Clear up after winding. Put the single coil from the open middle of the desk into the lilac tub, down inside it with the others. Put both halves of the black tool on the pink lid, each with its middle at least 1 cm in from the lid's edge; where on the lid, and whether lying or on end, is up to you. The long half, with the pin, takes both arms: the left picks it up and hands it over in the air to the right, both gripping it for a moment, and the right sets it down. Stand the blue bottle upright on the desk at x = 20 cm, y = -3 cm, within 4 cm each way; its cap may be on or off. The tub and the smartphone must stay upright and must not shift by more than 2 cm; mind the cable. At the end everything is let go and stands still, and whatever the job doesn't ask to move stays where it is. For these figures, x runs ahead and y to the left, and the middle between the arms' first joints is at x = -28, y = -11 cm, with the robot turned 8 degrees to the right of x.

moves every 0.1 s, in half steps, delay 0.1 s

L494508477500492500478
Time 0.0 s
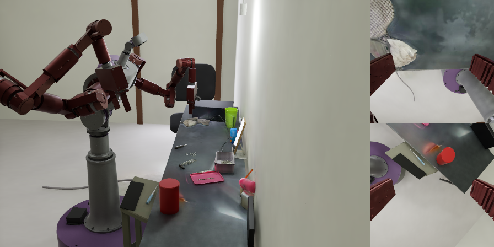C520 R440607585529596499555482418092e367581529 L510679795499600500486500401092e475660854

L493514450500484498478
L486522419500476498494e529490473
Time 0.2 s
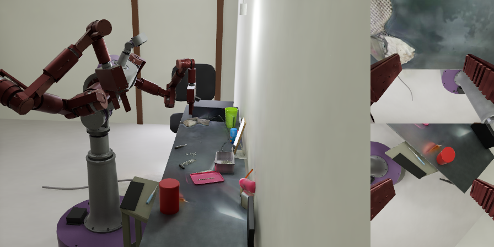C520 R440607585529596499555482418092e367581529 L508680791499600501492501400070e477661852

L479530396498468500500e538486462
L476532388500468500500
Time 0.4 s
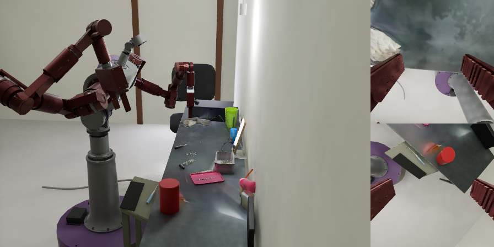C520 R440607585529596499555482418092e367581529 L506683783499600501502501400070e479661848

L476532384500468498500
L478532382498466498500e538508420
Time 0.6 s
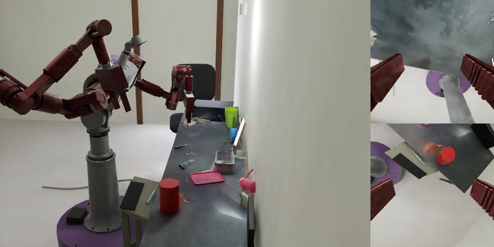C520 R440607585529596499555482418092e367581529 L503687771499600501515501401070e483662841

L478530384498468498500e536502420
L478530386500468498500
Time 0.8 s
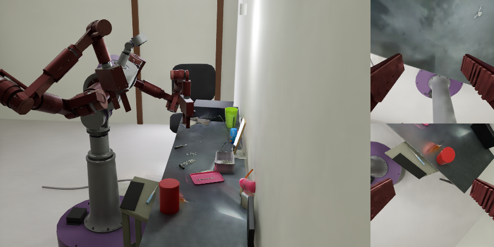C520 R440607585529596499555482418092e367581529 L500691758499600501528501404070e487663832

L476532386500466500500
L477530392500470500500
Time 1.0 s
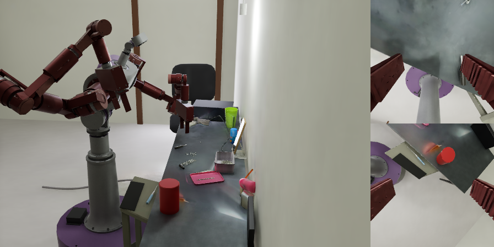C520 R440607585529596499555482418092e367581529 L498694746499600501541501409070e489665822

L480526404498474498500
L487518429498482498500e509498449
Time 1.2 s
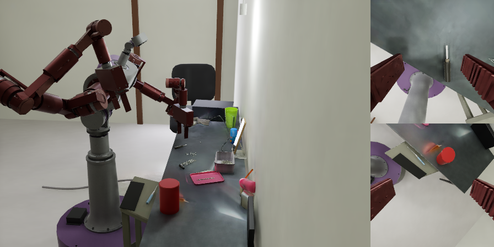C520 R440607585529596499555482418092e367581529 L495697735499600501551501414070e490666813

L493510454500488500500e509490469
L500502480500494500500
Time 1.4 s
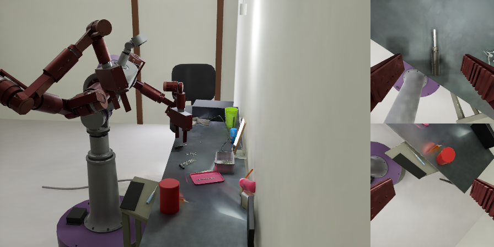C520 R440607585529596499555482418092e367581529 L494699729499600501556501417070e491667807

L503498494
L504500500
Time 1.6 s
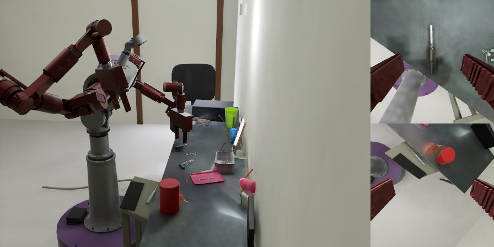C520 R440607585529596499555482418092e367581529 L493699727499600501557501418070e491666806

L504500500
L504498498
L504498498
L504498500
L504498500
L504498500
L504498498
L506498497
hold
L504526504498496498460
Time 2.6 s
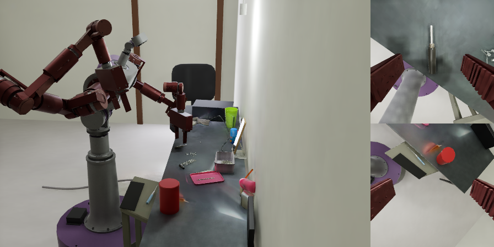C520 R440607585529596499555482418092e367581529 L493700727499600501557501418070e491666806

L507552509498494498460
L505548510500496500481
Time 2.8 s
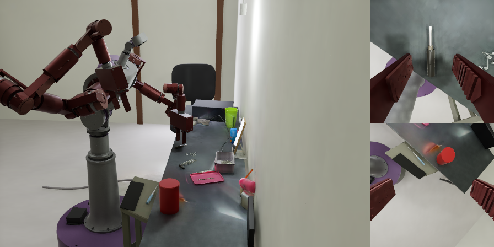C520 R440607585529596499555482418092e367581529 L494703727500600500559500419039e490667808

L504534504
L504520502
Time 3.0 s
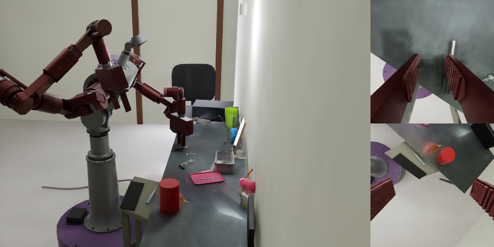C520 R440607585529596499555482418092e367581529 L494707728500600500559500420029e489669810

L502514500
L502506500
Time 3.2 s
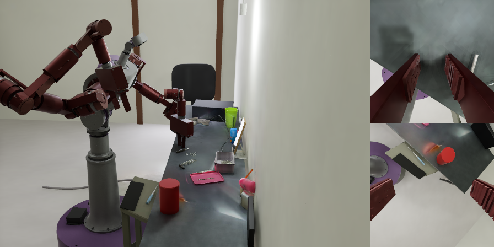C520 R440607585529596499555482418092e367581529 L494709728500600500559500420029e488670811

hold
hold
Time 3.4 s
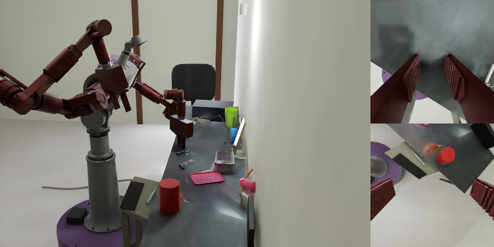C520 R440607585529596499555482418092e367581529 L494710728499600500559501420029e488670811

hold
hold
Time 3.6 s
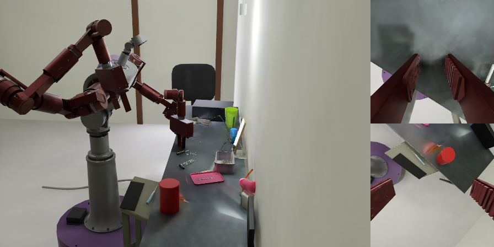C520 R440607585529596499555482418092e367581529 L494710728500600500559500420029e488670811

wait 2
L500480496500500500540
L501460492500500500540
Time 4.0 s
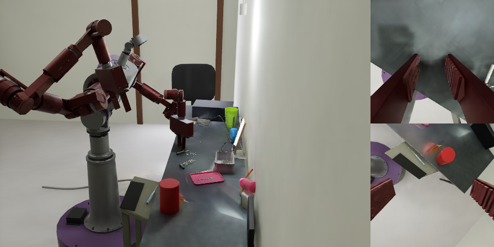C520 R440607585529596499555482418092e367581529 L494710728500600500560501420040e488670810

L508450459500502500519
L511450431
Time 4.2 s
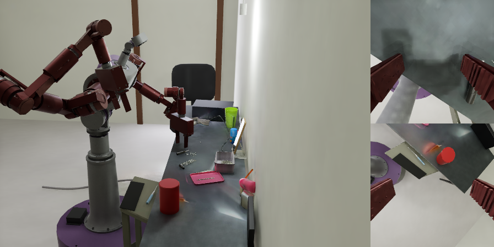C520 R440607585529596499555482418092e367581529 L495705727500600501559501420069e490668807

L510466421
L510484423
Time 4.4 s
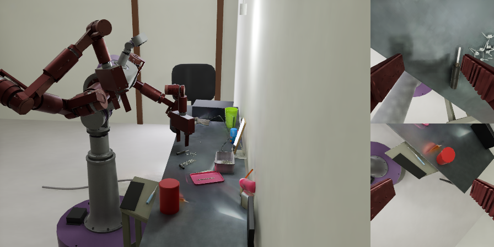C520 R440607585529596499555482418092e367581529 L496701719500600501559501419069e492665799

L506494443
L504498463
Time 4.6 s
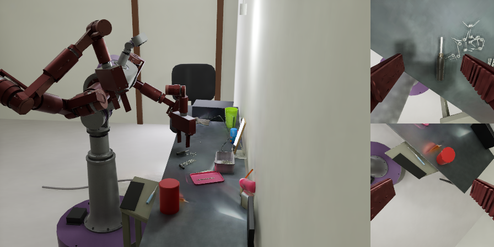C520 R440607585529596499555482418092e367581529 L497699710500600500559500419069e494663792

L502500484
L500500496
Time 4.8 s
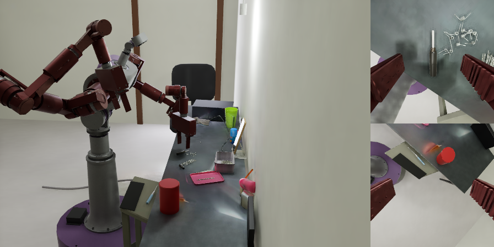C520 R440607585529596499555482418092e367581529 L497700709499600501559501419069e494662790

hold
hold
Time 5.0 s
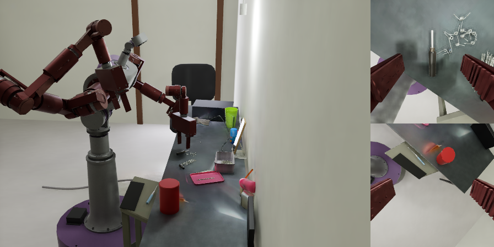C520 R440607585529596499555482418092e367581529 L497700709499600501559501419069e494662790

L483506488500500500460
L465514475500498500460
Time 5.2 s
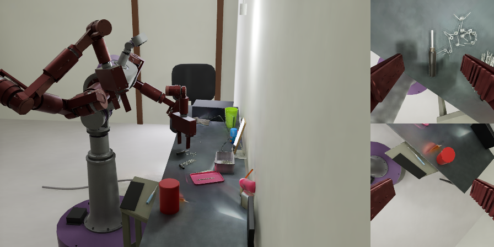C520 R440607585529596499555482418092e367581529 L497700708500600501559501419059e494662789

L463530474500498500481
L470546479
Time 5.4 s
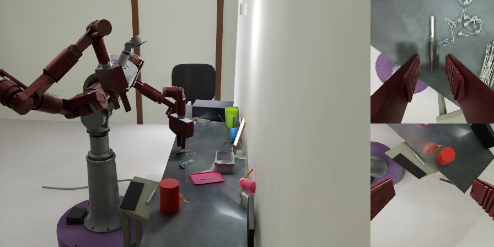C520 R440607585529596499555482418092e367581529 L493702705500600501560501420029e493663787

L483542490
L496530496
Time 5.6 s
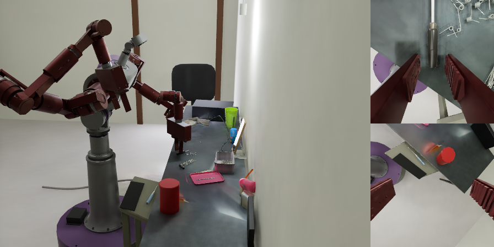C520 R440607585529596499555482418092e367581529 L490706703500600501560501420029e491665786

L500518500
L500512500
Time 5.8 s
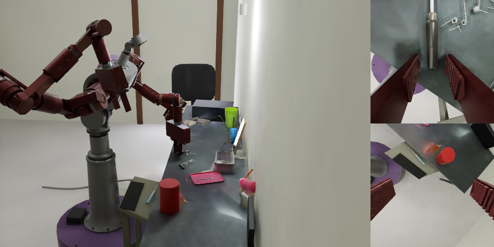C520 R440607585529596499555482418092e367581529 L490709703500600500560501420029e490667786

L500504500
hold
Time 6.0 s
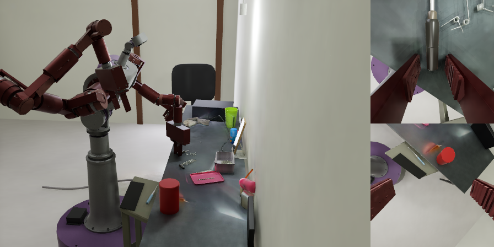C520 R440607585529596499555482418092e367581529 L490710703500600500560501420029e490667787

hold
hold
R518502520506502503460 L500500500500500500471
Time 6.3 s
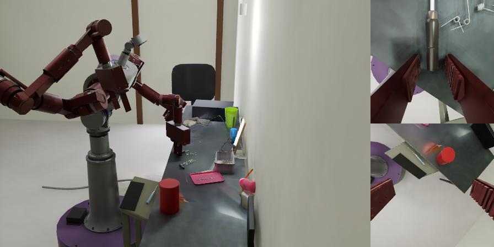C520 R440607585529596499555482418092e367580529 L490710703500600500560501420029e490667787

R535504543511504507460 L500500500500500500471
R555516569517508510466 L500500500500500500488
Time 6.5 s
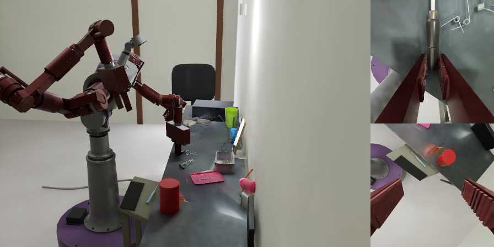C520 R443608588528596501554485417061e368577530 L490710703500600500560501420013e490667787

R571526587524510514484 L500500500500500500488
R574536589524510516495 L500500500500500500488
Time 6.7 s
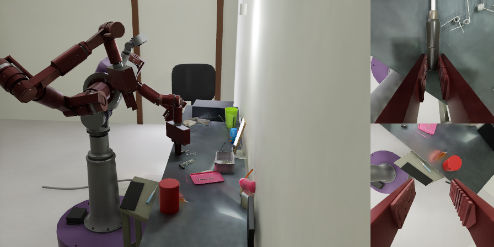C520 R450609596525597507552493415039e372569532 L490710703500600500560501420013e490667787

R574544589524508516500
R572550589524508516500 L500484498487508495490
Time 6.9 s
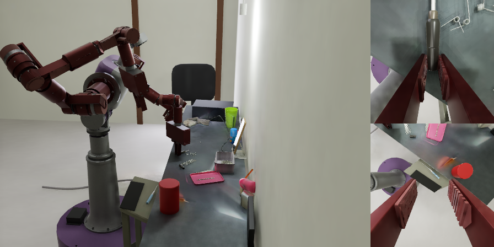C520 R459613606520597516549504413036e379561535 L490710703500600500560501420013e490667787

R574554589524510516500 L502466498477514490490
R571556585524510518500 L512446495463522488490
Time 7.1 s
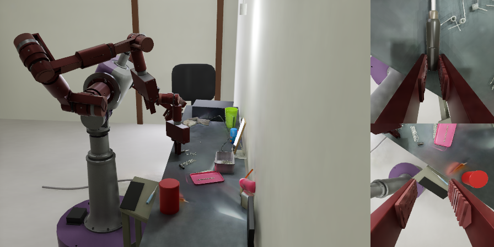C520 R469620618514595526544518412036e390553539 L490706702503600492555492417013e490668792

R571556587526510517500 L519430490452530483490
R569556587526510515500 L529430485448530481490
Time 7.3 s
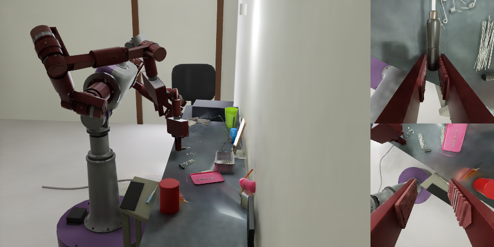C520 R475624625511594533541526412036e399551541 L491701701506597478547478414013e490669798

R569558587524510516500 L536434482448530483490
R569560587524510516500 L544438481448528483490
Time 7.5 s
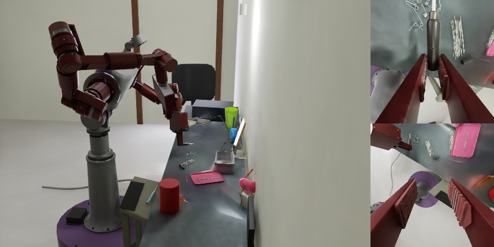C520 R484632637506590543535539415036e414549544 L495691698508588453531453417012e487671812

R569562587524510516500e626546509 L548442479448528483490e446538576
R569564587526510515500e627566505 L546450481452526485490e444538558
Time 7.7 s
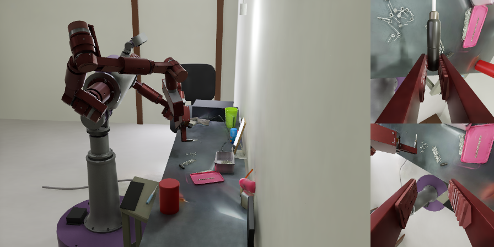C520 R492638647503586551529548417036e427553545 L501684696508576436517435426012e482674820

R567562588526508515500 L542460482458524486490
R567566582524510516500 L531472485471516491490
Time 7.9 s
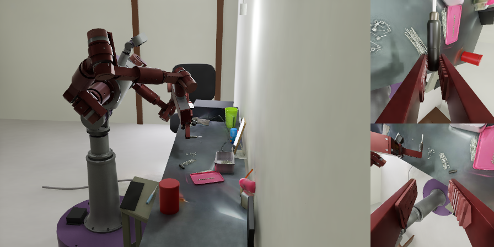C520 R500645656501581559523557421036e439559547 L505680693505564423506423436012e477677825

R565568582526510515500e606596515 L521484492481508496490
R560576578526508515500e598620510 L510492497492504497490
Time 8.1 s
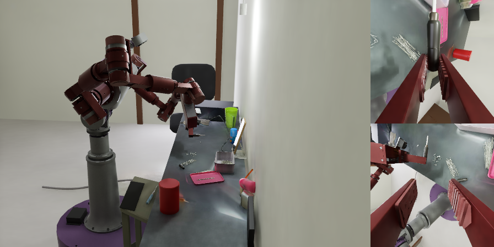C520 R505650663500576565519564425036e448566548 L507678692504560420503420441012e476678827

R556588577526510515500
R538580573522510514500 Le493510491
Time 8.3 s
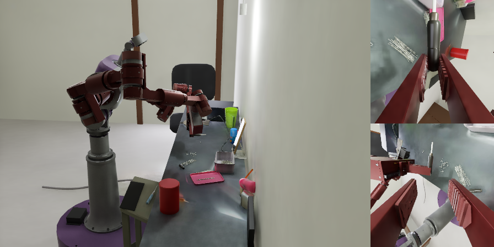C520 R514660673498568574511573433036e460580550 L508678692503558418502418442012e475679827

R526572572520508514500 Le493510489
R510552553515504510500e535600508
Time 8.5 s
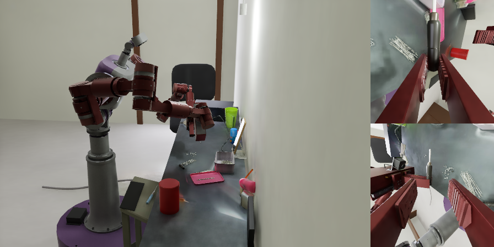C520 R516666679498563577507577437036e465588552 L508678692503558419502418442012e474679827

R500530536511502507500e516580500
R500514518
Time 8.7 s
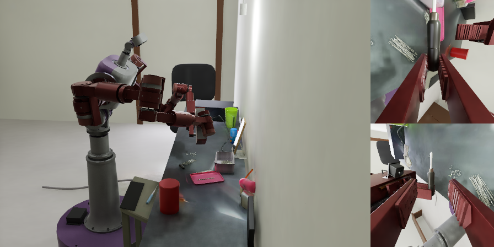C520 R517671684496559581503581441036e468597554 L508678692503558418502418442012e474680826

R499504506
hold
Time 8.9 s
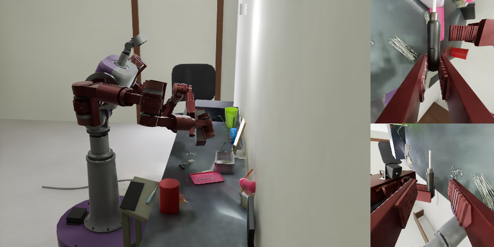C520 R516672686496558582502582442036e469601554 L508678692503558418502418442012e474680826

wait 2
R501508514
R503514526
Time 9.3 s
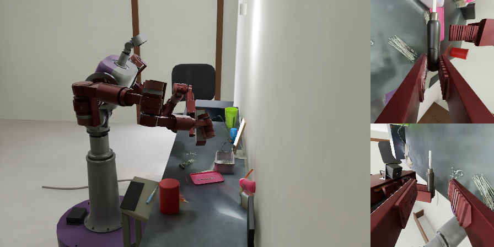C520 R517672686496558582502582442036e469601554 L508678692503558418502418442013e474680826

R502520534
R500524536
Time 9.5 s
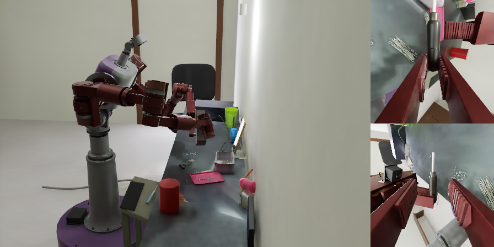C520 R517673689496557582502582443036e471602556 L508678692503558418502418442013e474680826

R499518528e514526515
R498512518e507524507
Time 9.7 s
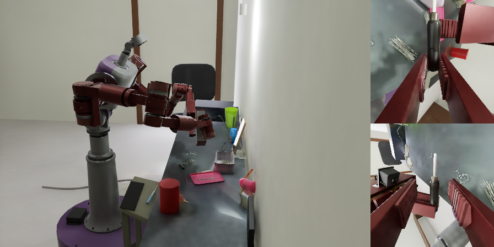C520 R517676693496557582502582443036e473603558 L508678692503558418502418442013e474680826

R499508512
R501504506
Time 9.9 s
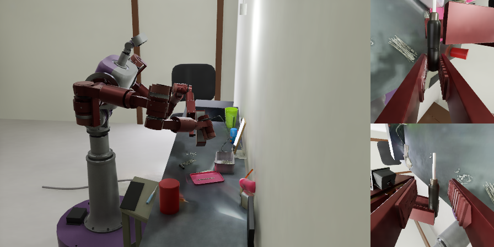C520 R517677695496558582502582442036e474606559 L508678692503558418502418442013e474680826

R500502504
hold
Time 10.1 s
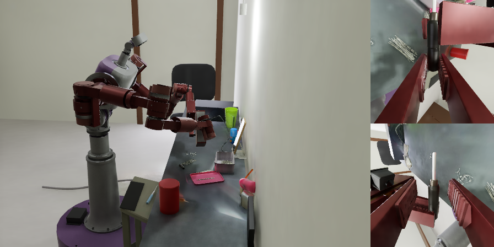C520 R517677695496558582502582442036e474606560 L508678692503558418502418442013e474680826

hold
hold
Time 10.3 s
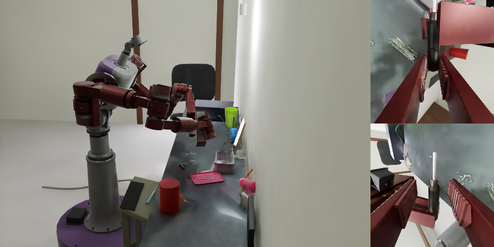C520 R517677695496558582502582442036e474606560 L508678692503558418502418442013e474680826

hold
R500500500498502500464
R500500500500502498464
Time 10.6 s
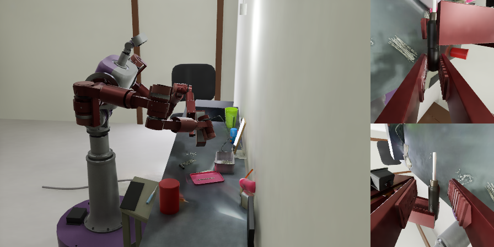C520 R517678695497558582502582442025e474606560 L508678692503558418502418442013e474680826

R500500498500500500487
R498500500500498500488
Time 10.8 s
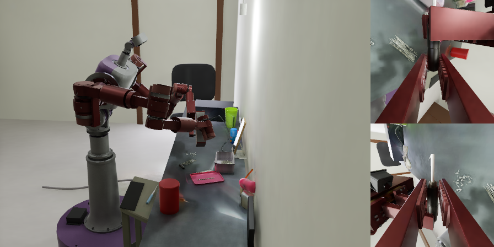C520 R517678695497558581502581442013e474606560 L508678692503558418502418442012e474680826

R500500500500500500488
R500502498500500500488
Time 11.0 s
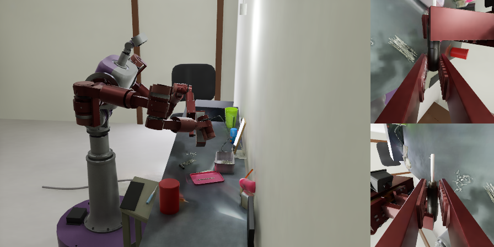C520 R517678695497558581502581442013e474606560 L508678692503558418502418442013e474680826

R500500500
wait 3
L500500500500500500540
L500500500500500500540
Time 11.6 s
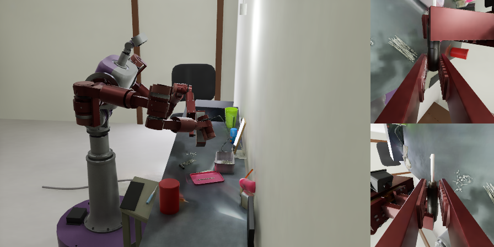C520 R517678695497558581502581442013e474606560 L508678692503558418502418442019e474680826

L500500500500500500536
L500500500500500500511
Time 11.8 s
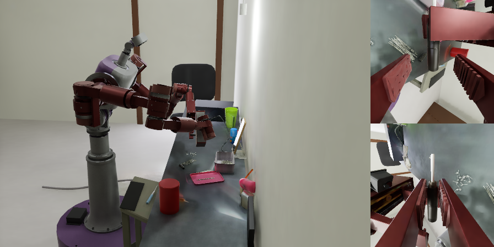C520 R517678695497558581502581442013e474606560 L508678692503558418502418442055e474680826

L501488526
L503476550
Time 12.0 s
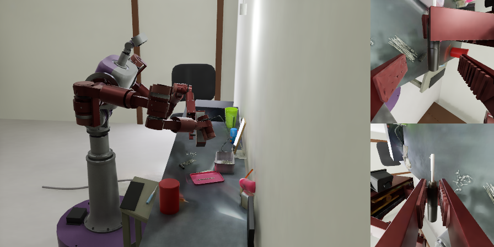C520 R517678695497558581502581442013e474606560 L508677693503558418502418442062e474680827

R501498474 L517486587512504499500
R503496447 L528498618524508498500
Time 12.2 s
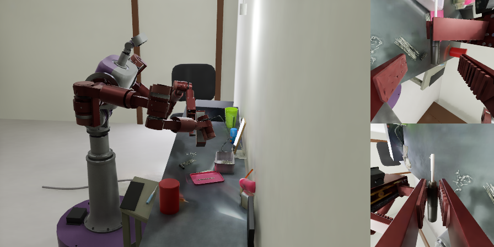C520 R517678694497558581503581442013e473606558 L508675702502560420501420440062e474677833

R507510417482496498490 L537518623548512495500e549436527
R513522392463494496490 L545536622568516493500e578418496
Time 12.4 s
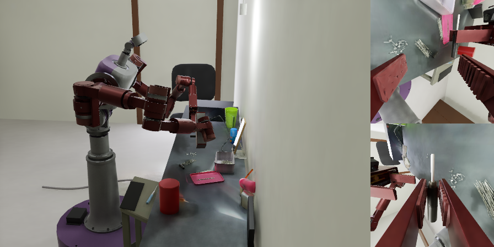C520 R517678687496560580503580440013e471604556 L512676713500569428498428431062e477672837

R516528384447490491490 L548546612569518491500
R516530384436488488490 L545560608571520491500
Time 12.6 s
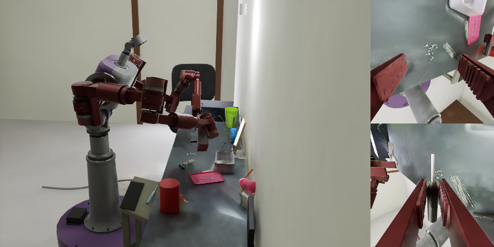C520 R518681675495572569506569428013e470595556 L517681726498585448492448415062e485663836

R517534388432486489490 L533576581566518493500
R517540390431486489490 L524584554560516494500
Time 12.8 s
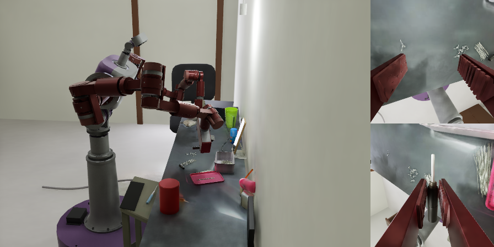C520 R520685663495587549511550414013e470584561 L520689737498596472484472405062e491656833

R514542404439488490490 L511564525542512496500
R511542414445488492490 L503542506526506497500
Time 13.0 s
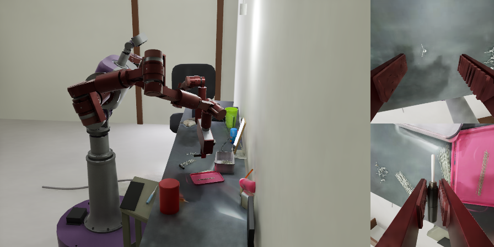C520 R522689651497596526517526405013e472575569 L522697742498600492478492403062e495653828

R508534443461492494490 L500522502512504499500
R505526467474494497490 L500506500
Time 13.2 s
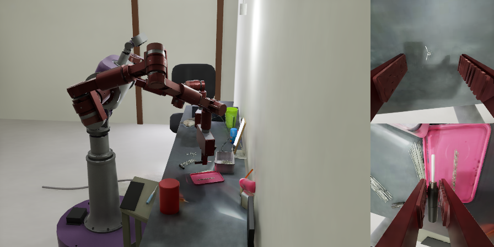C520 R523695642499600504523504403013e475571578 L522702742499600500475500403062e496653824

R502512484488498499490
R500502496
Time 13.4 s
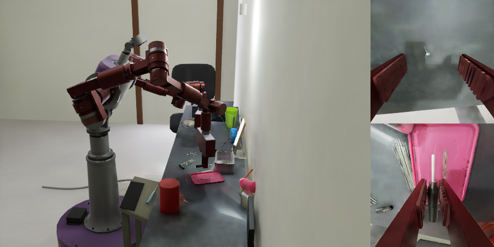C520 R523696640500600499524499403013e476570581 L522702742499600500475500403062e496653824

hold
hold
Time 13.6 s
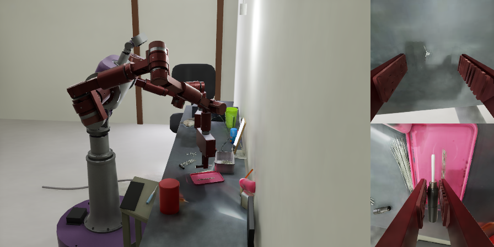C520 R523696640500600499524499403013e476570582 L522702742499600500475500403062e496653824

hold
R500518504 L503522508500498498462
R501538506 L506544516500498498462
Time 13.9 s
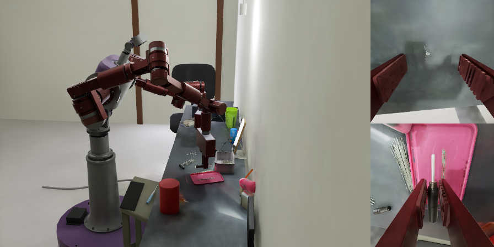C520 R523697640500600499523499403013e476570582 L523703743500600500476500403041e496654825

R499548508500498500490 L501544514500500500484
R497552508 L499534506
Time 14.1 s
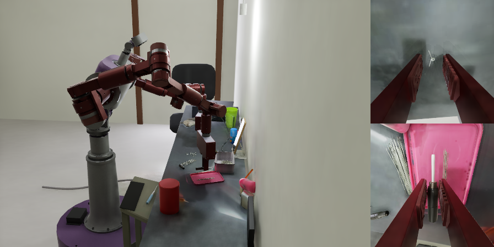C520 R523701640500600499523499403013e477572583 L523706744500600500476500403024e494655826

R497540506 L500520500
R498526504 L500512500
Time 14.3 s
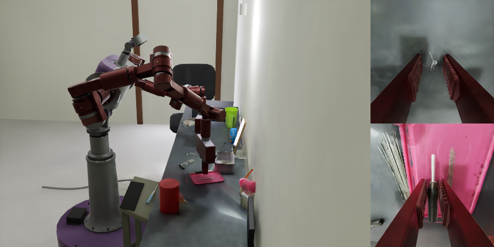C520 R523707641500600499524499403013e479575584 L523710744500600500476500403024e493656827

R498516502 L500506500
R498510500
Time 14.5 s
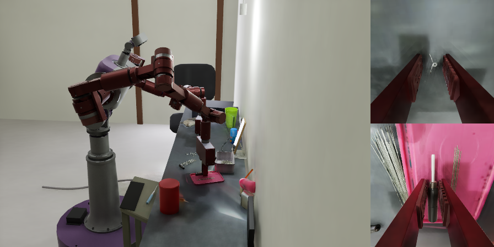C520 R523708641500600499524499403013e480576585 L523710744500600500476500403024e493656827

R500504500
hold
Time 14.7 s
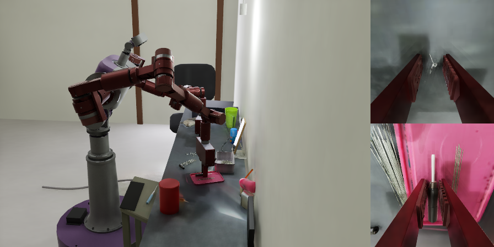C520 R523709641500600499524499403013e480577585 L523710744500600500476500403024e493656827

hold
hold
R500500500500498500514 L500500500500500500476
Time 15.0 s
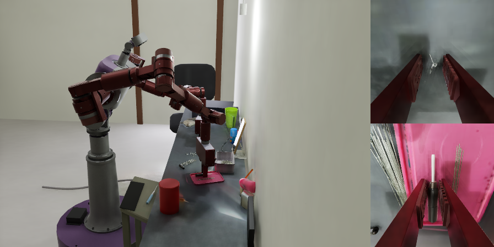C520 R523709641500600499524499403013e480577585 L523710744500600500476500403024e493656827

R500500500500498500509 L500500500500500500476
hold
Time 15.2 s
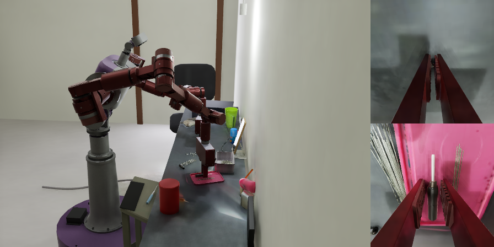C520 R523709641500600499524499403023e480577585 L523710744500600499476499403003e493656827

hold
R500476500
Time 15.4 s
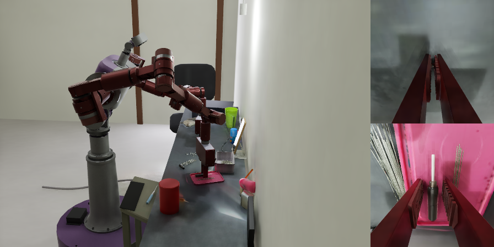C520 R523709641500600499524499403022e480577585 L523710744500600499476500403003e493656827

R500450500
R502450500
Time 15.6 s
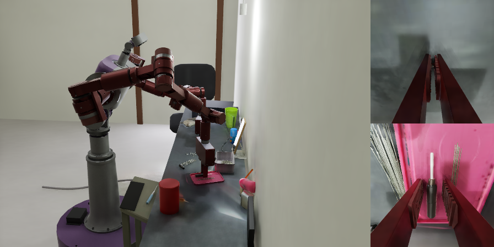C520 R523706641500600499525499403022e479575585 L523710744500600499476500403003e493656827

R502462500
R500478500
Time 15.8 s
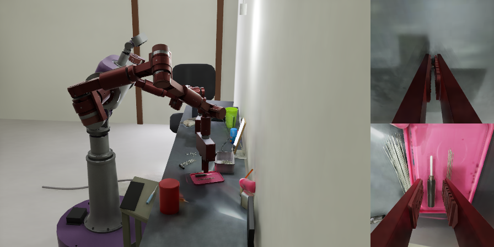C520 R523701641500600499524499403022e478572584 L523710744500600499476500403003e493656827

R500492500
hold
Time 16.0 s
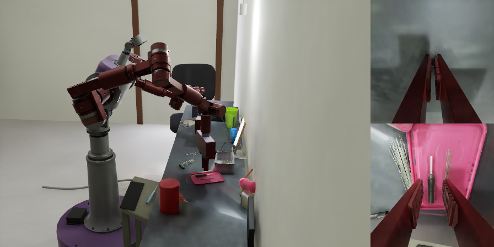C520 R523700641500600499524499403022e477571584 L523710744500600499476500403003e493656827

hold
hold
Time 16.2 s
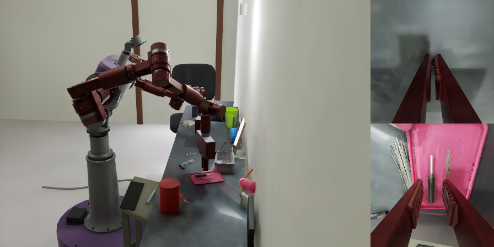C520 R523700641500600499524499403022e477571583 L523710744500600499476500403003e493656827

R489476495 L502474500
R477452490 L502450498498500498497
R445438474 L509422473493500495497
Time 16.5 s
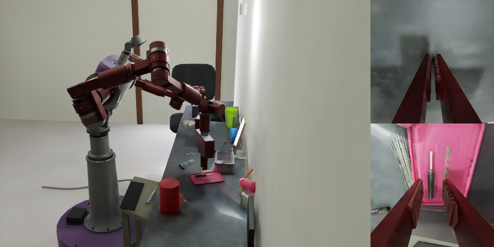C520 R521696640500600499525499403022e475569582 L523708745500600500476500403003e494655827

R413432459 L517406452493498493497
R411438455 L526422421493500493497
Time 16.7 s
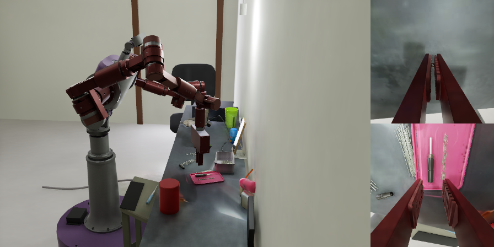C520 R514689638500600499525499403022e470563578 L525699742502600498476499403003e496652824

R417450458 L532448400493500493497
R441464470 L535470390493500493497
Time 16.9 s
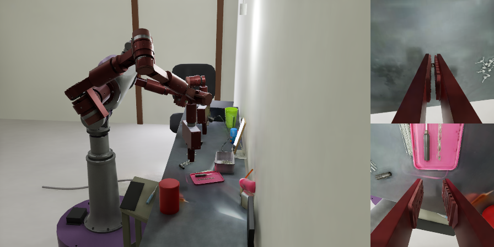C520 R502682632500600499525499403022e461556571 L529690730505600495477496403003e501647815

R462478482 L534488386493500493497
R483490492 L534496386493500493497
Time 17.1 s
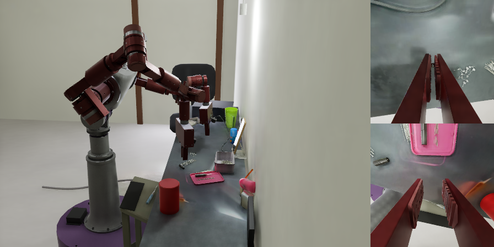C520 R498680630500600499525499403022e457553568 L531689721507599493477495403004e503645808

R496498498 L534498386491500493497
R500500500 L534500384493500493497
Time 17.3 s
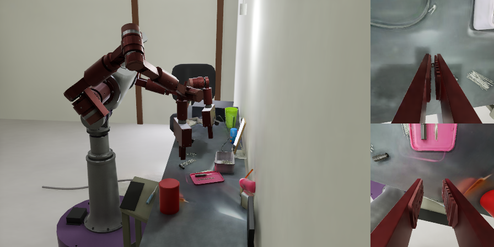C520 R496680630500600499525499403022e456553567 L535689709510599490477492403004e504643798

L535502388493500493497
L535502388493500493497
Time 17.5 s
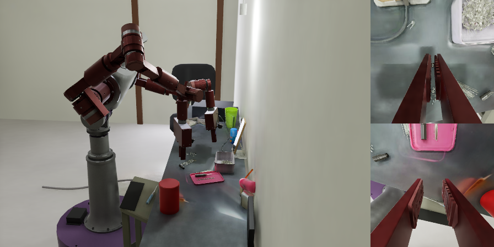C520 R496680630500600499525499403022e456553567 L540690693513598487477490403004e504640786

L532504386493500495497
L531510396493498495497
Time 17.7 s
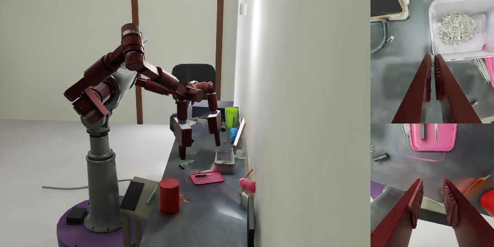C520 R496680630500600499525499403022e456553567 L543690684515598485477489403004e503638779

L527512407493500495497
L517512434496500496497
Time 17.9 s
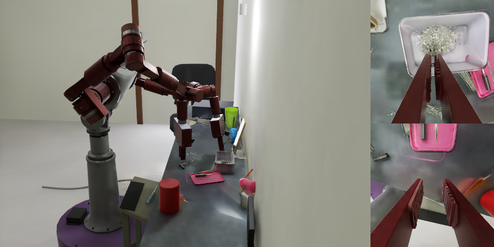C520 R496680630500600499525499403022e456553567 L547691673517597482477487404004e501636770

L510508457
L506506479e499484486
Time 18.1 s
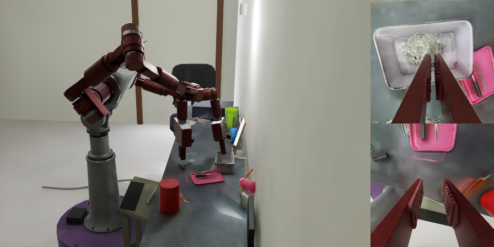C520 R496680630500600499525499403022e456553567 L548693667518597481477486404004e499635764

L501500494e504486502
hold
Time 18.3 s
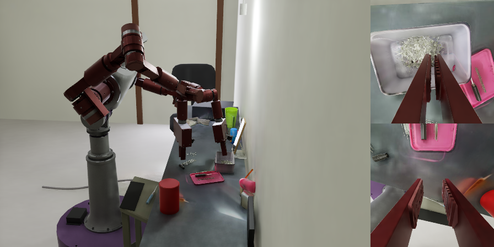C520 R496680630500600499525499403022e456553567 L549693665518596481476486404004e499633762

hold
hold
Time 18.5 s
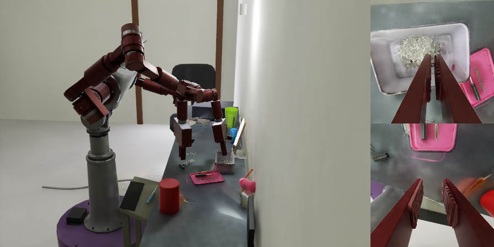C520 R496680630500600499525499403022e456553567 L549693665518596481476486404004e499633762

hold
L500518504
L503534508500500498497
L503542508
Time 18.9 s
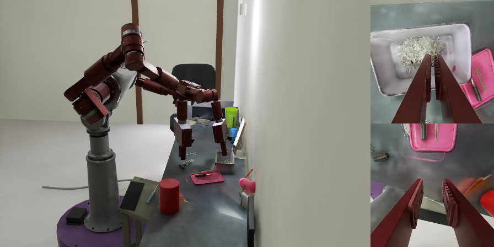C520 R496680630500600499525499403022e456553567 L549695666519596481476486404004e499634763

L501548510
L501538508e505504514
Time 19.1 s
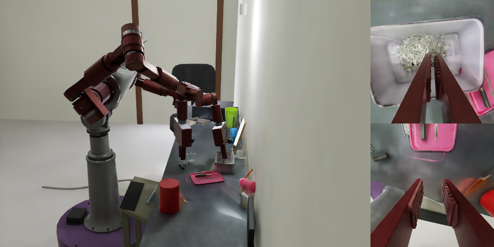C520 R496680630500600499525499403022e456553567 L549699667519596481476486404004e499636764

L501526506e507494511
L500512504
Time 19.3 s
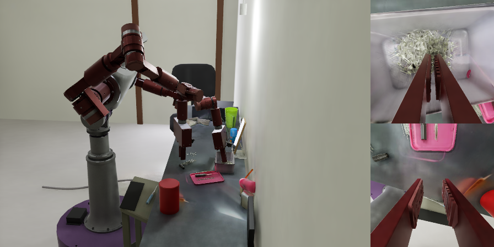C520 R496680630500600499525499403022e456553567 L549704668519596481476486404004e499637765

L500506502
L500504500
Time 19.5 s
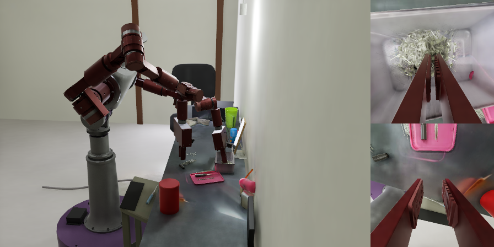C520 R496680630500600499525499403022e456553567 L550704668520596481476486404004e500637766

hold
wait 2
R499508512500516500540 L500500500500500500540
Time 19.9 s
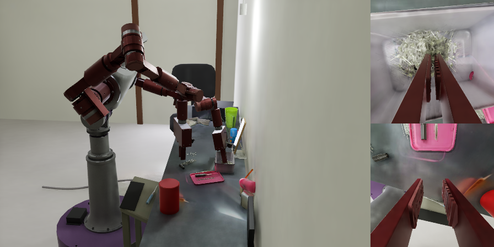C520 R496680630500600499525499403022e456553568 L550704668520596481476486404004e500637766

R499518526500532500540 L500500500500500500540
R497530545500552500527 L496474504500500500540
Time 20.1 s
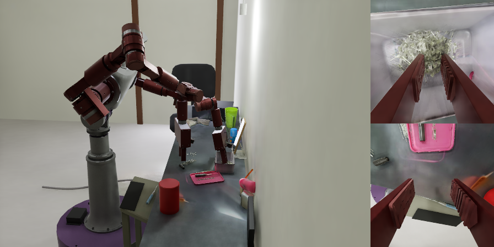C520 R497680631500600499516499401052e457552570 L550704668520596481476486404031e500637766

R498538561500568500509 L495448509500500500522
R497540565500568500500 L500420534500500500509
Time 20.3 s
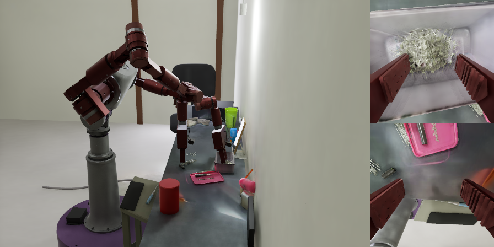C520 R497684637501600499492499400068e460551576 L549701669519596481476486404059e500635767

R497542565500568500500 L500402562e535450569
R494542561500570500500 L507430590501494494500e532466591
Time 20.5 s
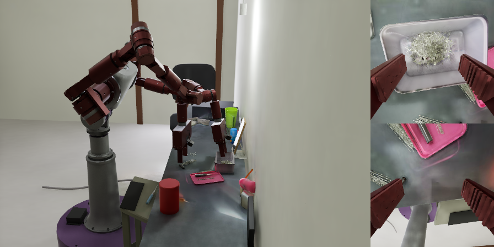C520 R497688644501600499465500406070e464551585 L548692673519596481476486404064e503632772

R494542563498570500500 L520460617505488489500
R496538559498564500500 L523484626507486487500
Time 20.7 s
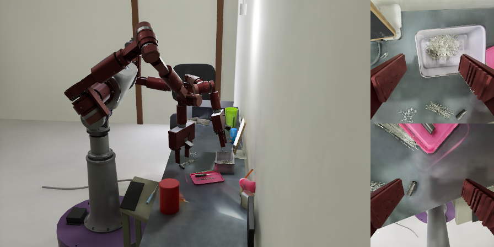C520 R496693652501600499435500424070e468551597 L550685687523596484480488403064e507629785

R496534555500558500500 L525492626507484487500
R498526538500540500500 L523496628507484489500
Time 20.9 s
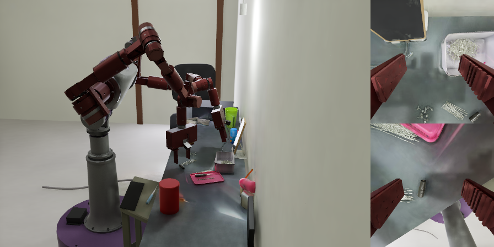C520 R496696657501600499423500436070e469551604 L552684697528595486484491402064e508629793

R498516522500522500500 L523496628507484487500
R497508510500510500500 L523496628507484487500
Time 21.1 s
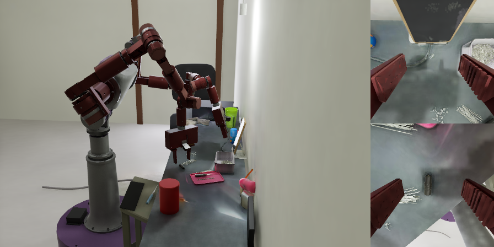C520 R496698660501600499416500446070e470552609 L554683710533594491489494401064e508630803

R498502504e507508491 L523496628507484489500
Re506510483 L524500616505486489500e480522582
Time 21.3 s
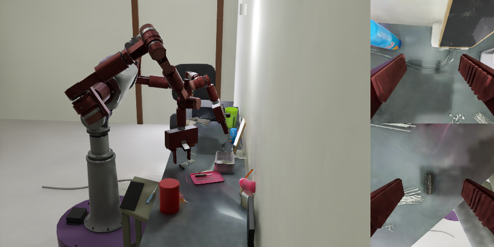C520 R496699661501600499414500449070e471552610 L557683724537593495495497400064e506631813

L523502602505488489500e477524571
L519508568503490494500
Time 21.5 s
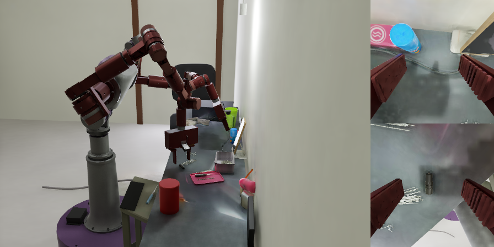C520 R495699661501600499414500449070e471553609 L559683735541591499500499400064e505633821

L520510538502494496500
L512506515
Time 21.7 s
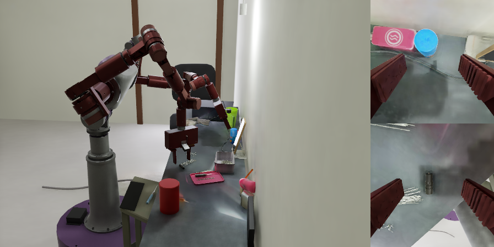C520 R495699661501600499414500449070e472553609 L562684742543590501503500400064e503634826

L502502504
hold
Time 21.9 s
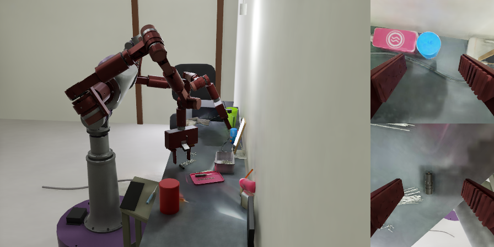C520 R495699661501600499414500449070e472553609 L562684743544590501504500400064e503634827

hold
R501526510500510500460 L502504500500486498493
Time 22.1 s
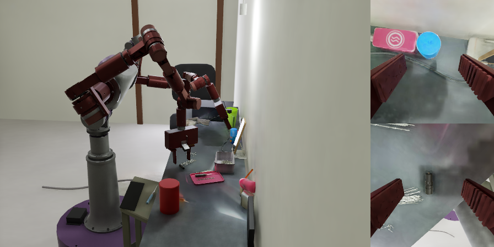C520 R495699661501600499414500449070e472553609 L562684743544590501504500400064e503635827

R504550520500518502460 L502510500502472496493
R499548514500508502478 L512530501501468494500
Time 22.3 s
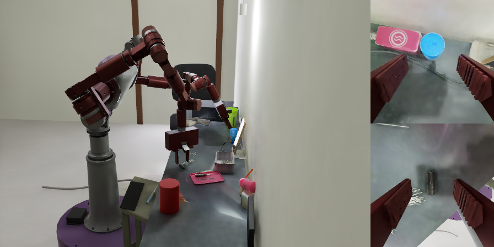C520 R496702663501600499411500454039e473555611 L563685744544589505512500401058e503635825

R498538504 L523548506501466492500
R498524500e515526492 L527556509502480496500
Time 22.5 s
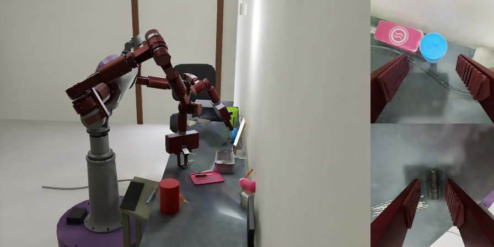C520 R496708664500600499410500456027e476559613 L566690745546588513528500404057e504637821

R500514500e512522485 L527558507
R500506500 L521544508
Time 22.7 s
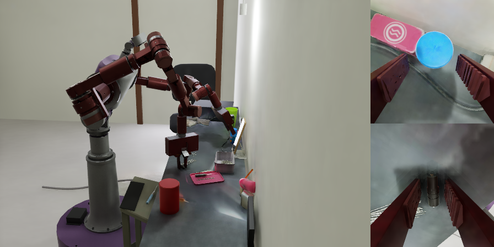C520 R496709663500600499410500456027e477561613 L568695744546588514529500404057e503639819

L515530505
L508516503
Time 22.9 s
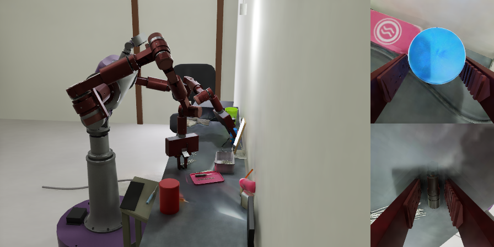C520 R496710663500600499410500456027e477562612 L570699745546588514530500404057e503640819

L504510502
Re505510485 L502504502
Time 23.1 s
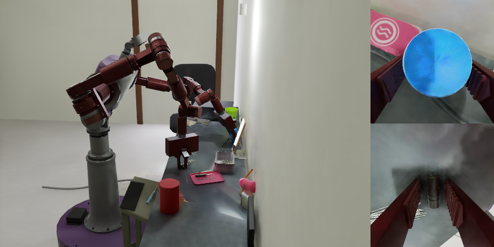C520 R496710663500600499410500456027e478562612 L570700745546588514530500404057e503641819

Re505510485
hold
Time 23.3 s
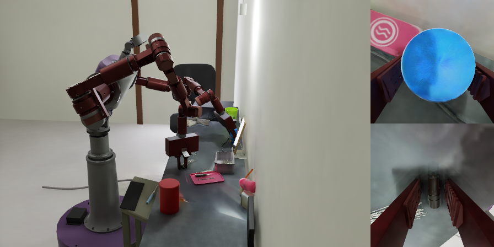C520 R496710663500600499410500456027e478562611 L571701746546588514530500405057e503641819

hold
hold
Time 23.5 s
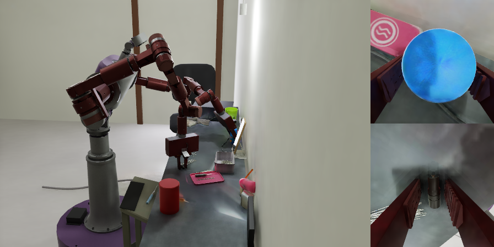C520 R496710664500600499410500456027e478563610 L571701746546588514530500405057e503641819

R500500500500500500473 L500500500500500500460
R500500502500500500473 L500500500500500500460
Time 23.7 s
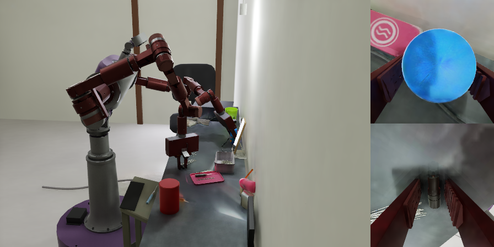C520 R496710664500600499410500456020e478563610 L571701746546588514530500404048e503641819

R500500500500500500488 L502500500500500500462
R500500500500500500488 L500502498500500500462
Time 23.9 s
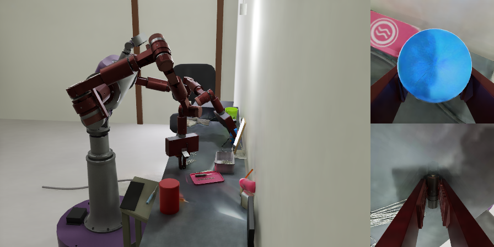C520 R496710664500600499410500456013e478563610 L571701746546587514530500404038e503641819

R500500500500500500488 L500500500500500500462
L496476498
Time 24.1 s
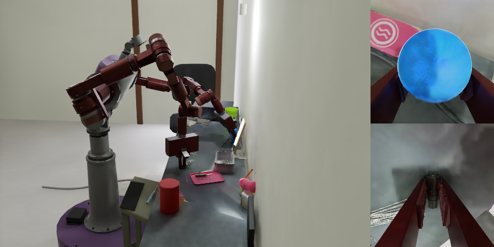C520 R496710664500600499410500456013e478563610 L571701746546587514530500404038e503641819

L492456497
L456452484
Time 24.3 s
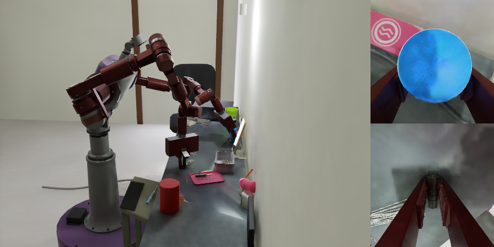C520 R496710664500600499410500456013e478563610 L570699746546588515530500405038e503640819

L421458474
R502476498500484500490e497498472 L404478468
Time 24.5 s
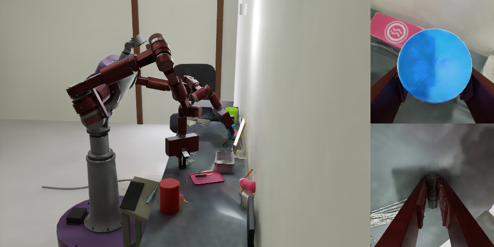C520 R496710664500600499410500456013e478563610 L564693744546587515530501405038e503639819

R502454498500466500490e489490457 L398496466
R525438473500446500490 L398506466
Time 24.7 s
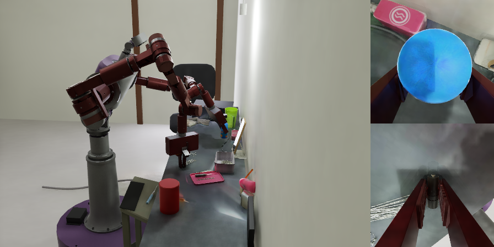C520 R496706663500600499417499445013e477562605 L551691740546588515530500405038e503641817

R547428451500430500490 L396508465
R564456435502428500490 L408514469
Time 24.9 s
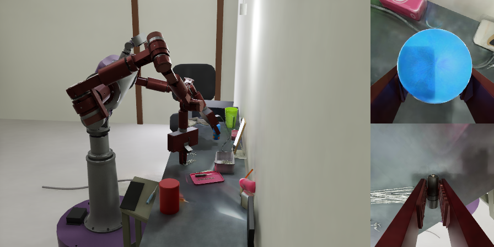C520 R498700660499600499430498428013e476562599 L543692737546587515530500405038e503642815

R572482422502426500490 L419522472e486544465
R574496416500426500490 L442522480e485542473
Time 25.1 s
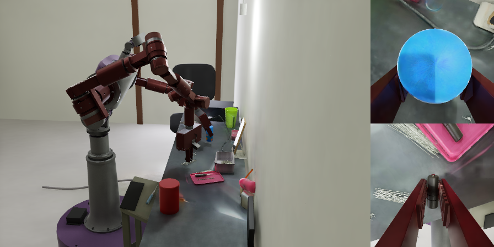C520 R507696653500600499454500411013e475563590 L533694734546587515530500405038e502646812

R574502420500428500490 L465520488
R567504427500434500490 L485508493
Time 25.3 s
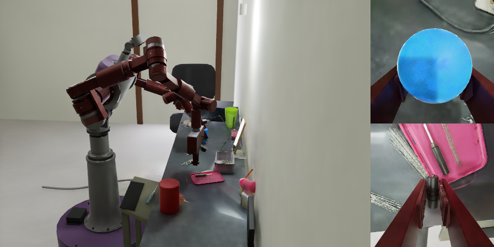C520 R514695643500600499482499402013e474567582 L527696732546588514529500404038e501650809

R559504434500440500490 L496502498
R541502453500458500490
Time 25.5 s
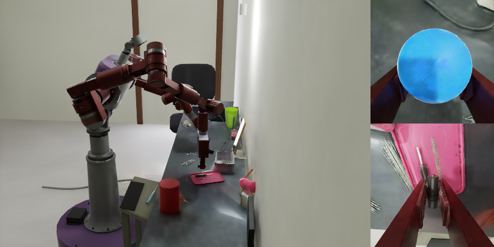C520 R521696636500600499508499400013e474571576 L527697732546588515529501404038e501650809

R527502469500474500490
R512500485500488500490
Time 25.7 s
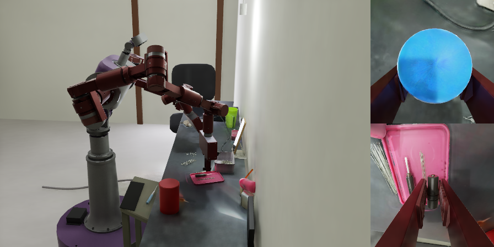C520 R526696631501600499521498402013e474573573 L526697732546588515529501404038e500650809

R504500496 Le496510498
Le496510498
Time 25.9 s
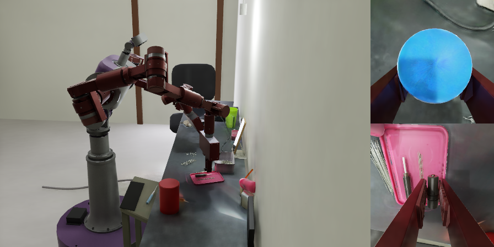C520 R527696630501600499525499403013e474574573 L526697732546587515530500405038e500651808

hold
hold
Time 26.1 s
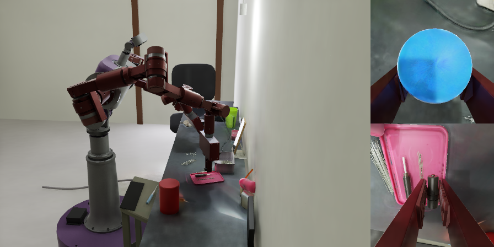C520 R527696630501600499525499403013e474574573 L526697732546587515530500404038e500652808

hold
R500518502 L500512500
R500536502500498500490 L502522500
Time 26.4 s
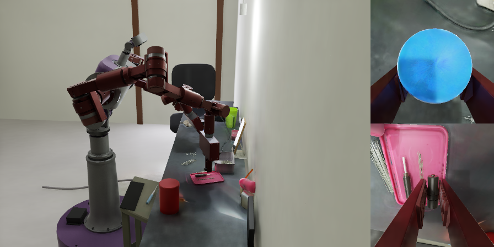C520 R527696630500600499524499403013e474575573 L526697732546587515530500404038e500652808

R498544502 L500520500
R498550502500498502490 L500512502
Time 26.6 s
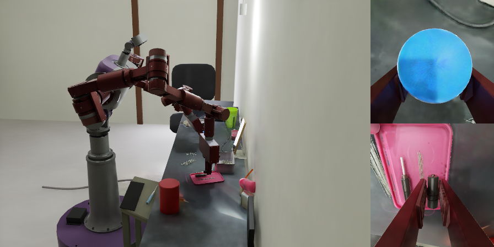C520 R527700630500600499525499403013e475577573 L526699731546587514529500404038e499653808

R500538502 L500506500
R500526502500498500490
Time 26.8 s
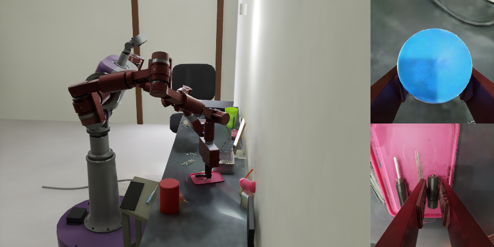C520 R526705631500600499525500403013e477579574 L526700731546587514529500404038e499653809

R498516502 Le494514497
R498510500 Le492516497
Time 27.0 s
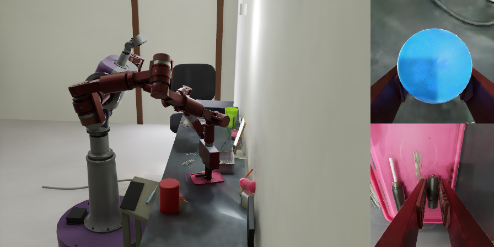C520 R527708631500600499526499403013e477581574 L527701732546587515529500404038e499654809

hold
hold
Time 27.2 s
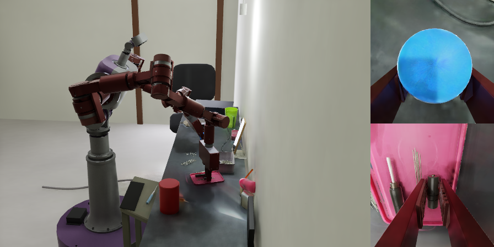C520 R526708631500600499526499403013e477581574 L526701732546587515530500404038e498655809

hold
hold
R502500500500500500514 L500500500500500500525
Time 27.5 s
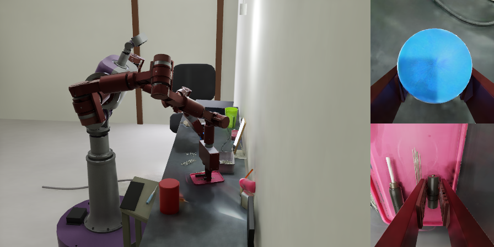C520 R526708631500600499526499403013e477581574 L526701732546587515530500404038e498655809

R500500500500500500509 L500498500500500500525
L500498500500500500518
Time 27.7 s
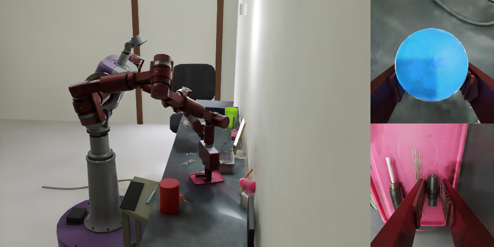C520 R527708631500600499526499403020e477581574 L526701732546587515530500404053e498655809

hold
R498474498 L488478497
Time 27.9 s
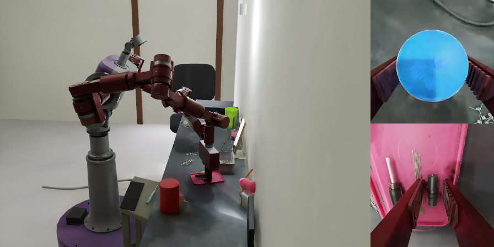C520 R527708631500600499526499403022e477581574 L526701732546587515530500404063e498655808

R496450498 L475454493
R475422489 L463432488
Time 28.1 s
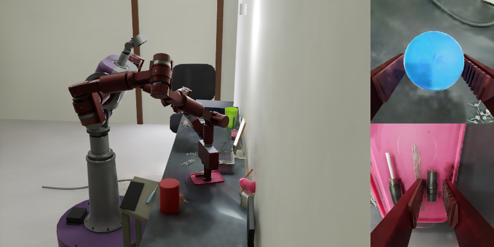C520 R526706630500600499526499404022e476579574 L525697732546587515530501405063e499655807

R448406479 L456418486
R428414469 L469438487
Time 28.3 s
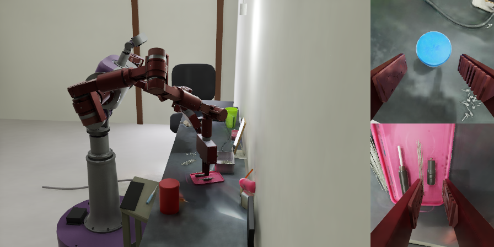C520 R522697629500600499527499404022e472573571 L521690730546587515530501405063e500653803

R416430464 L481460490
R416446466 L491482493
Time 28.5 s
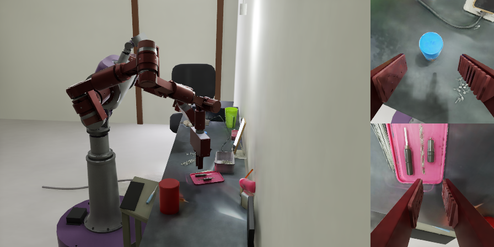C520 R513688626500600499527499404022e465567566 L517683729546587515529500404063e501651800

R420456468 L498496500
R443470476 Le511476509
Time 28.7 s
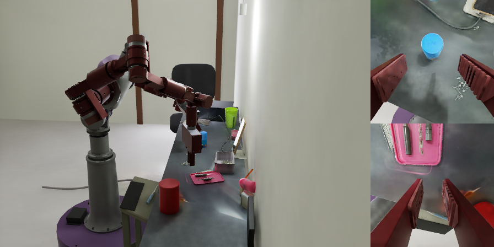C520 R504683622500600499527499404022e458562560 L517682729546587515530500405063e501650799

R462480484 Le513470509
R483490494
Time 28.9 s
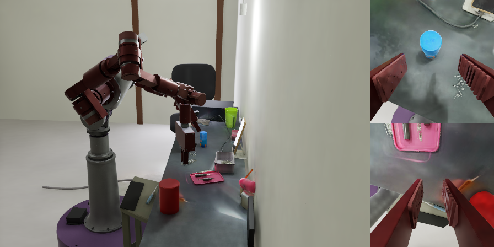C520 R499680620500600499527499404022e453559557 L516682728546587514529500404063e502648799

hold
hold
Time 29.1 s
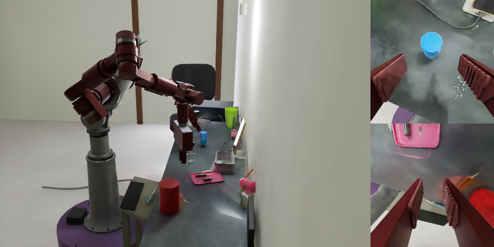C520 R497679620500600499527499404022e451559556 L517682729546587515529500404063e503647800

hold
hold
R498500500500500500540
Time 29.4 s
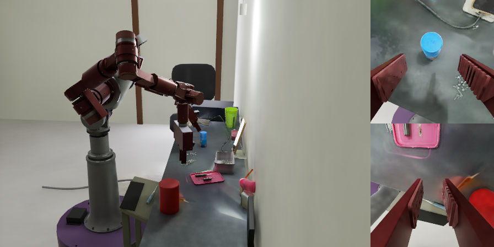C520 R497679620500600499527499404022e451559556 L517682729546587515529500404063e503647800

R500500500500500500540
R500500500500500500527
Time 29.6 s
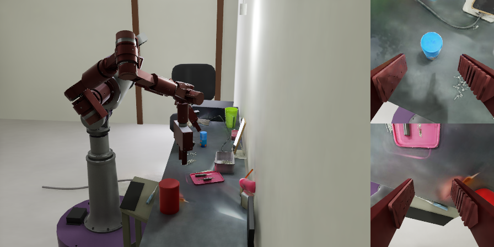C520 R497679620500600499527499404062e451559556 L517682729546587515529500404063e503647800

R500500500500500500508
hold
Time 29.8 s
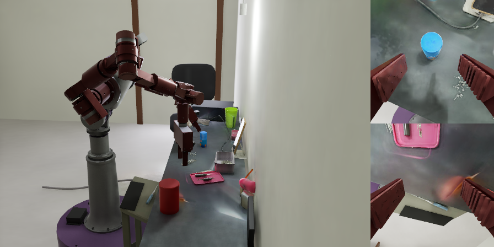C520 R497679620500600499527499404069e451559556 L517682729546587515529500404063e503647800

hold
hold
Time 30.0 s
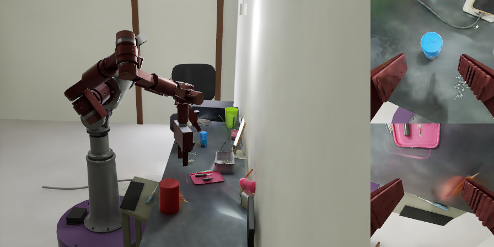C520 R497679620500600499527499404070e451559556 L517682729546587515529500404063e503647800

hold
hold
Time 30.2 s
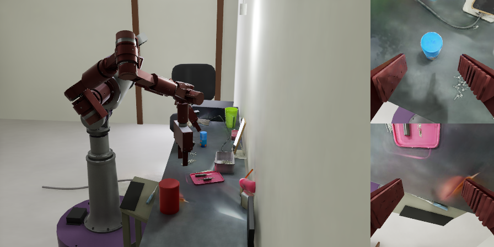C520 R497679620500600499527499404070e451559556 L517682729546587515529500404063e503647800

hold
hold
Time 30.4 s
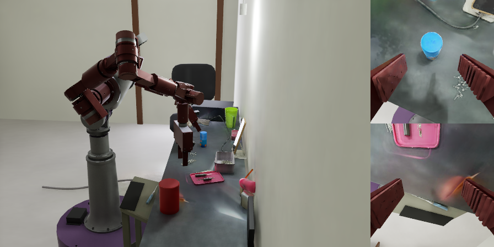C520 R497679620500600499527499404070e451559556 L517682729546587515529500404063e503647800

hold
hold
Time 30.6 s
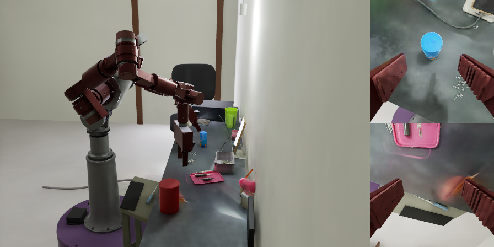C520 R497679620500600499527499404070e451559556 L517682729546587515529500404063e503647800

hold
hold
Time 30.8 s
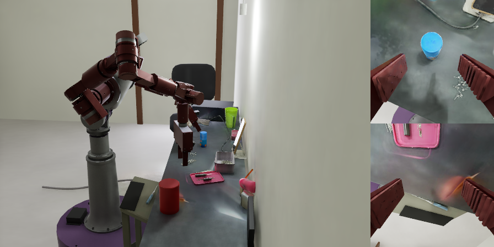C520 R497679620500600499527499404070e451559556 L517682729546587515529500404063e503647800

hold
hold
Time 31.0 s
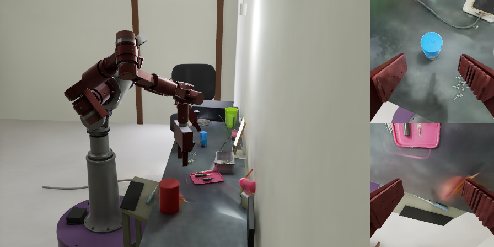C520 R497679620500600499527499404070e451559556 L517682729546587515529500404063e503647800

done
